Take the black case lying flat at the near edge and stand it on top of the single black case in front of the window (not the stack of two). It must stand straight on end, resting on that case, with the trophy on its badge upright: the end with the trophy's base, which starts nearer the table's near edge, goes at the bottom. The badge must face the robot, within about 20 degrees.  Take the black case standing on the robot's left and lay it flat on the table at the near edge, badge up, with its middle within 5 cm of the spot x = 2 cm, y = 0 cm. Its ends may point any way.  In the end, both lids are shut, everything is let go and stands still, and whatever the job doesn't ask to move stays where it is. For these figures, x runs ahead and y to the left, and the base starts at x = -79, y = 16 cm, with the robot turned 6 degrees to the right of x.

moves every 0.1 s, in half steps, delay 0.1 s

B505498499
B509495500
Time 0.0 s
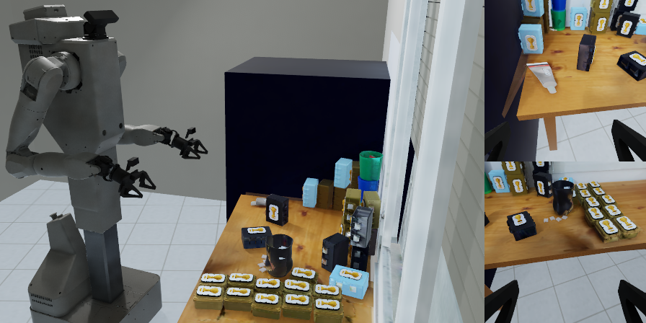C520 R406679647587536466463501407089e261671710 L451682763588535468466498406089e299671812 E500544

B513493501
B516491501
B518491500
B518491500
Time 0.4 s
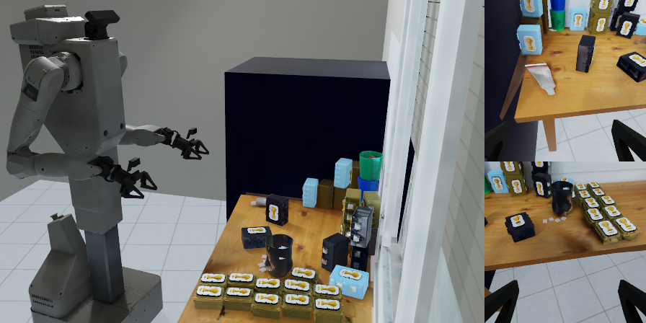C520 R408679645587536466463501407089e262671708 L453682761588535468466498406089e301671810 E500544

B518490501
B518490501
B518490501
B518490500
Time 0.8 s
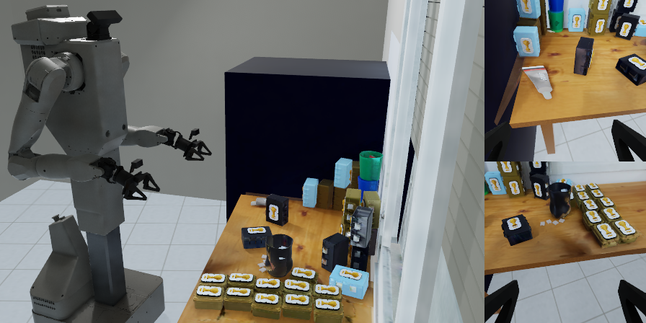C520 R412679641587536466463501407089e266671704 L456682757588535468466498406089e304671806 E500544

B518490500
B518490501
B518490501
B518490501
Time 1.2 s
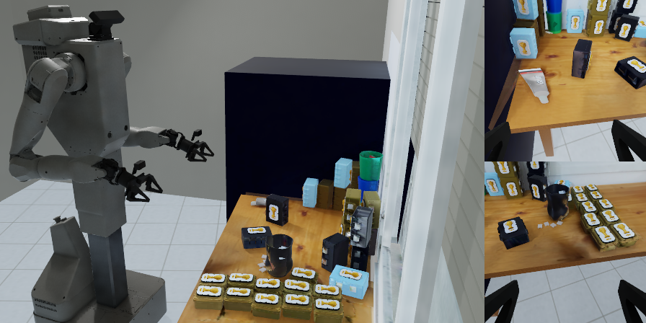C520 R415679638587536466463501407089e269671700 L459682753588535468466498406089e308671803 E500544

B518490501
B518490501
B518491501
B518491501
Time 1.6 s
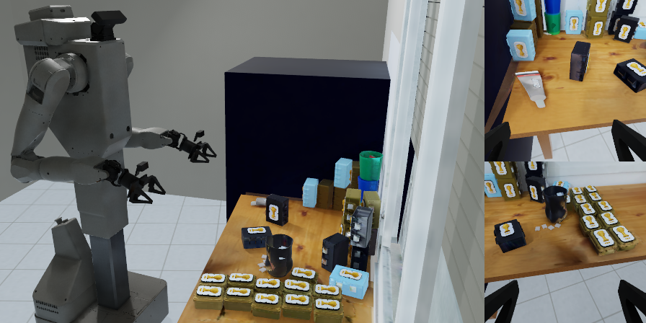C520 R419679634587536466464501407089e272671696 L462682750588535468466498406089e311671799 E500544

B518491501
B518490500
B518490501
B518490501
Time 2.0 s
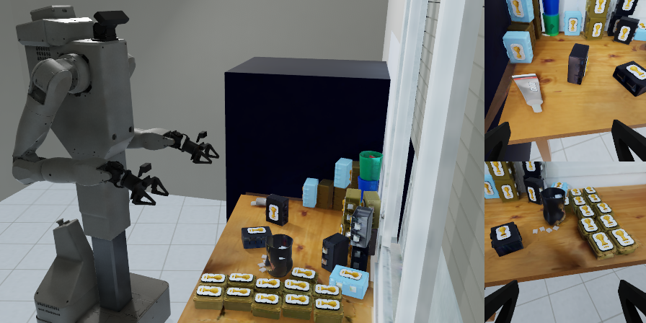C520 R422679631587536466464501407089e276671693 L466682746588535468467498406089e314671795 E500544

B518490501
B518490501
B518490501
B518490501
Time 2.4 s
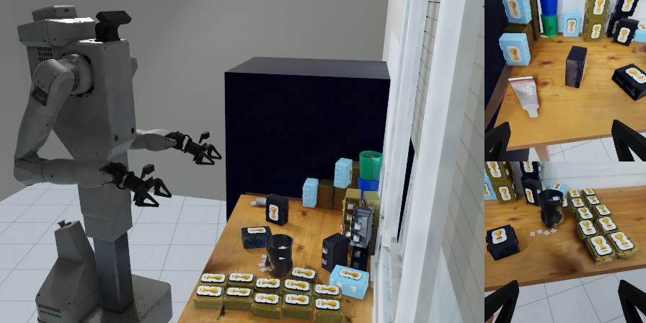C520 R425679627587536467464501407089e279671689 L469682743588535468467498406089e317671792 E500544

B518490500
B518490501
B518490501
B518490501
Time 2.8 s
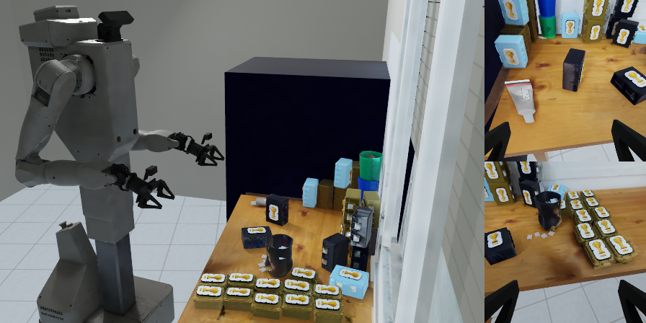C520 R429679623587536467464501407089e283671685 L473682739588535468467498406089e321671787 E500544

B518490501
B518490501
B518491501
B518491501
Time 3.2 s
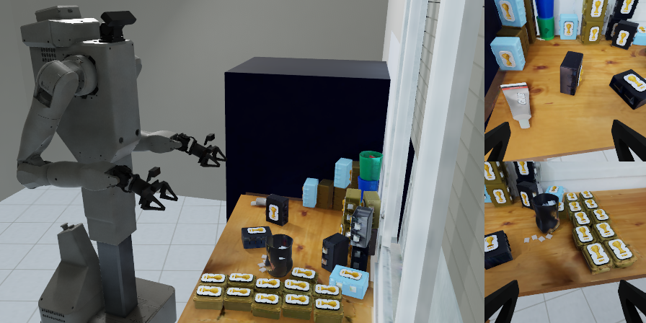C520 R432679620587536467464501407089e286671681 L476682736588535469467498406089e324671784 E500544

B518491501
B518490501
B518490500
B518490501
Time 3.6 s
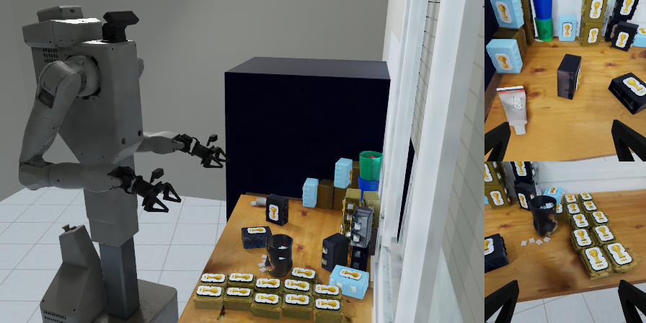C520 R436679616587536467464501407089e289671678 L479682732588535469467498406089e327671780 E500544

B518490501
B518490501
B518490501
B518490501
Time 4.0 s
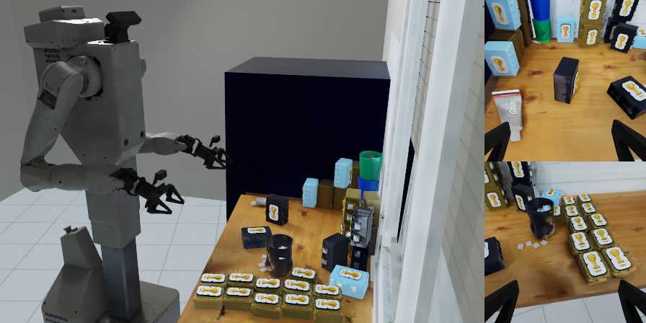C520 R439679613587536467464501407089e292671674 L482682729588535469467498406089e330671777 E500544

B518490501
B518490501
B517490501
B517490501
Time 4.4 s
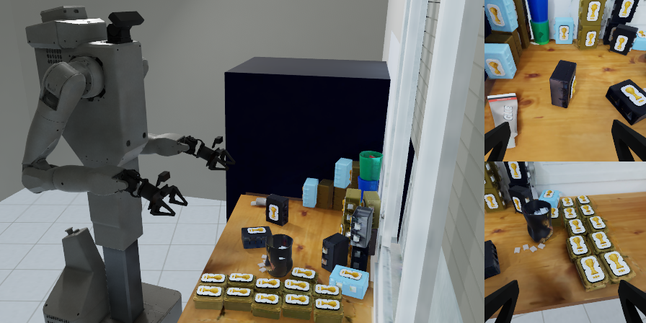C520 R443679609588536467464501407089e296671670 L486682725588535469467498405089e334671773 E500544

B518490500
B518490500
B518491501
B518491501
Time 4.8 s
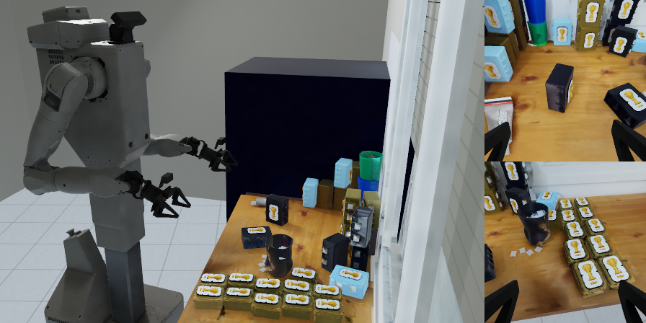C520 R446679606588536467464501407089e299671666 L489682722588535469467498405089e337671769 E500544

B518491501
B518490501
B518490501
B518490501
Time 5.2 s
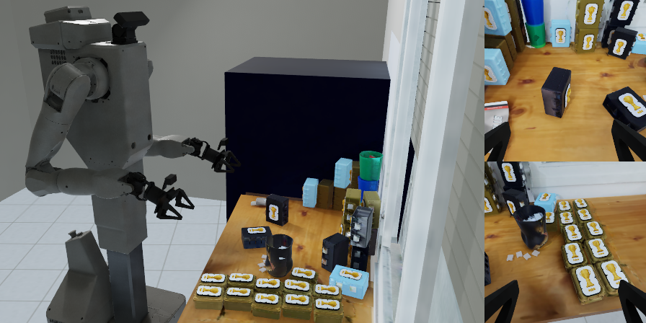C520 R449679602588536467465501406089e303671663 L492682718588535469468498405089e340671766 E500544

B518490501
B518490501
B518490501
B518490501
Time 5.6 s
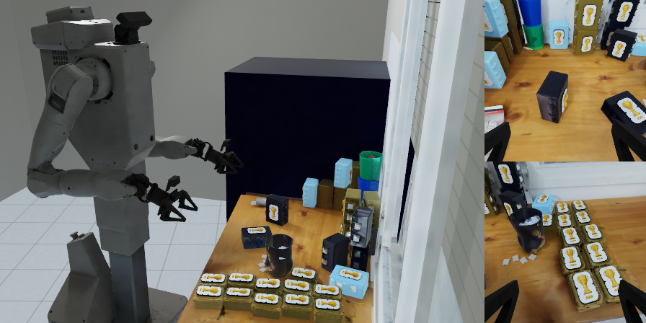C520 R453679598588536467465501406089e306671658 L496682714588535469468498405089e343671762 E500544

B518490501
B518490501
B518490500
B518490500
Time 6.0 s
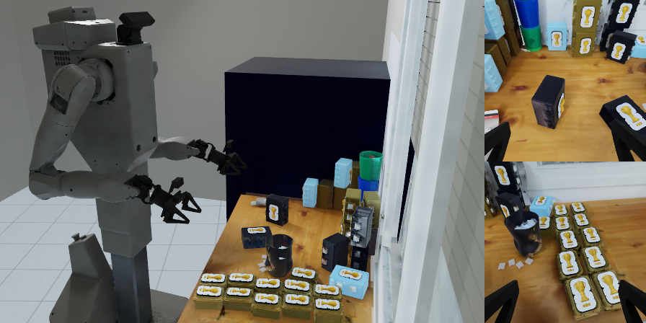C520 R456679595588536468465501406089e309671655 L499682711588535469468498405089e346671758 E500544

B518490501
B518490501
B518490501
B518490501
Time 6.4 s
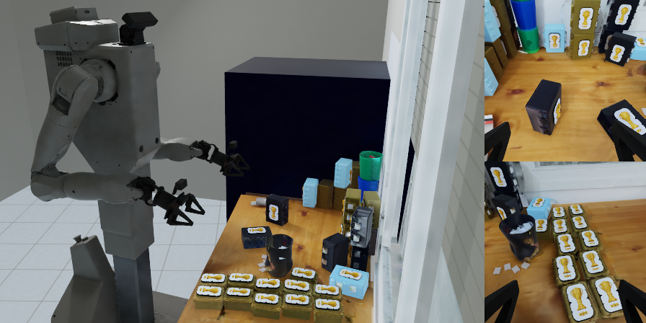C520 R460679591588536468465501406089e313671651 L502682708588535470468498405089e350671755 E500544

B518490501
B518491501
B518491501
B518491501
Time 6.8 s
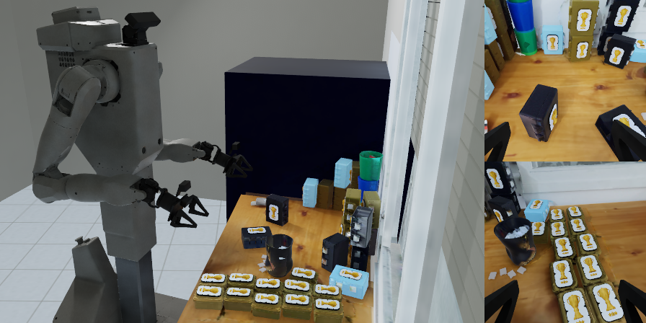C520 R463679588588536468465501406089e316671648 L505682704588535470468498405089e353671751 E500544

B518490501
B518490501
B518490501
B518490501
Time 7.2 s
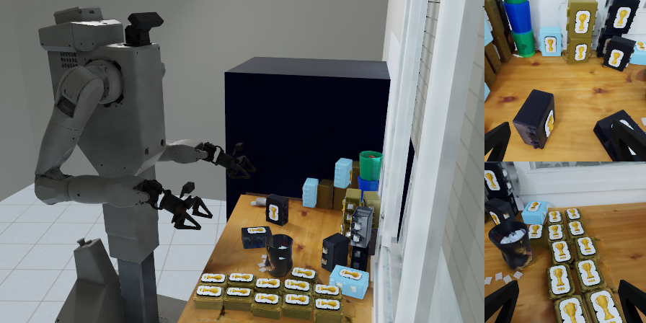C520 R467679584588536468465501406089e320671644 L509682700589535470468498405089e357671747 E500544

B517490501
B517490501
B517490500
B518490500
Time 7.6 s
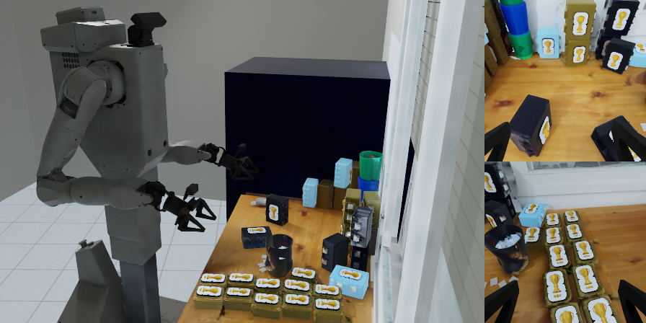C520 R470679581588536468465501406089e323671640 L512682697589535470468498405089e359671744 E500544

B518490501
B518490501
B518490501
B518490501
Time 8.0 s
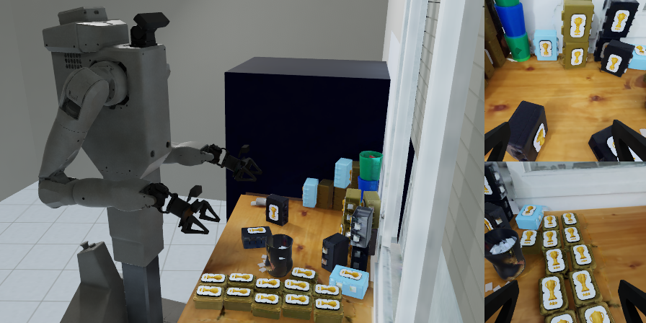C520 R474679578588536468466501406089e326671637 L515682694589535470469498405089e363671740 E500544

B518490501
B518490501
B518490501
B518490501
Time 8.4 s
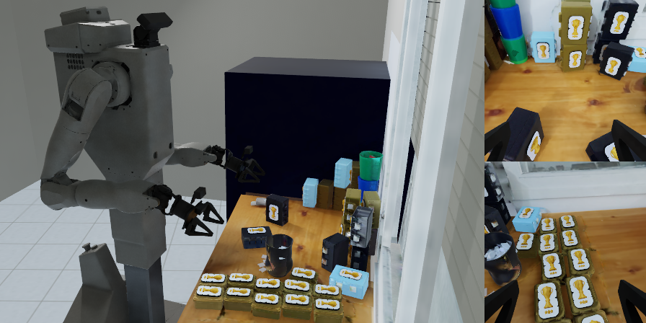C520 R478679574588536468466501406089e330671632 L519682690589535470469498405089e366671736 E500544

B518491501
B518491501
B518491500
B518490501
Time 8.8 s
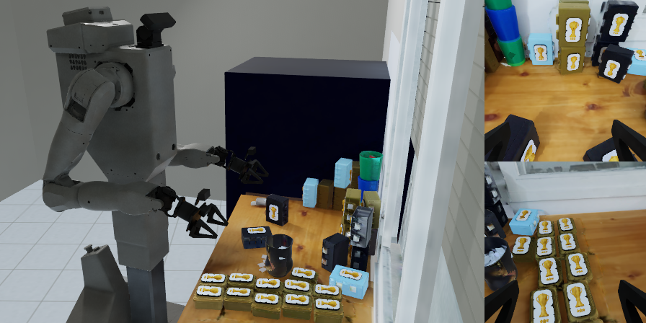C520 R481679571588536468466501406089e333671629 L522682687589535470469498405089e369671733 E500544

B518490501
B518490501
B518490501
B513492500
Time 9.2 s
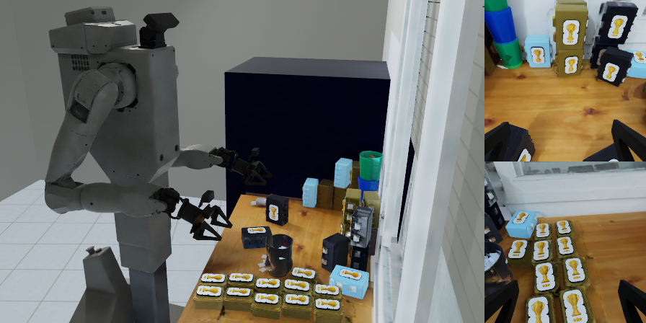C520 R484679567588536469466501406089e336671626 L525682684589535470469498405089e372671729 E500544

B509495500
B505497500
hold
hold
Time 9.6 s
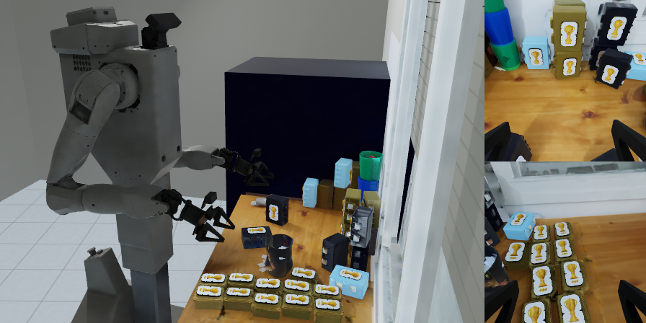C520 R486679565588536469466501406089e338671623 L527682682589535470469498405089e374671727 E500544

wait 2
R502502506499496503500 L493504505496500501500
R503504509497494503500 L486508507492500503500
R506508521493486509500 L470522517484502508500
R510510533490480514500 L455532522476502511500e456476520
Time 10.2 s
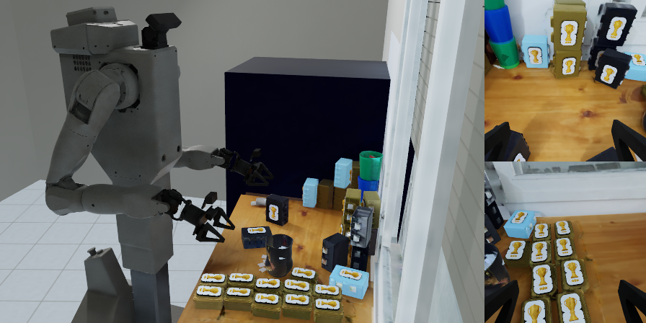C520 R486680567588538471470499405089e338671620 L525683683588535467468492406089e371669728 E500544

R512510538486474515500 L445540530472500512500e446468528
R513506536484474514500 L439544532473502514500
R509506524489480510500 L454534527483502510500
R509506524490480512500 L456534524480502509500
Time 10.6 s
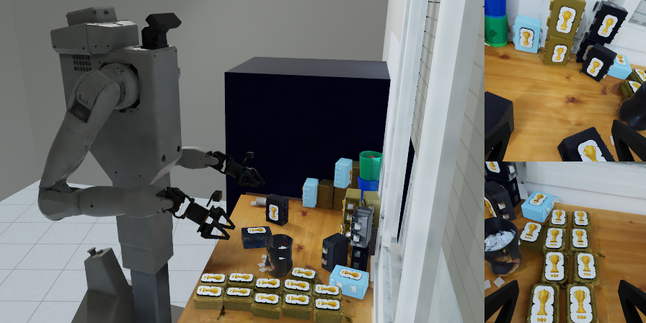C520 R488683574588544482485489402089e336671610 L516689688585535461469474409089e363665731 E500544

R510510535486476515500 L449534524472502510500
R511506530489480510500 L457530522478500510500e469474522
R510504522489482510500 L453540528481500513500e467472527
R511510530486478515500 L449538531475502513500
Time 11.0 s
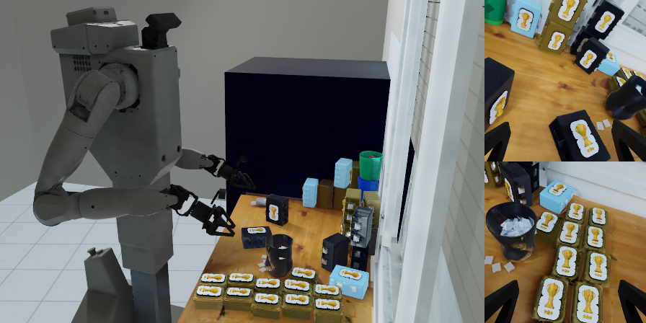C520 R490685580585551490500482402089e337671599 L507694692582533454470456415089e356660733 E500544

R510506528489480512500 L459532527480502509500
R511502519487480511500 L454536527481500511500
R512508528486476514500 L448536527474502511500
R510508528489480512500 L457530522478500510500
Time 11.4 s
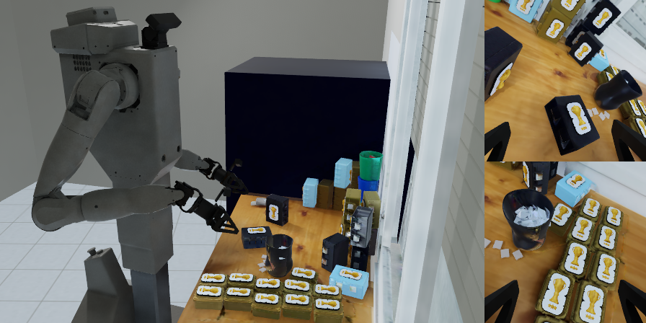C520 R491687587581559499517476404089e340671588 L499700697579530447472441425089e352655736 E500544

R512504517487482511500 L452538528481500511500
R514508527486478514500 L449538529474502511500e480478516
R510508528491480512500 L457532524480502509500
R514502514488482508500 L452538528481502511500
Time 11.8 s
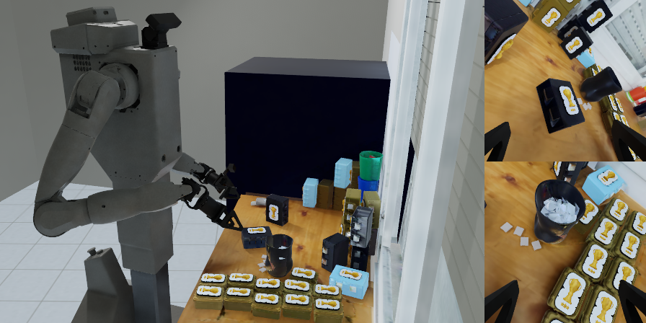C520 R493689595574567507534472410089e347669576 L490706701577526441476427437089e348652737 E500544

R514508522486478514500 L449534529472502512500
R509510526489480512500e542496462 L460530525481500511500
R518500515486482509500e550496463 L455538522479502514500
R517508530484476514500 L448536521471504513500
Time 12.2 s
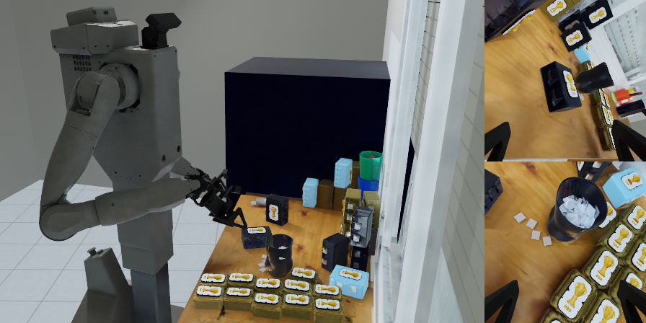C520 R495691600567573511548468418089e355668566 L481712706574521437481416450089e345649739 E500544

R511508530491480512500 L464532517482502510500
R520496510487484507500 L464534513483500510500e497500491
R516506522484478514500 L457530505471502513500e499504485
R514516552488472519500e567516516 L452544502466500516500
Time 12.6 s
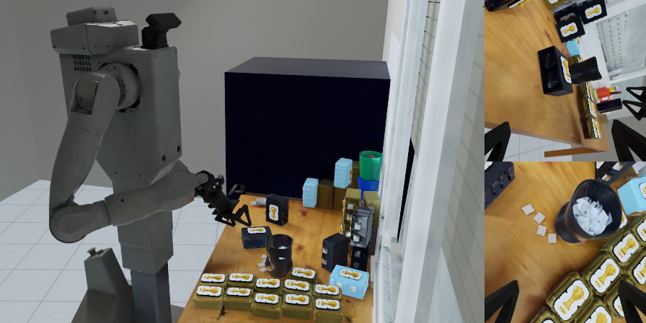C520 R496693605557581513563467430089e365668562 L473717709572515432486407465089e345648740 E500544

R522508556489470517500 L454546497467502516500
R525506540485470516500 L464548489469502513500
R529508528480470516500e591492481 L470552481472502512500
R532516531481470517500e593496499 L484554480479502507500
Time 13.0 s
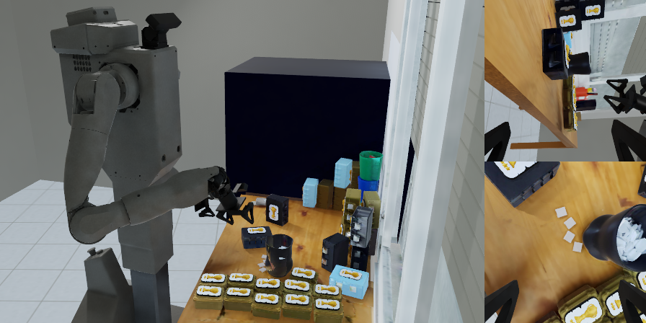C520 R498698616539591516583473451089e381669562 L463728707570505429497401490089e347651738 E500544

R535522545485470516500 L495552479483502506500
R538532546486472515500 L502538482489500504500
R543540538485472516500e582504534 L506522487494500502500
R534522518490484508500e544512542 L504510494
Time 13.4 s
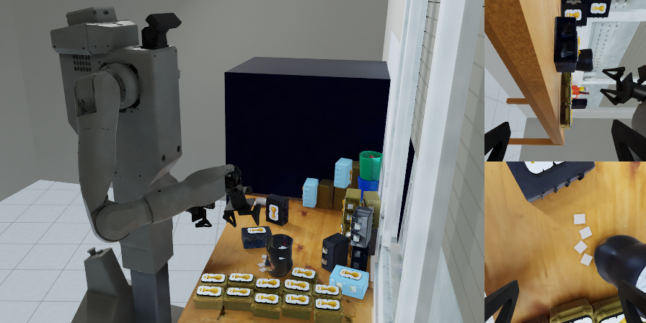C520 R502704624525596513593480470089e396668562 L462736704569502428500400498089e351655737 E500544

R528522532494484508500 L504504499
R519542542491476516500
R523536524489484512500
R534518524491486505500
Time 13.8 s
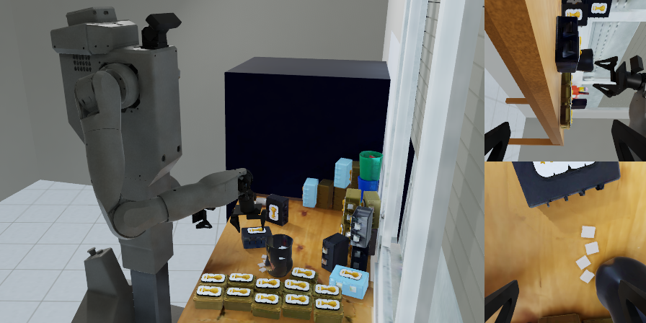C520 R506712630514599510598488485089e406669569 L462737704569502428500400498089e352655737 E500544

R528522526491482510500e552496533
R524532525489482512500e552494533
R519514523496490506500
R511510519498490505500
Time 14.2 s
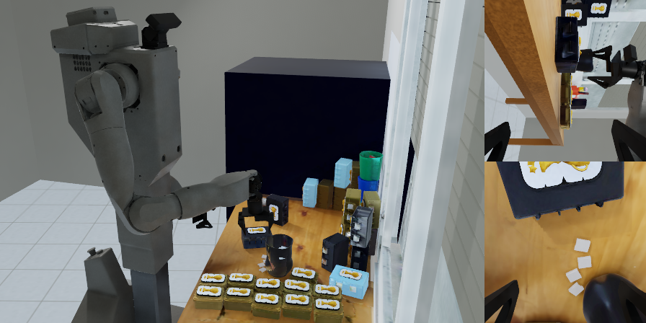C520 R511717635507600505600493496089e416668574 L462736704569501428500400498089e352655737 E500544

R513514512496490506500
R514516510493492505500
R509510514495492504500
R507508514498492505500e528486501
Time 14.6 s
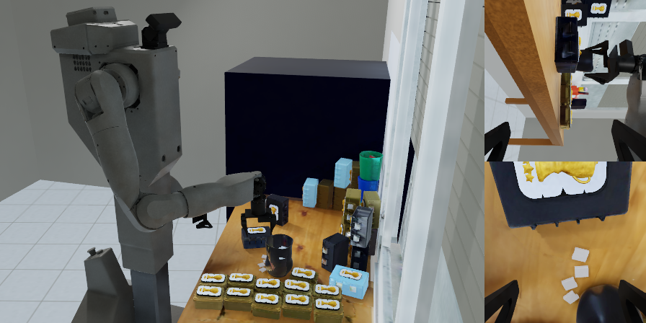C520 R513721638503600502600497503089e421666577 L462736704569501428500400498089e352655737 E500544

R509504507e527484493
R513502502496496501500
R514504504496496501500
R509508507497496503500
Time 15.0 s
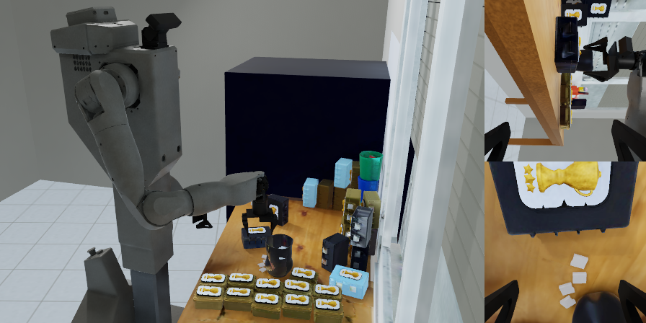C520 R514722639501600501600499506089e424665577 L462736704569501428500400498089e352655737 E500544

R504504511
R500502506e509494495
Re507494491
R503498497
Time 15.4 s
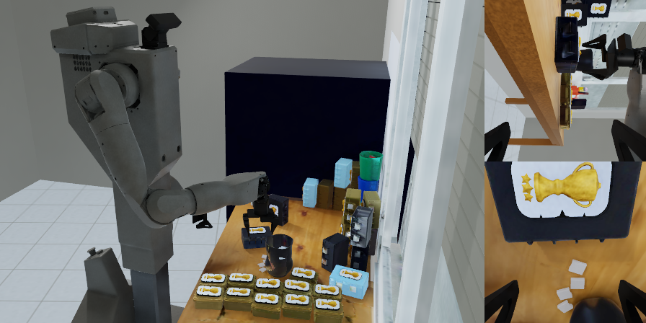C520 R514723641499600500600501509089e427664578 L462736704569501428500400498089e352655737 E500544

R504498494
R502500495
hold
hold
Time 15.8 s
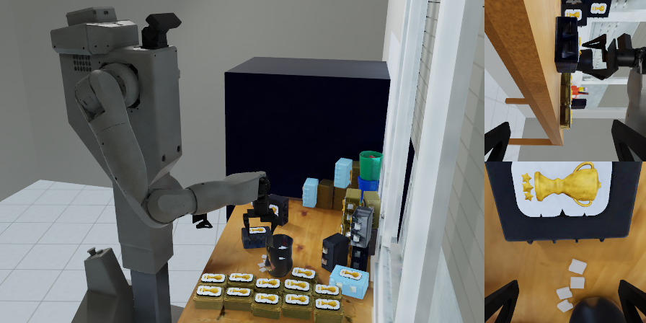C520 R514723640499600500600501508089e427664578 L462736704569501428500400498089e352655737 E500544

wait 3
R501512504500496500500
R502526506500494500500
R500548506
R495562510
R491558516e499506515
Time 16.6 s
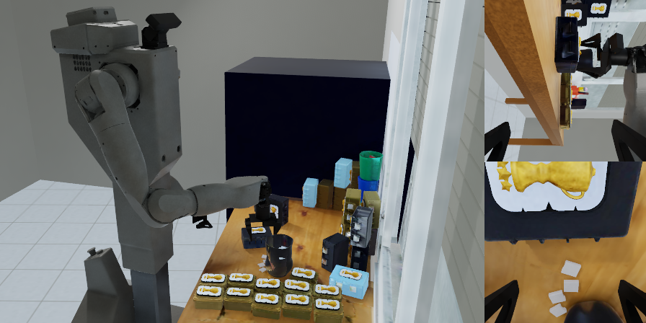C520 R517728639501600499600499510089e427664579 L462736704569501428500400498089e352655737 E500544

R487550517e501504515
R495522521500494500500
R506500530501492497500
R507492542502480499500
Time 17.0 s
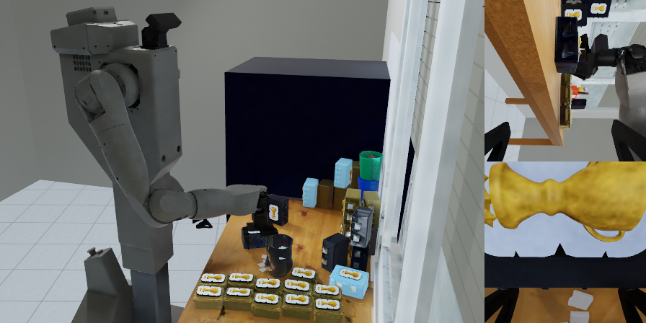C520 R514737642499600499599501511089e427665582 L462736704569501428500400498089e352655737 E500544

R511492549500470500500
R510492552500464500500
R508494552500462500500
R504494554500460500500
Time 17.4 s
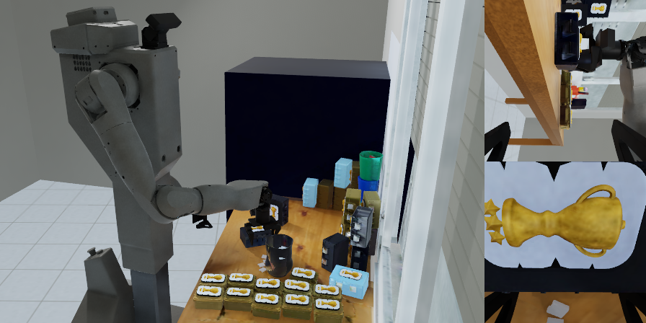C520 R517735651501600499594499535089e433663585 L462736704569501428500400498089e352655737 E500544

R500494555501460502500
R496494554501460502500
R493496553501460502500
R488496551500460500500
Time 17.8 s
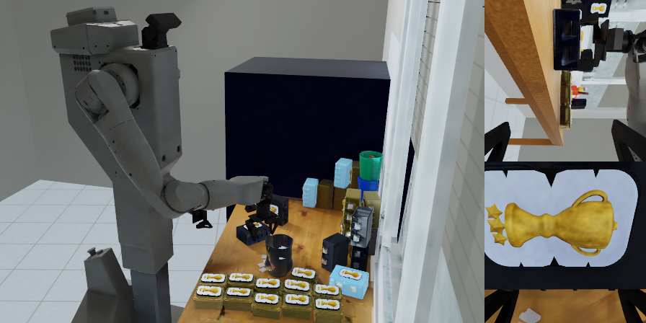C520 R518734659501600499582500557089e437661589 L462736704569501428500400498089e352655737 E500544

R484496550500462500500
R481496549500460500500
R479496550501460502500
R475496549501460502500
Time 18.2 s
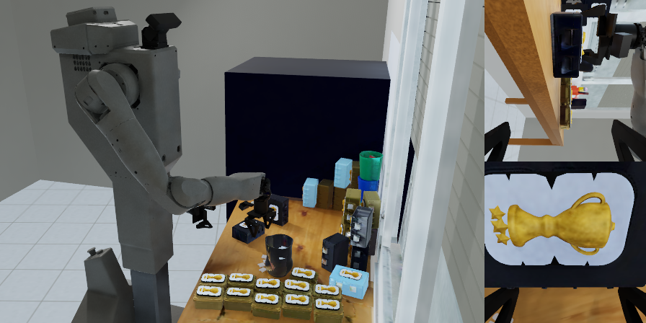C520 R515734667501600499563500577089e441659591 L462736704569501428500400498089e352655737 E500544

R474496547500460500500
R470496542500460500500
R468496541501460502500
R465496538501460502500 L499500498
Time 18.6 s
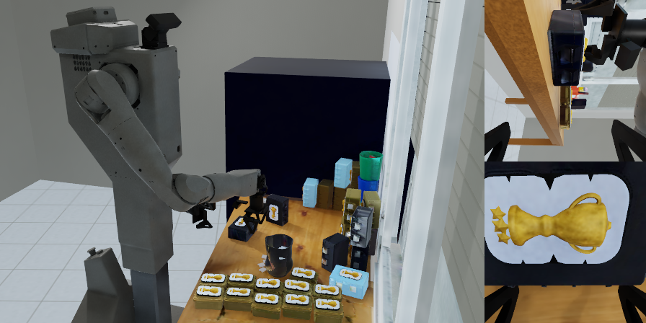C520 R511733675501600499540501592089e443658593 L462736704569501428500400498089e352655737 E500544

R463496539502460499500 L501498497
R461498533500460500500 L503498497
R459496529500460500500 L503498497
R459494527500460500500 L503496497
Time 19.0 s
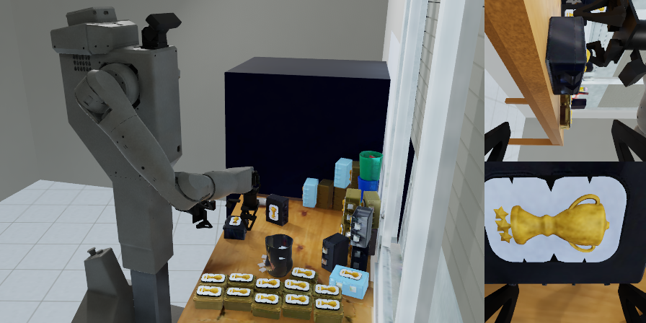C520 R504733681501600499513501599089e444657593 L462736704569501428500400498089e352655737 E500544

R457496524500460500500 L505496496
R468496518500468500500 L503498497
R475496513500478500500e484512503
R494494508500488500500e484514510
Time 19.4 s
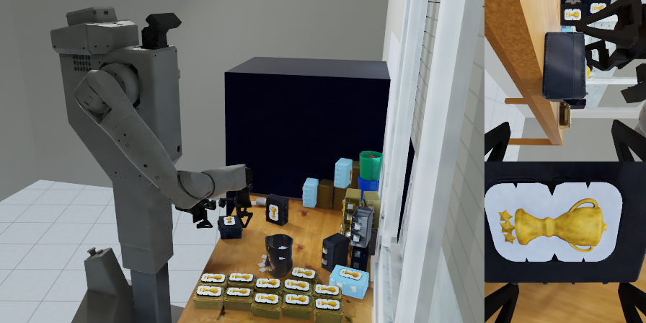C520 R497732685501600500488500599089e445656592 L463736703569501428500400499089e352656737 E500544

R505494507
R513480506
R517468505
R519464506
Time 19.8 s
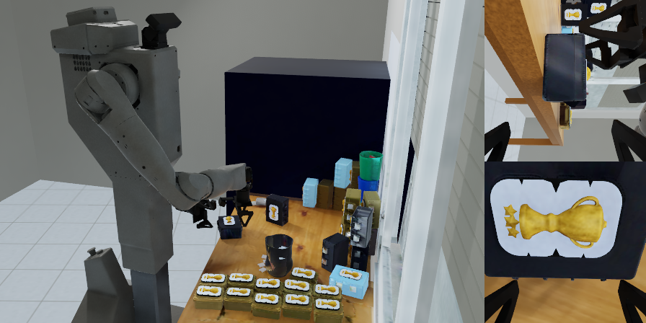C520 R498730686499600499485501599089e444657593 L463736703569501428500400498089e352656737 E500544

R515468507
R508480506
R504484505
R504484505
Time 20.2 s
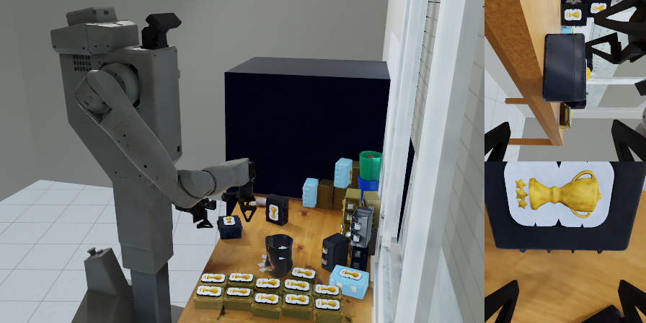C520 R501725686500600499486500599089e447655593 L463736703569501428500400498089e352656737 E500544

R504482505
R506480504
R506480504e518484496 Le501498510
R504484505e518484496 Le501498510
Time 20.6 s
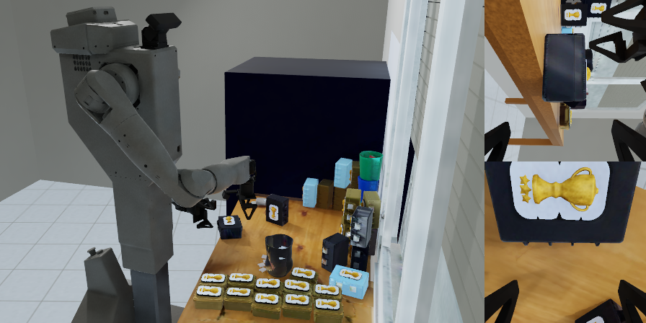C520 R501722686499600500485500599089e447654593 L463736703569501428500400499089e352656737 E500544

R505488502
R501496504
R498498505
R496500506
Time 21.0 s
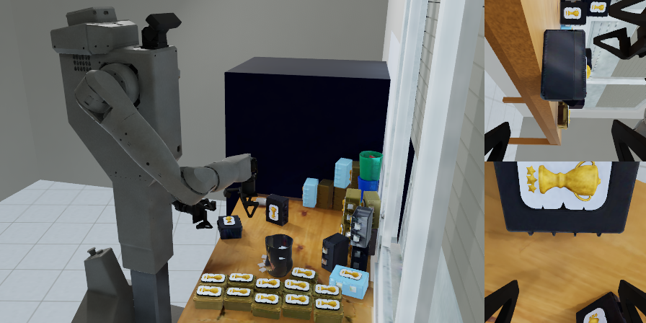C520 R503720686501600499485501599089e450652593 L463736702569501428501400500089e352655737 E500544

R496500506
R498500505
R497500503
hold
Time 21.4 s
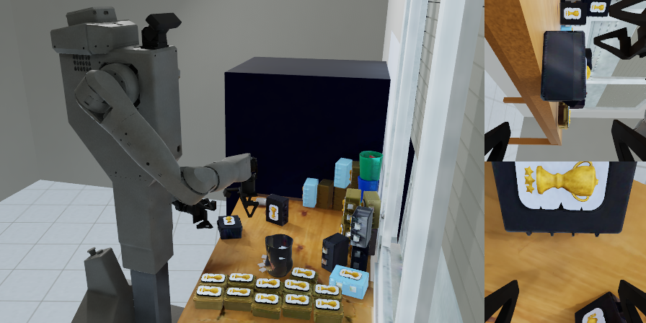C520 R503720686501600499485501599089e450652593 L463736702569501427501400500089e352656737 E500544

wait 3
R499494490500504500500 L507500495
R497486480500508500500 L516498490
R495472457500514500500 L526496482
R496464436498520501500 L537492474
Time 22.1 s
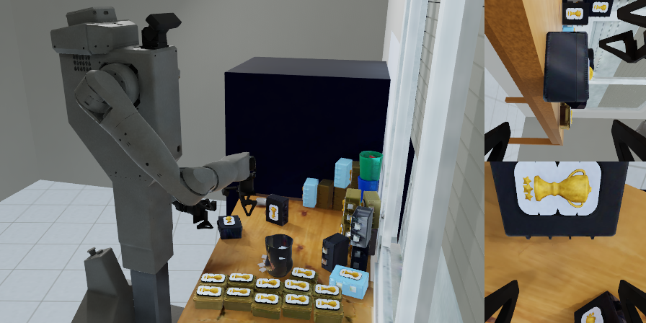C520 R501718686500600500488500599089e449652591 L464736702569502427501400498089e353656737 E500544

R500474445497514499500 L531492479
R495478444499514498500e500482445 L523494481
R489472440500518500500e498476435 L519498481
R492462429500520500500 L518498479
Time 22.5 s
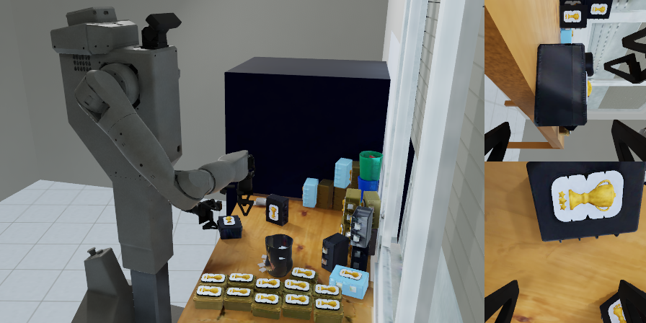C520 R498713676500600501499499600089e447651581 L470735699569502428500400498089e355658735 E500544

R497472418497522499500 L517498477497500499495
R486482418497522499500 L522496477497500499495e515510499
R479486423498520501500e481472424 L520498480e513508502
R474492422498520501500e481468424 L514498485
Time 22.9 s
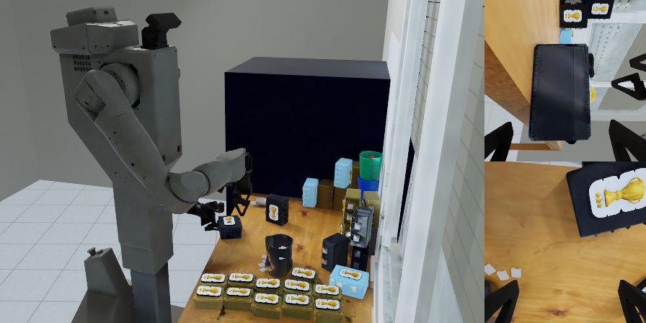C520 R495707661499600500516500599089e442648566 L473735693569501427501400499084e357660734 E500544

R484488419497520499500 L510500492
R486486420499522498500 L508498493
R489494446499514498500 L506498494
R484496448500512500500e481476454 L504498499500500500488
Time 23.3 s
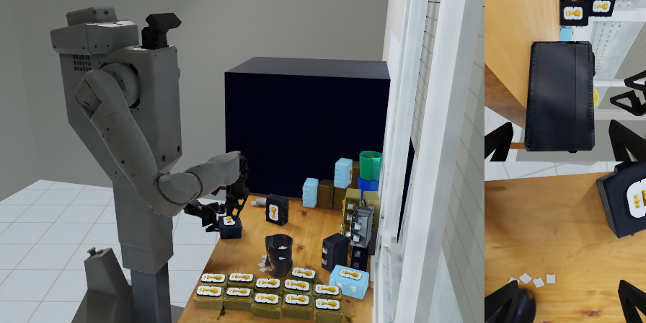C520 R492705648500600500527500596089e438644555 L474735692568501427501400499084e358661734 E500544

R480494443500516500500e477472447 L502498499500500500488e504500511
R478488425497520499500 L501500497497500499494
R494492441497514499500
R489494445498514501500 L500500500500500500460
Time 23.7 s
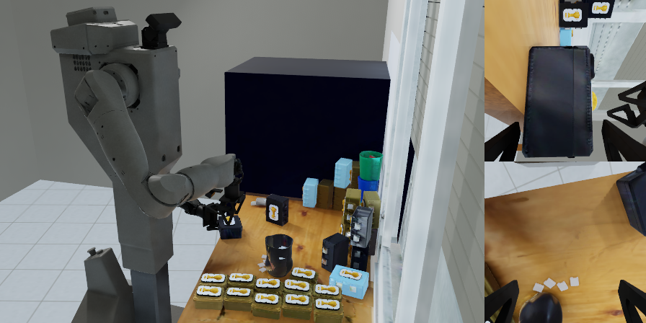C520 R487705638500600500537500593089e432641545 L475735692569501428500400499071e358661735 E500544

R482490443500518500500 L500500500500500500460
R474488428500520500500 L499500498500500500460
R482500443498514501500e469472456 L499500498500500500460
R483500447500514500500e470472458 L500500500500500500460
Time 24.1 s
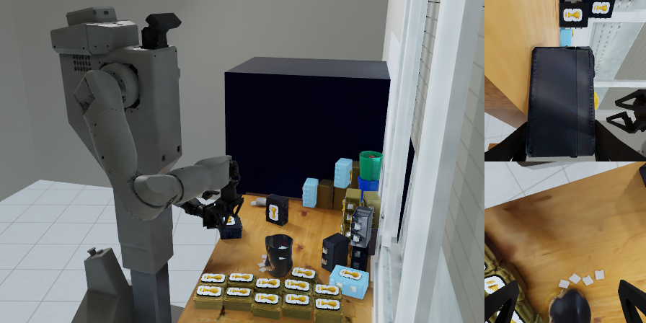C520 R482703625499600499549501587089e423637536 L475735692569501427500400499053e359661735 E500544

R484490442501516497500 L500500500500500500460
R480484426499520498500
R485494441498514501500
R483498447498514501500
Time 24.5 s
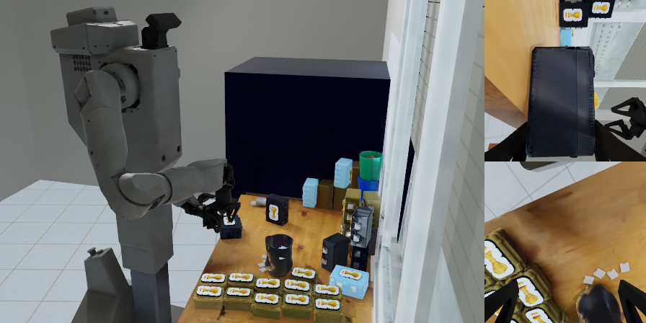C520 R479702614500600499557501582089e415632528 L475735692569501427500400499054e359661736 E500544

R480494445500516500500 Le502498512
R482492449500514500500 Le502498512
R488496455498512501500
R491498469500510500500
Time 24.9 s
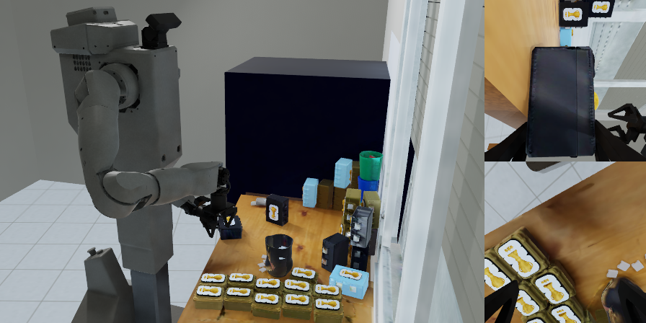C520 R475701605500600498564501576089e409629523 L475735692569501427500400499053e359660736 E500544

R495496485 L500488500
R497498491 L500478500
R502498495 L502470499
L504464501
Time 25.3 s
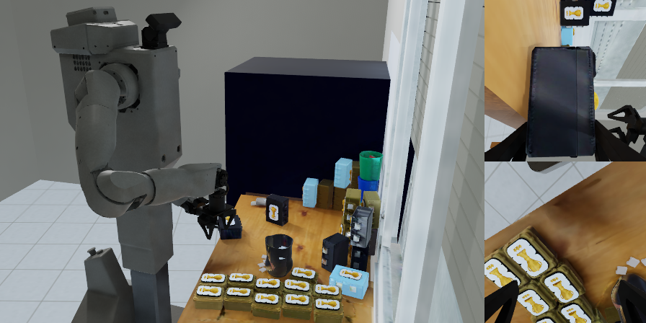C520 R475701604500600499566501575089e406628522 L475734691568503427501400497053e358660737 E500544

L506466500
Re507490495 L506472498
Re507490495 L508476497
R504498499 L509478497
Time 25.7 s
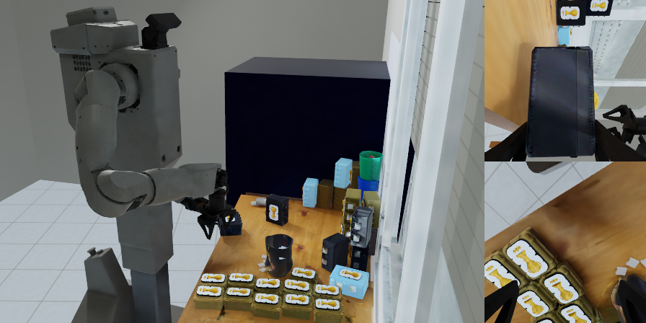C520 R474701604499600500566501575089e407628522 L476730691568503427501400497053e356658737 E500544

R504498499 L512476498
L509476497
L508480499
L506484498
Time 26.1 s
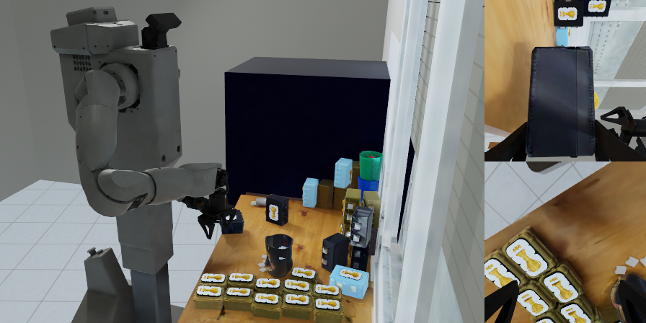C520 R475700604500600499566500575089e407627522 L477728691568503427501400497053e356658737 E500544

L502490499
L502490499
L504490499
L504490499
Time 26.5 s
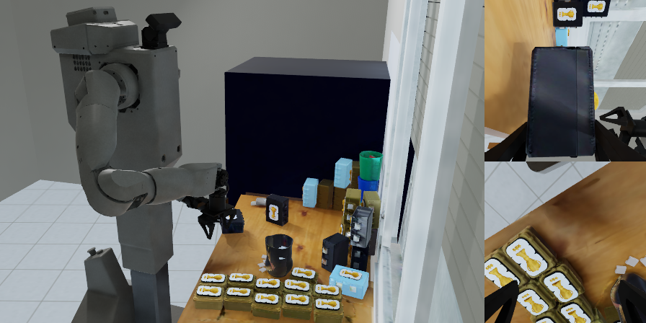C520 R475700604500600499566500575089e407627522 L477727691568503427501400497053e355658737 E500544

L502490499
L500494500
hold
hold
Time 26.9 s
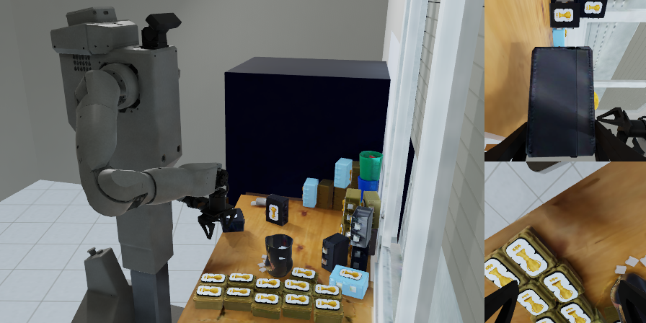C520 R475700604500600499566500575089e407627522 L478726691569501427500400498053e356658737 E500544

hold
L503494501501502497490
L506488500502506495490
L512476498509514488490
L519466500514518485490
L526454501518522479490
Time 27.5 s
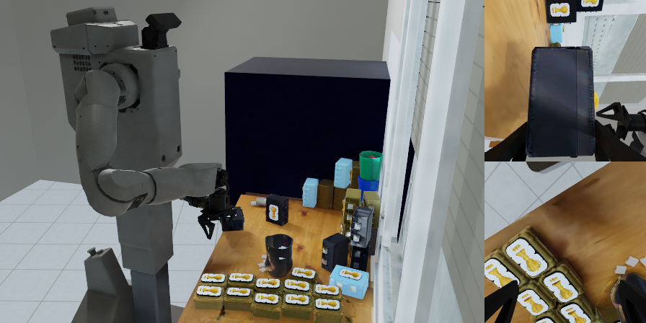C520 R475700604500600499566500575089e407627522 L479723690563501422494400494053e358658742 E500544

L530446500518526474490
L532444499518528474490
L534444501520528474490e543502555
L532444499520526474490e543502550
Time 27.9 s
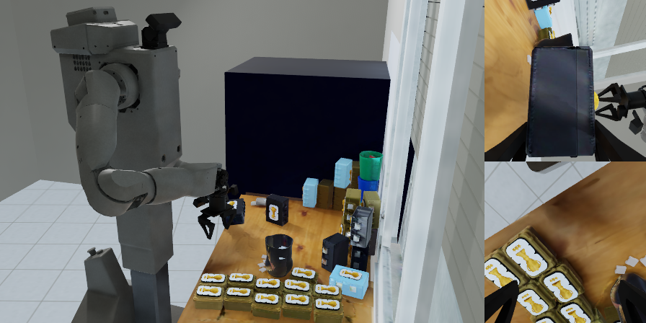C520 R475700604500600499566500575089e407627522 L483714690549502413478403485053e363657752 E500544

L533444499518526474490
L532446499518526474490
L534446501520526474490
L532444499518526474490
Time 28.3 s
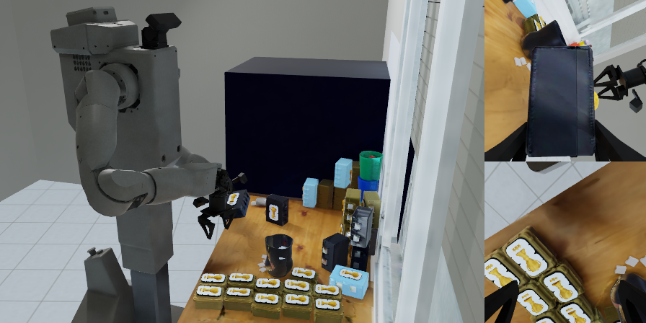C520 R475700604500600499566500575089e407627522 L488704690533507406460411479053e373657763 E500544

L532444499518528474490
L537448497520528474490
L540452492520526474490e576494545
L548458479518526474490e586502533
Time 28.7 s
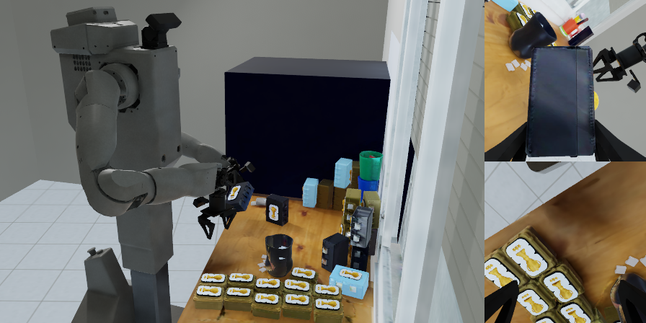C520 R475700604500600499566500575089e407627522 L493694689516516403441422478053e385655774 E500544

L554462466518526474490
L563470456518524472490
L566472453516524473490
L554480466510516481490
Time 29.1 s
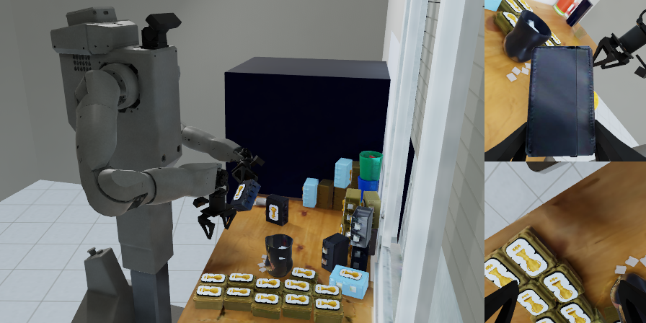C520 R475700604500600499566500575089e407627522 L503688681500527404424437482054e405656779 E500544

L556482467512514481490
L556484461514518480490
L552486469513514483490
L560476466512516479490
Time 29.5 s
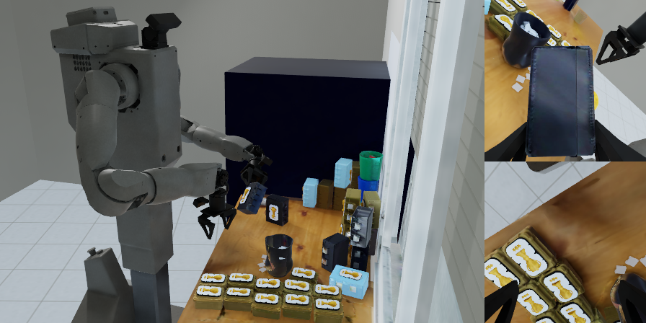C520 R475700604500600499566500575089e407627522 L510687673491535407417446487054e421656778 E500544

L567478461515518476490
L558482467513514478490
L562476461513518478490e596490485
L567476457515520478490
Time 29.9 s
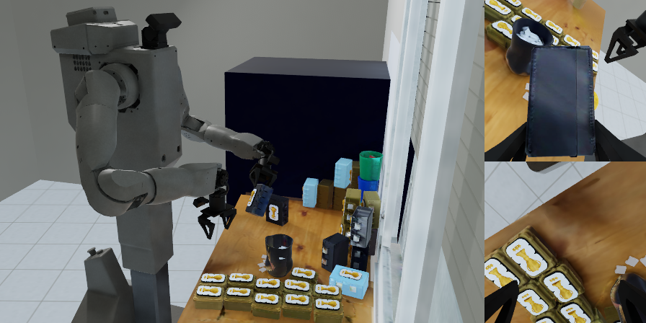C520 R475700604500600499566500575089e407627522 L517685667486543411411455493054e435656777 E500544

L564478466512514479490e590486479
L573474459513516476490e598484471
L575472454514520474490
L565476462513516478490e587484465
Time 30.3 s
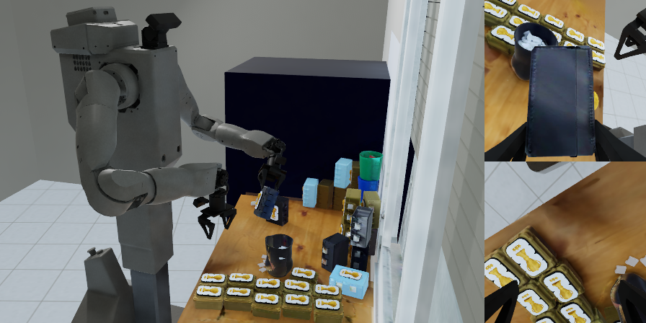C520 R475700604500600499566500575089e407627522 L524684660480552417406465501054e450654772 E500544

L572474457515518476490e593480458
L578470451516520473490e601476449
L570472458513516476490e584478455
L569472454510518475490e582478450
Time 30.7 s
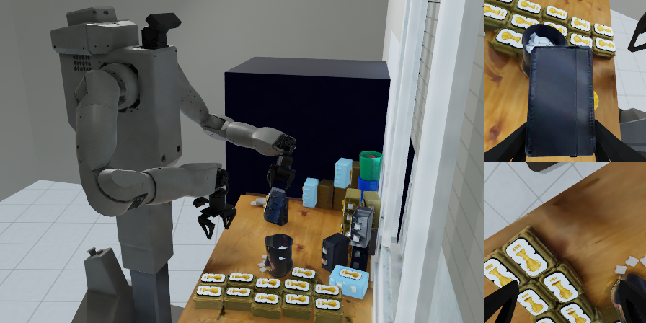C520 R475700604500600499566500575089e407627522 L532682654476562425404475510054e464651766 E500544

L556474465506512481490e562482461
L557474463508512480490e561480457
L544482474505510485490
L541480477504506488490
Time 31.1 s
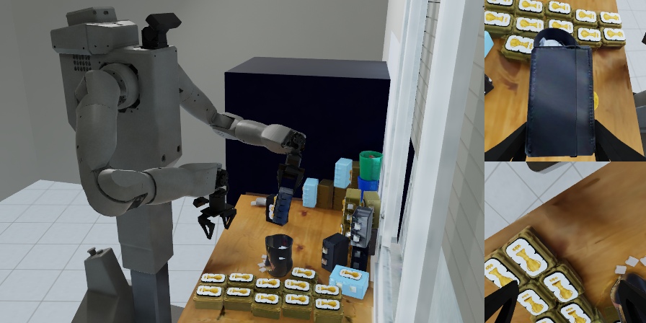C520 R475700604500600499566500575089e407627522 L540679647475569432403484519054e475648759 E500544

L547480471507510485490
L557482463510514480490
L559472458507514478490
L541472471502506487490
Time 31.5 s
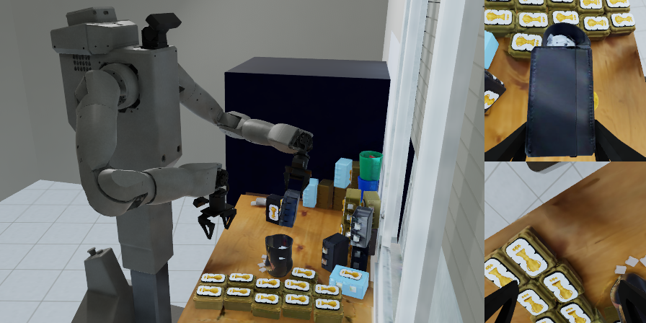C520 R475700604500600499566500575089e407627522 L546679642475576440404490528054e483645752 E500544

L537478478502504489490
L534488483505506490490
L537490485507504489490
L531486478502504489490
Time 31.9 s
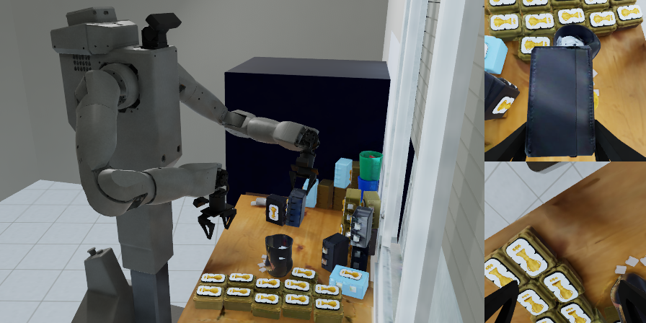C520 R475700604500600499566500575089e407627522 L551677638475579444406494533054e489643747 E500544

L527482482500504489490
L526488489501502491490
L524492489502502493490
L524492489502502493490
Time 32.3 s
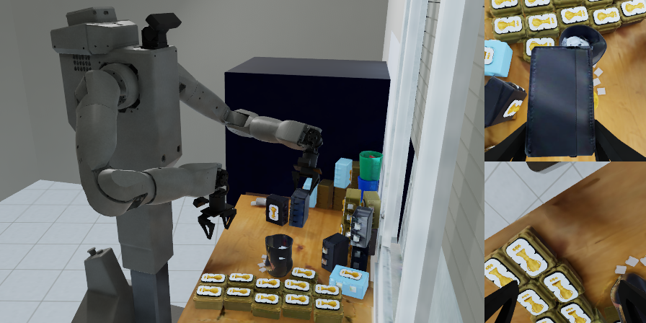C520 R475700604500600499566500575089e407627522 L553676635476581447407497536054e492641743 E500544

L525490487501502491490
L522488490500502494490
L517492494
L514494497
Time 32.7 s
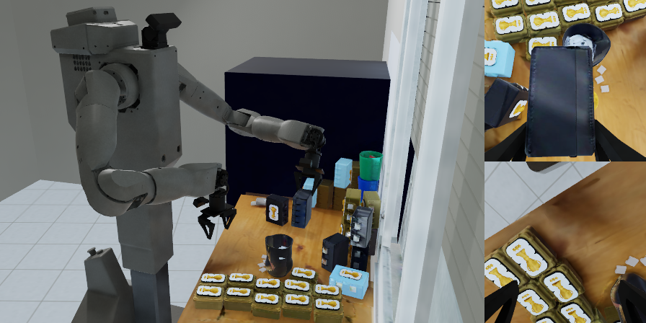C520 R475700604500600499566500575089e407627522 L555675634476582449408498539054e494640741 E500544

L513496500
L513496500
L511496500
L508496499
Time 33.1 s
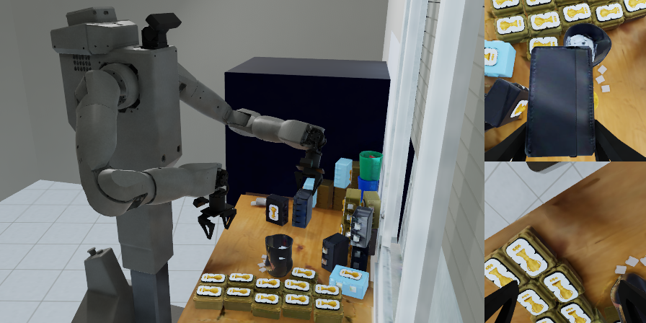C520 R475700604500600499566500575089e407627522 L556675634477582448408498538054e494640741 E500544

L504498501
hold
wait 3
L511502494
L521506488
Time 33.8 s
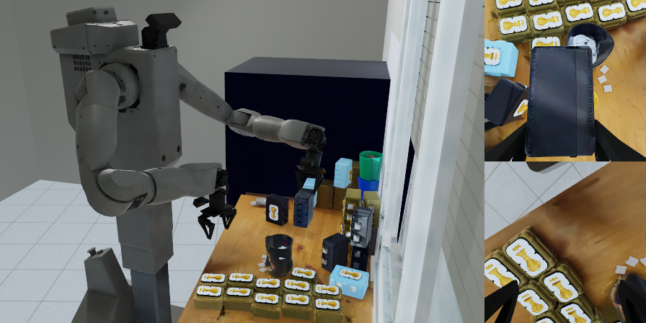C520 R475700604500600499566500575089e407627522 L557675634478583448408499538054e495639740 E500544

L542510474
L553514464
L537506468
L537506468
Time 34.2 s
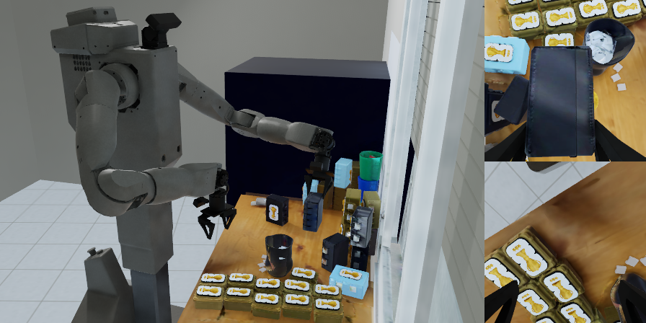C520 R475700604500600499566500575089e407627522 L566677630479583448407500537054e498638732 E500544

L547510464
L546512473
L541506471
L541504471
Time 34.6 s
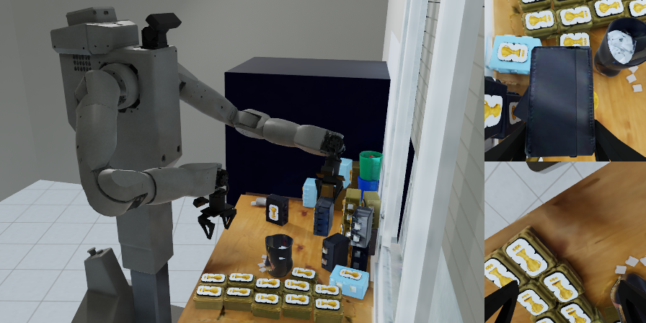C520 R475700604500600499566500575089e407627522 L575680626479583448407500538054e502636722 E500544

L533506480
L526504482
L524504485
L525506487
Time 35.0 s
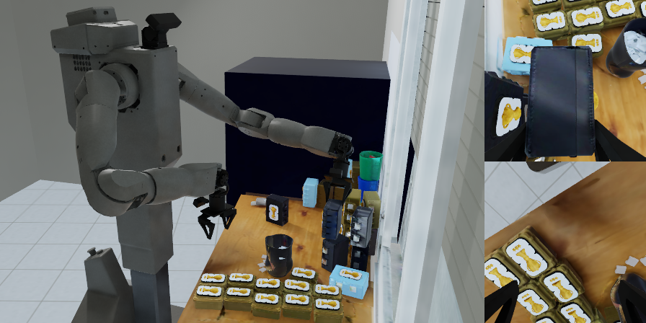C520 R475700604500600499566500575089e407627522 L583681622479583448407500538054e505632713 E500544

L516504490
L507504491
L504510492
L504514494
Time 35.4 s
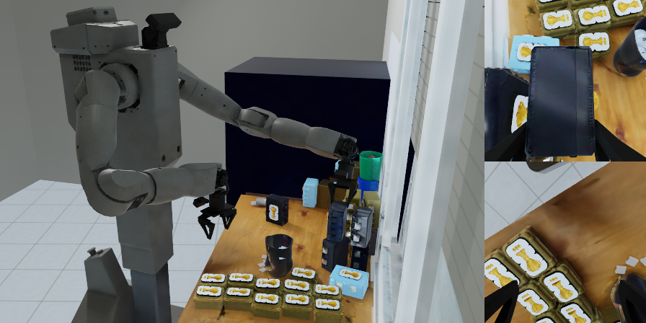C520 R475700604500600499566500575089e407627522 L586682621478582448407500538054e506630708 E500544

L502510495
L500510494
L498510494
L496510495
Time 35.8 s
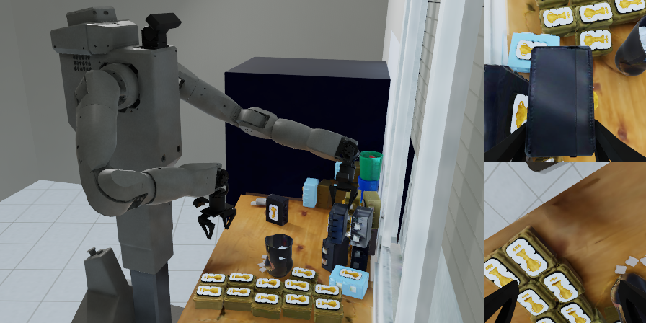C520 R475700604500600499566500575089e407627522 L587684621478583448407499538054e506630706 E500544

L497510497
L497508499
L497504497
L497504497
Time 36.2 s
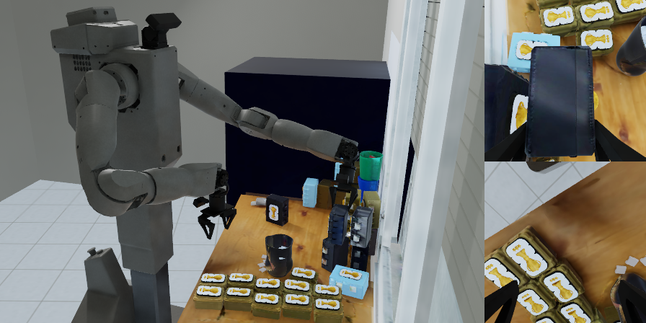C520 R475700604500600499566500575089e407627522 L587685621478582448407500538054e506630705 E500544

L495504498
L495504498e503498508
L497504499
hold
L499502504
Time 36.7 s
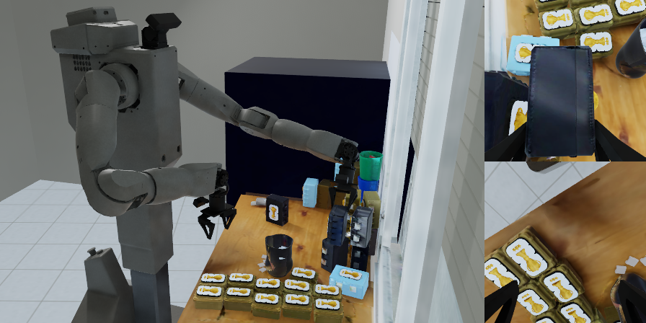C520 R475700604500600499566500575089e407627522 L586685620478582448408500538054e507629705 E500544

hold
hold
hold
hold
hold
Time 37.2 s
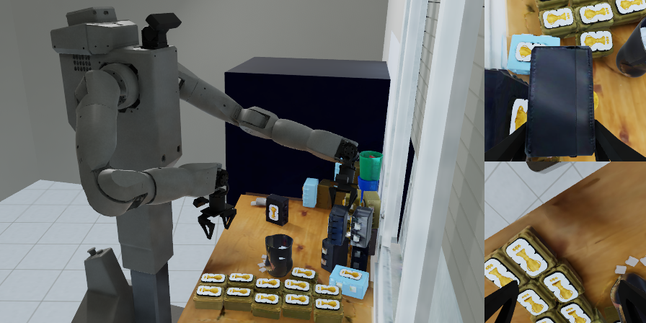C520 R475700604500600499566500575089e407627522 L586685620478582448408500538054e507629706 E500544

hold
L500500500499500498517
L500500500500500500517
L500500500500500500515
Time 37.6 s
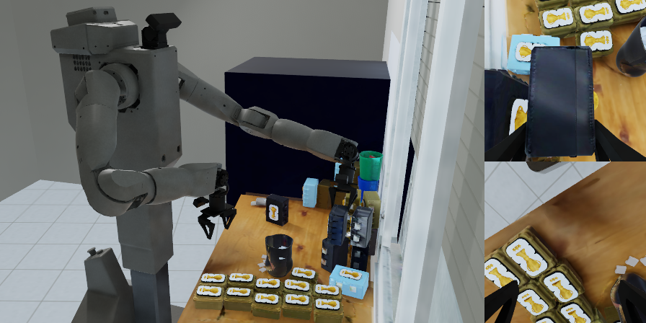C520 R475700604500600499566500575089e407627522 L586685620478582448408500539060e507629706 E500544

hold
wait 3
L501494504
L500490506
L502476516
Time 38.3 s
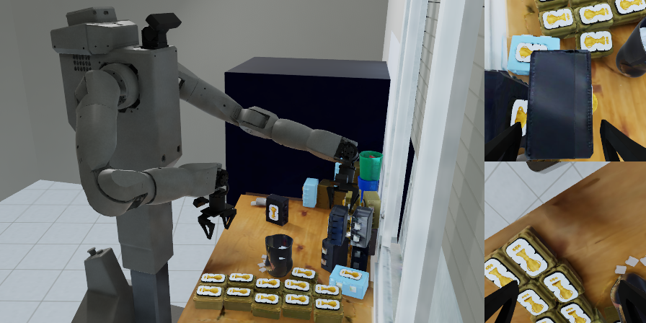C520 R475700604500600499566500575089e407627522 L586685620478582448408500539068e507629707 E500544

L503464527
L498454535500496500500
L489454542497494499500
L466460542495490498500
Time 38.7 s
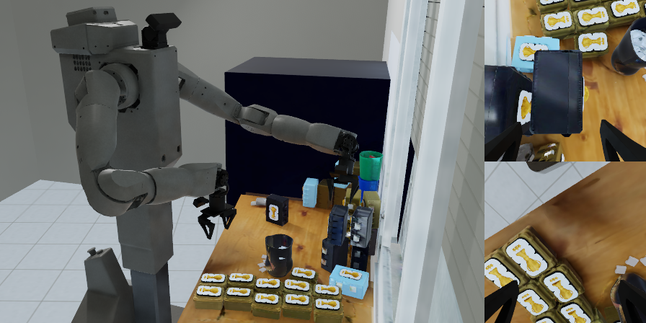C520 R475700604500600499566500575089e407627522 L586676624480582447407501537068e507629714 E500544

L447478547493484498500
L452496538496488499500
L451510535496486499500
L468510518496488499500
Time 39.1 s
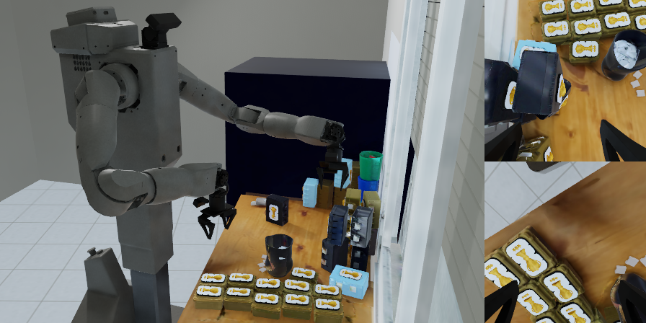C520 R475700604500600499566500575089e407627522 L578670631487580441404505528068e501634731 E500544

L451502517492488501500
L471504519496488499500
L469506515496494499500
L476516521493484498505
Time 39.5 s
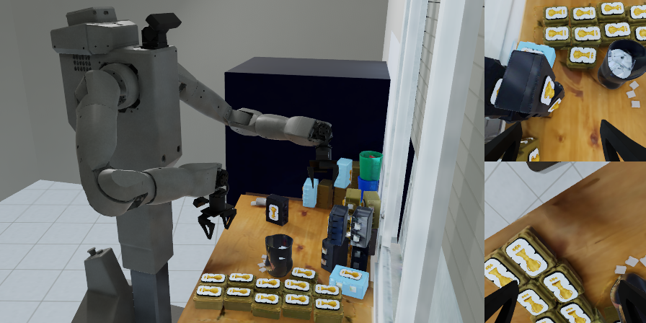C520 R475700604500600499566500575089e407627522 L571669633492577436402506520068e495639740 E500544

L475510513493484498505
L462522520492484501500
L473520518494486500500
L464522517492484501500
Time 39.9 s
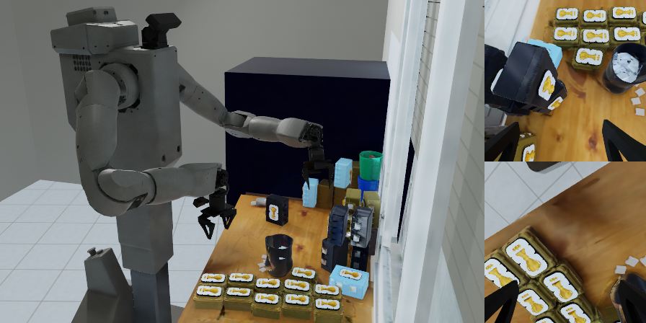C520 R475700604500600499566500575089e407627522 L568670636501573431401510508072e488644746 E500544

L478518516493484498500
L464520519489478498500
L461528527487470498507
L443536531482466498507e390562537
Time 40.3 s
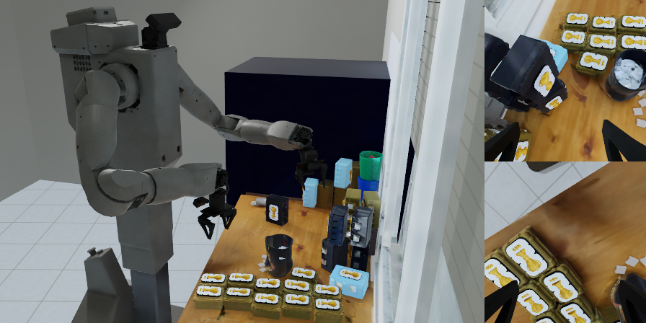C520 R475700604500600499566500575089e407627522 L564672639513568427401513494074e479650752 E500544

L437542533480462499507e372566533
L434542536478458497500e356570526
L430540536475454496505e341574518
L425542540473450497500e325574509
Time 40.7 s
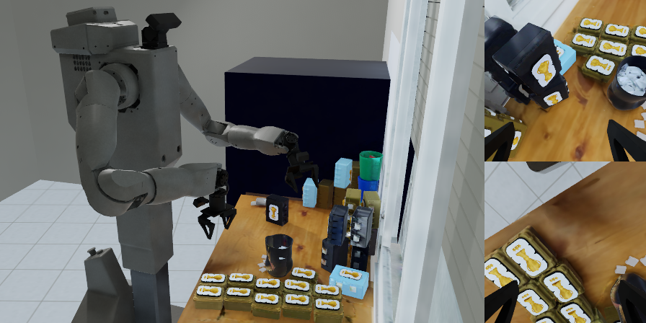C520 R475700604500600499566500575089e407627522 L558675643528560425404514476082e464658756 E500544

L422546545471446496505e307574501
L418546550469442496500e297570492
L418546561471444496500e292558494
L427540558476454498500e322544495
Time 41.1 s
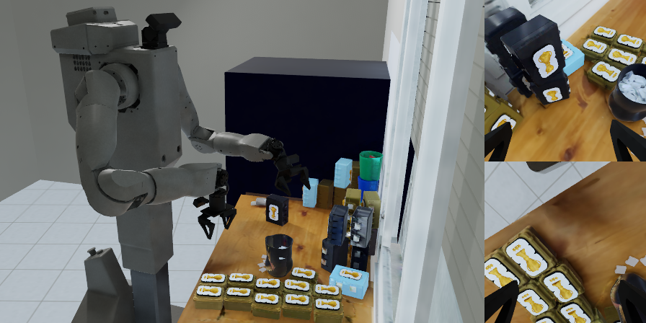C520 R475700604500600499566500575089e407627522 L552679647543552426411513457086e446665757 E500544

L426542573476454498500e319532499
L428542585480460499500e328516512
L428542596485466499500e340502523
L432540596487474500500e360492529
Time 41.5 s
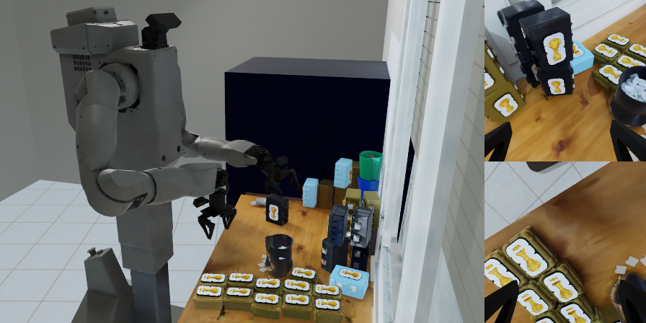C520 R475700604500600499566500575089e407627522 L544683655557543430420510441086e426670757 E500544

L438538599489478500500e375482536
L441536597492484501500e389476540
L444534592494488502500e403472539
L460526561498492501500e435478527
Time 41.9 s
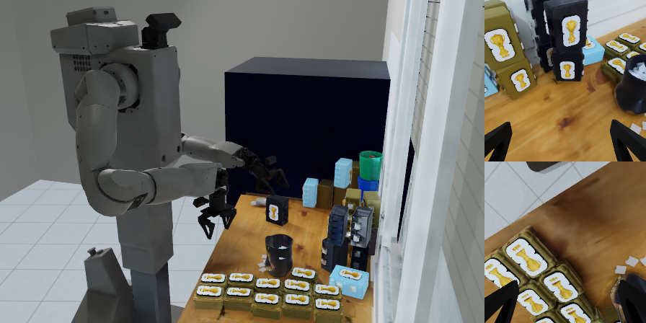C520 R475700604500600499566500575089e407627522 L535688672566538435428506431086e407667762 E500544

L464522549498494501500
L469516551496494499500
L465518563496492499500
L472520542
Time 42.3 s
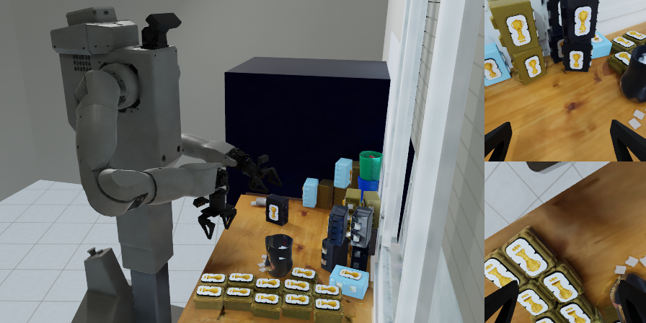C520 R475700604500600499566500575089e407627522 L530690682569536437432506427086e397663767 E500544

L469520539497496503500
L471516551496494499500
L466520565496492499500
L470522542
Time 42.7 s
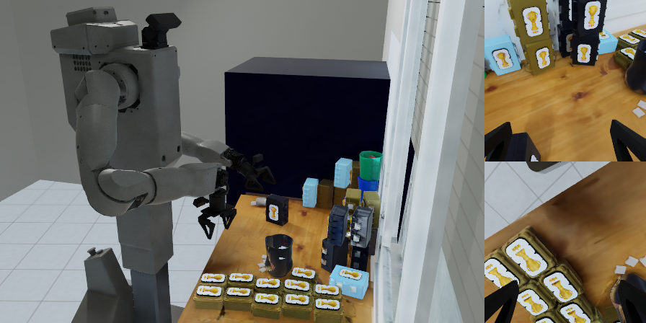C520 R475700604500600499566500575089e407627522 L525692692572534440435505425086e388659769 E500544

L470522540499496503500
L471516551496496499500
L466520565496494499500
L472522546499494503500
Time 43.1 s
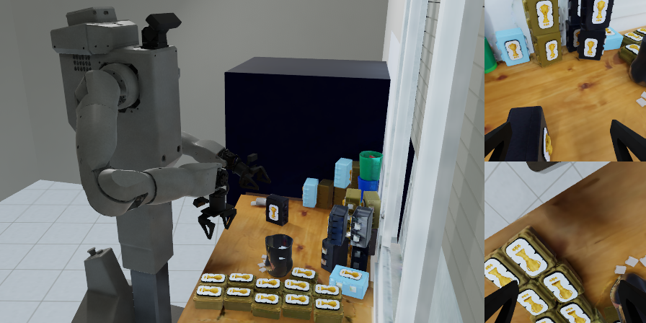C520 R475700604500600499566500575089e407627522 L520695702574532441437503422086e381655771 E500544

L474528541497494503500e464492487
L477528549496494499500e462494482
L478528550496494499500
L485548548499494503500
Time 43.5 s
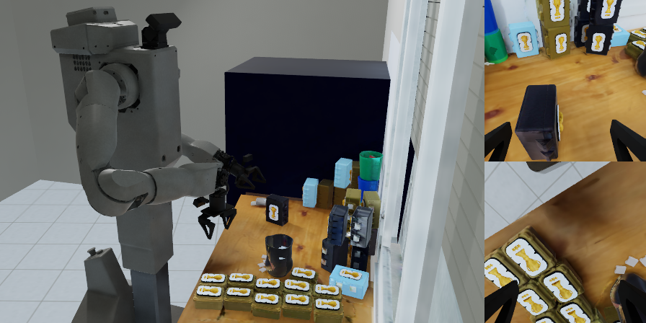C520 R475700604500600499566500575089e407627522 L516699711577531444440502420086e374653770 E500544

L497552533
L507544525e503518478
L513532512e508524474
L514528504
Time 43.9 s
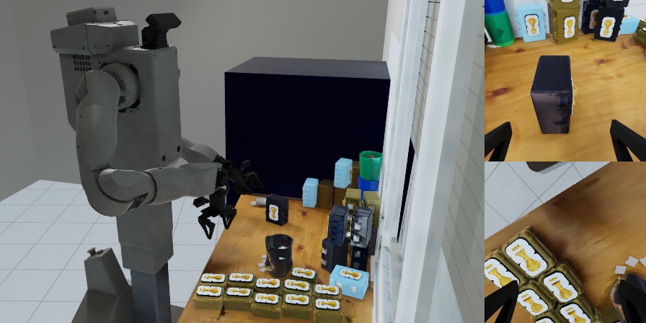C520 R475700604500600499566500575089e407627522 L515710719577532445442500419086e373654768 E500544

L515524501
L511520502
L509516501
L506512500
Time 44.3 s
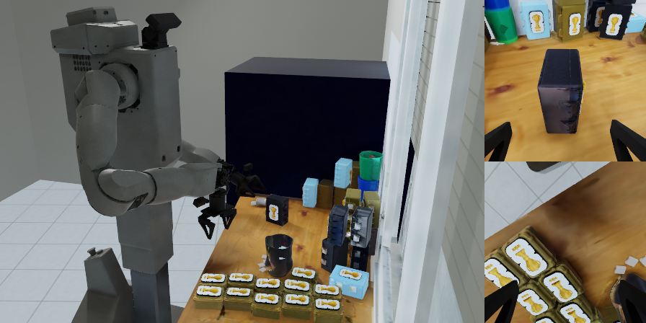C520 R475700604500600499566500575089e407627522 L518713720578531446443501418086e375656765 E500544

L507512502e505512485
L508512499e505512483
L508514499
L506510500
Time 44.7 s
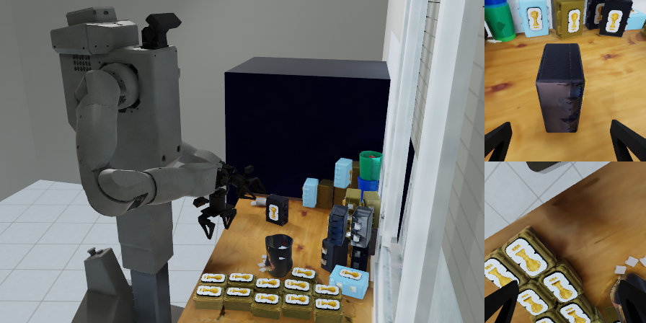C520 R475700604500600499566500575089e407627522 L519716719578531445442501418086e376658764 E500544

L504504499
hold
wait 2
L506504494
L513508489500502500500
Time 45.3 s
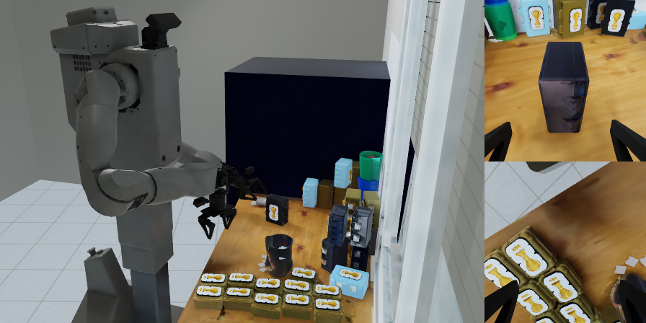C520 R475700604500600499566500575089e407627522 L519717720578531445442501418086e378659763 E500544

L526512478498504501500
L534512471500506500500
L539510473
L537508478
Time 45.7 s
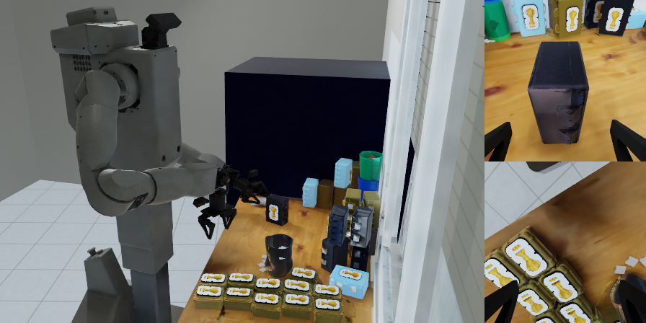C520 R475700604500600499566500575089e407627522 L524719715576531443440501420086e382662762 E500544

L530510483500500500492
L526512482500500500492
L521508486500500500493
L516504490
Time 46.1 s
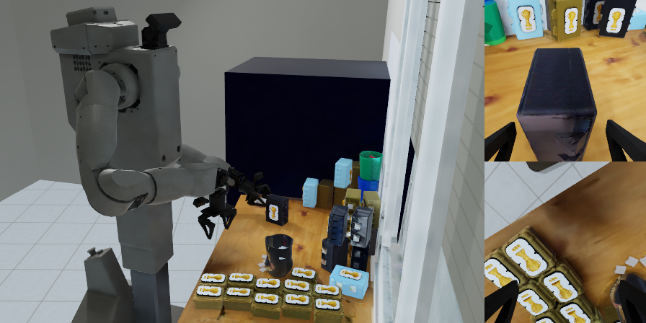C520 R475700604500600499566500575089e407627522 L530721711576530442439501421078e388665760 E500544

L509502497500498500460
L504504499501498502460
L500504500501500502460
L500504500501500502460
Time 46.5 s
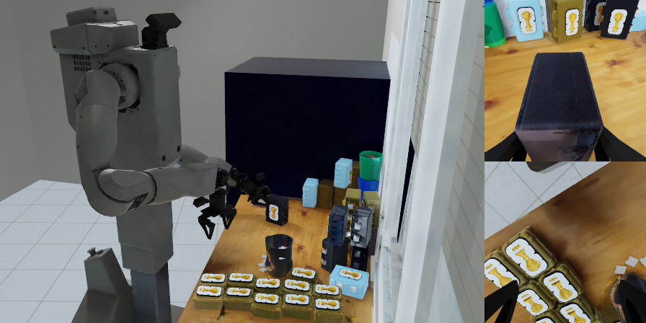C520 R475700604500600499566500575089e407627522 L531721711576530442439501420054e390666759 E500544

L500504500501500502460
L498504501501500502460
L498488501
L498474501
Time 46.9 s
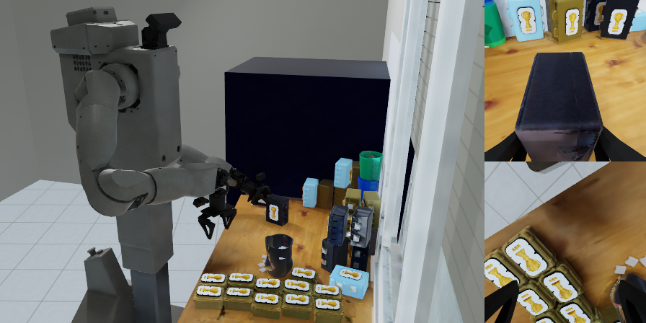C520 R475700604500600499566500575089e407627522 L531721711576530443440501420054e389666759 E500544

L500462500
L497456499
L503462501
L505476502498500494490
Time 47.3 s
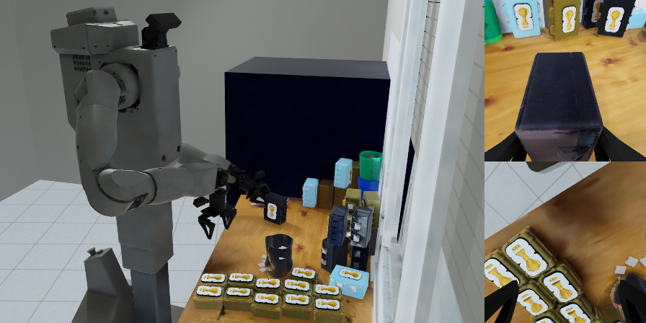C520 R475700604500600499566500575089e407627522 L529718710574534443439500421054e388664760 E500544

L506484500
L506486500
L504486501
L504486501
L504488501
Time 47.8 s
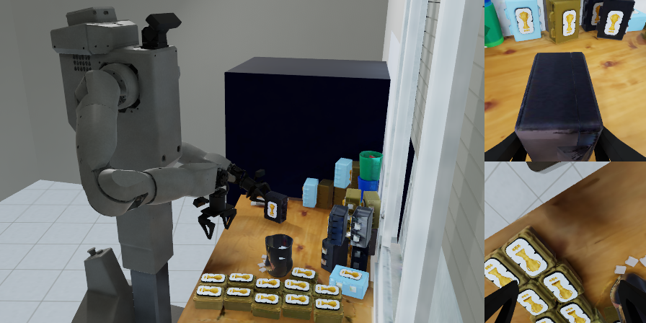C520 R475700604500600499566500575089e407627522 L530717710575533442439500421054e388664761 E500544

L504490499
L502494499
hold
hold
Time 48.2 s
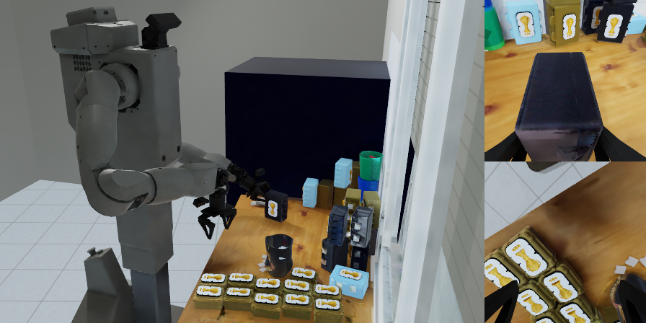C520 R475700604500600499566500575089e407627522 L530716710575532442439500421054e388664761 E500544

hold
L496498495497498503490
L490494491496498508490
L476492479491498516490
L467488472487498524490
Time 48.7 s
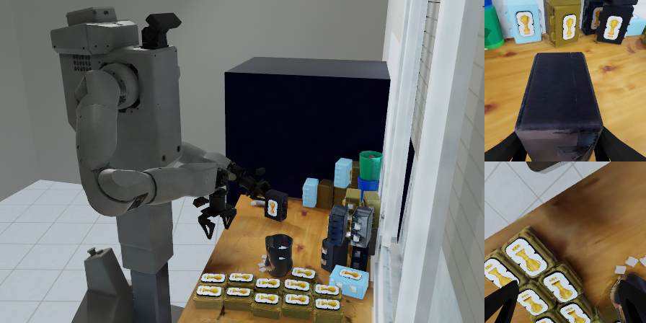C520 R475700604500600499566500575089e407627522 L530714709575533442440496420054e387664761 E500544

L457486462483498529490
L450484456482498534490
L456484454482496534490
L460488453482496534490
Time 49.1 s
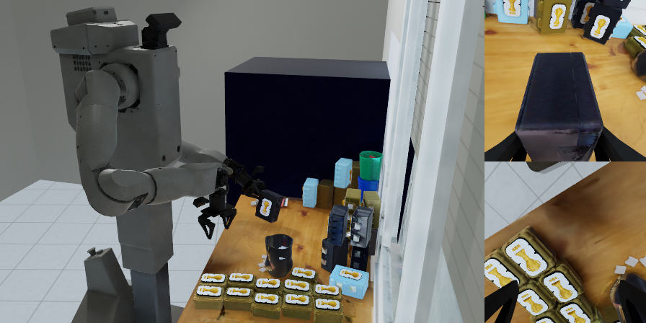C520 R475700604500600499566500575089e407627522 L522711702568542440445475420054e382663759 E500544

L473496454480496535490
L479502452480498533490
L490504453480496533490
L493502450480498533490
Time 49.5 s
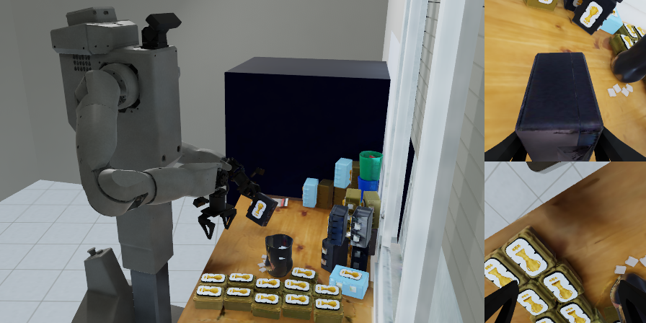C520 R475700604500600499566500575089e407627522 L516712693557551436459450423054e380666751 E500544

L492502448478498533490
L493504450478496533490
L491508450479496535490e519518464
L489508446479498535490e522516473
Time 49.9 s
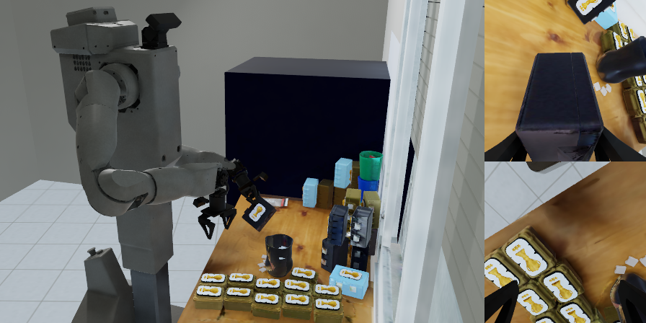C520 R475700604500600499566500575089e407627522 L514713686548554431474434429054e382670743 E500544

L491506452480500533490
L491506450480498533490
L491504444478496533490e531506510
L487504445478500533490e539500539
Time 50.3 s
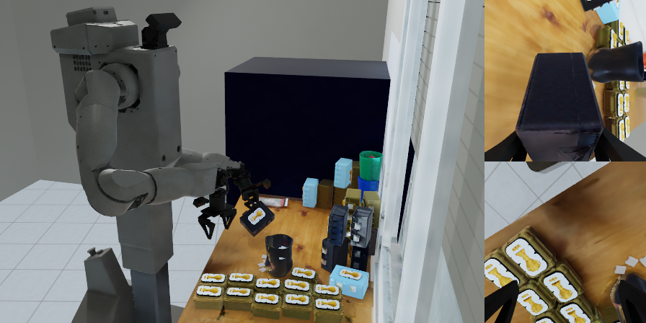C520 R475700604500600499566500575089e407627522 L512714675537554425497420441054e387673738 E500544

L489510457482502534490
L495512463484498531490
L495518455482498526490e530506502
L490522453482500521490e529502515
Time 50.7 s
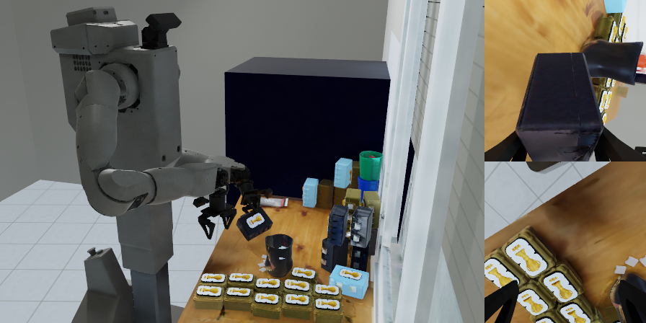C520 R475700604500600499566500575089e407627522 L511717669528553420515415449054e392674741 E500544

L487526471491504516490
L496524489494502508490
L499516485493500505490e527494535
L495514480493500505490e533490550
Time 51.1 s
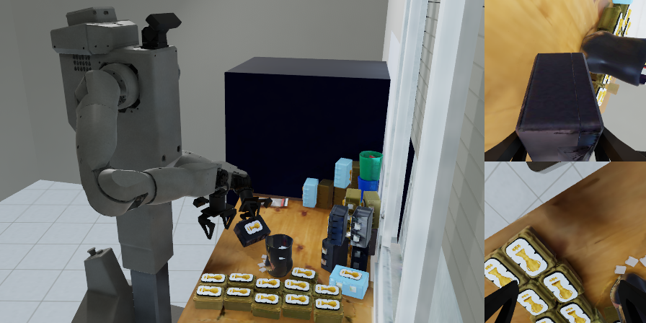C520 R475700604500600499566500575089e407627522 L509722663523551417524415454054e396674743 E500544

L493514487495504504490
L499512496
L502504493494500502490e530490538
L497502484495502504490e536486549
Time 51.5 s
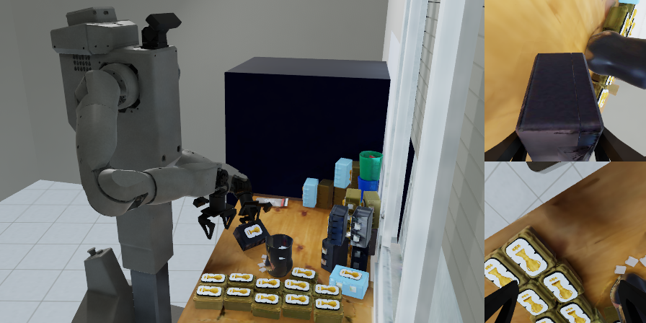C520 R475700604500600499566500575089e407627522 L509726662523550417527415455054e400672749 E500544

L495508491497504503490e539484550
L502510499
L504502499
L498502494e512498509
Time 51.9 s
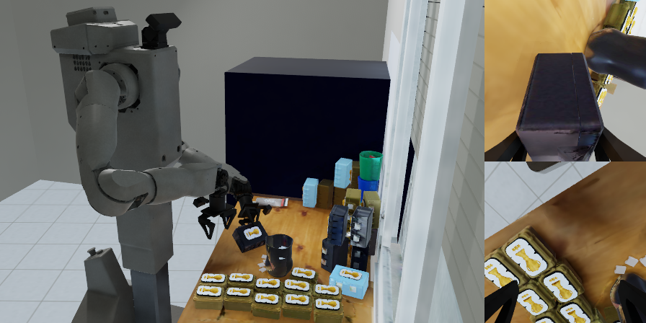C520 R475700604500600499566500575089e407627522 L508727660521550416528414456054e405670756 E500544

L495502493e509498507
hold
L497500497
L494502496
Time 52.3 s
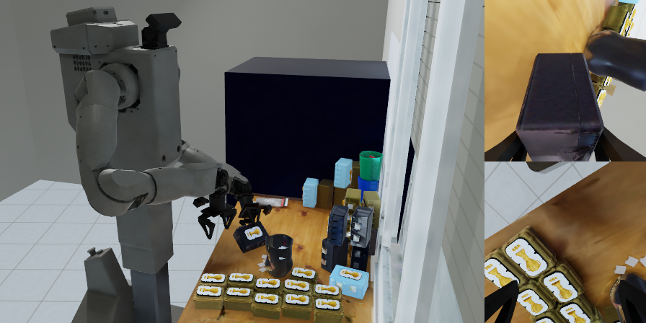C520 R475700604500600499566500575089e407627522 L509727660522549416528414457054e406670757 E500544

L494502496
L497500497
hold
hold
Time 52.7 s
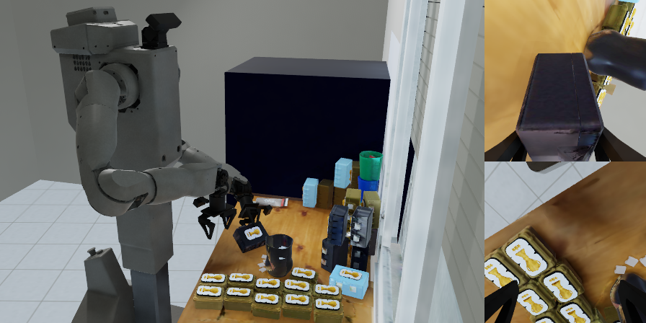C520 R475700604500600499566500575089e407627522 L509727660521549416528414457054e406670757 E500544

hold
L500500500498500501519
L500500500498500501519
L500500500500500500517
hold
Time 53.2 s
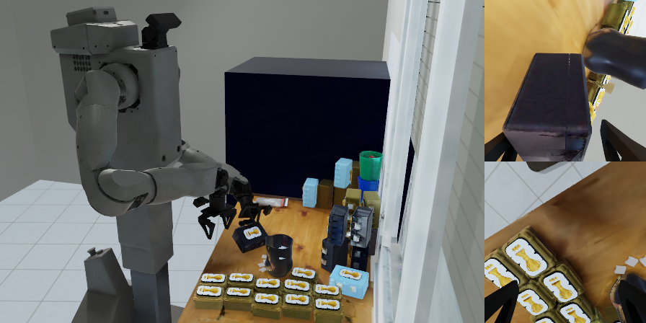C520 R475700604500600499566500575089e407627522 L508727660521548415528414458070e406670757 E500544

hold
hold
hold
L500500500500500500519
L500500500500500500519
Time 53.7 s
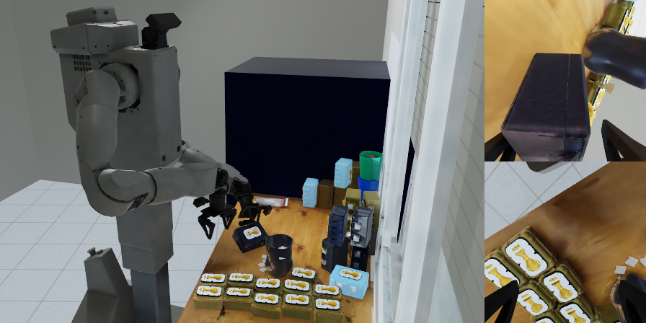C520 R475700604500600499566500575089e407627522 L508727660521548415528414458075e406670757 E500544

L500500500500500500510
hold
hold
hold
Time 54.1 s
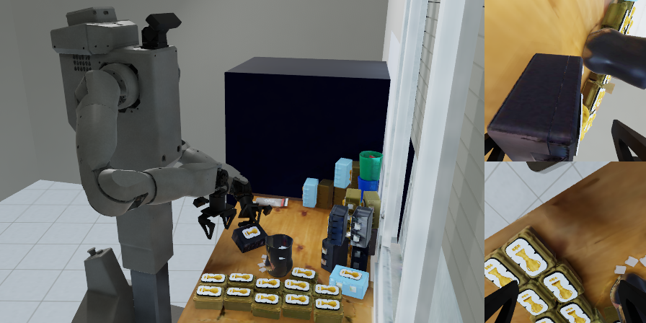C520 R475700604500600499566500575089e407627522 L508727660521548415528414458089e407670758 E500544

L499504503
L496506506
L493510511e519484536
L490512514e522480545
L487514528
L492508531
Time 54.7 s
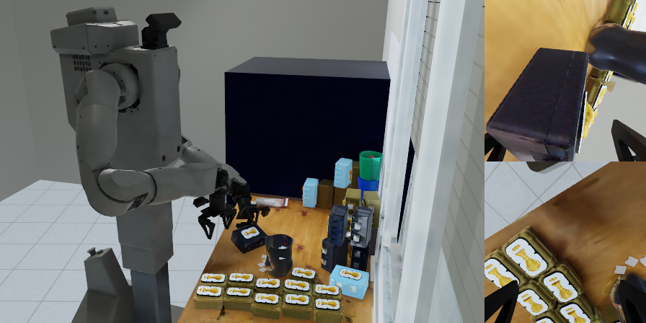C520 R475700604500600499566500575089e407627522 L506729661520549415527414457089e408667763 E500544

L487502524
L481504524e506476540
L474486528e502466554
L477468538
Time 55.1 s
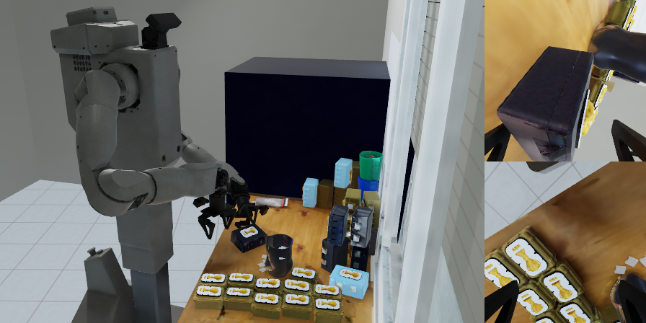C520 R475700604500600499566500575089e407627522 L503728665521548415528414458089e407663769 E500544

L469444539
L457434534
L457446528
L464466523e489460546
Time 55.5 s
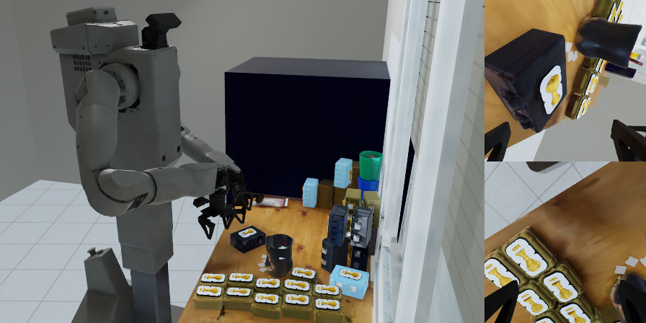C520 R475700604500600499566500575089e407627522 L499716670521547414527413459089e405657777 E500544

L482488515e499476528
L493498509
L497502503
L496504501
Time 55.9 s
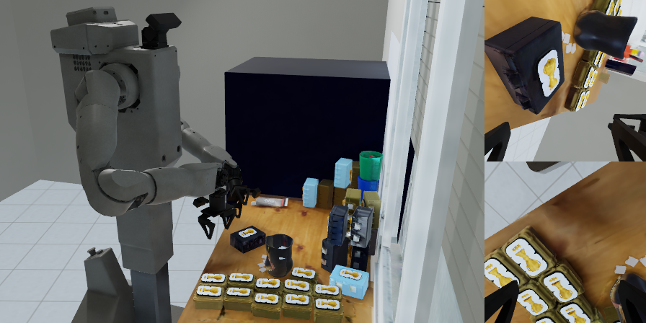C520 R475700604500600499566500575089e407627522 L496713673520548415527413458089e404652783 E500544

L496504501
hold
hold
hold
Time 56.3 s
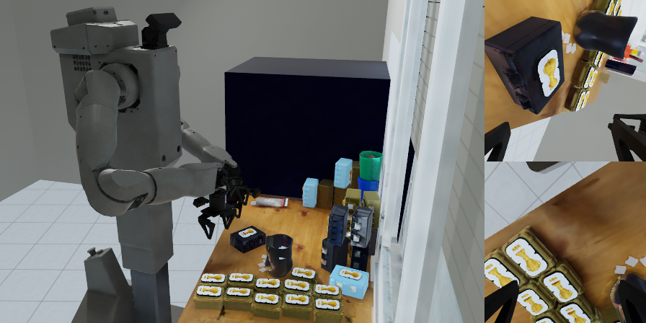C520 R475700604500600499566500575089e407627522 L496713673520548415527413458089e404652783 E500544

hold
hold
hold
hold
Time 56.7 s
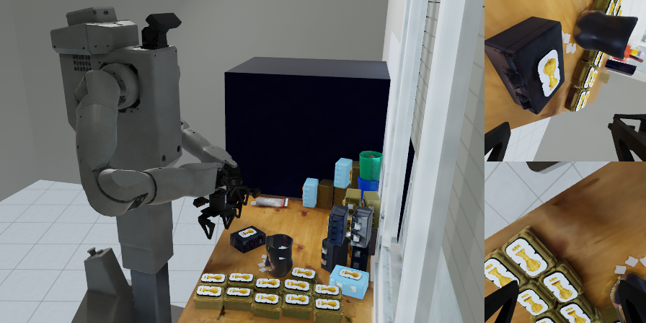C520 R475700604500600499566500575089e407627522 L496713673520548415527413458089e404652783 E500544

hold
hold
hold
hold
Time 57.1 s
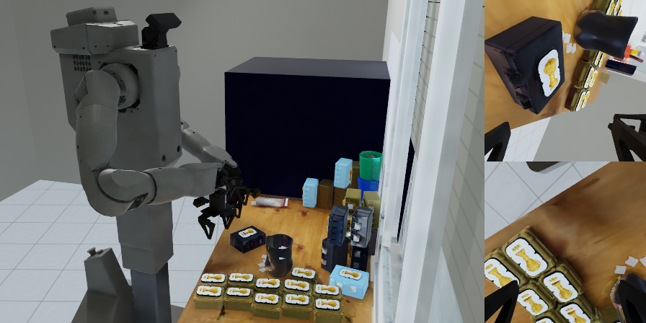C520 R475700604500600499566500575089e407627522 L496713673520548415527413458089e404652783 E500544

done
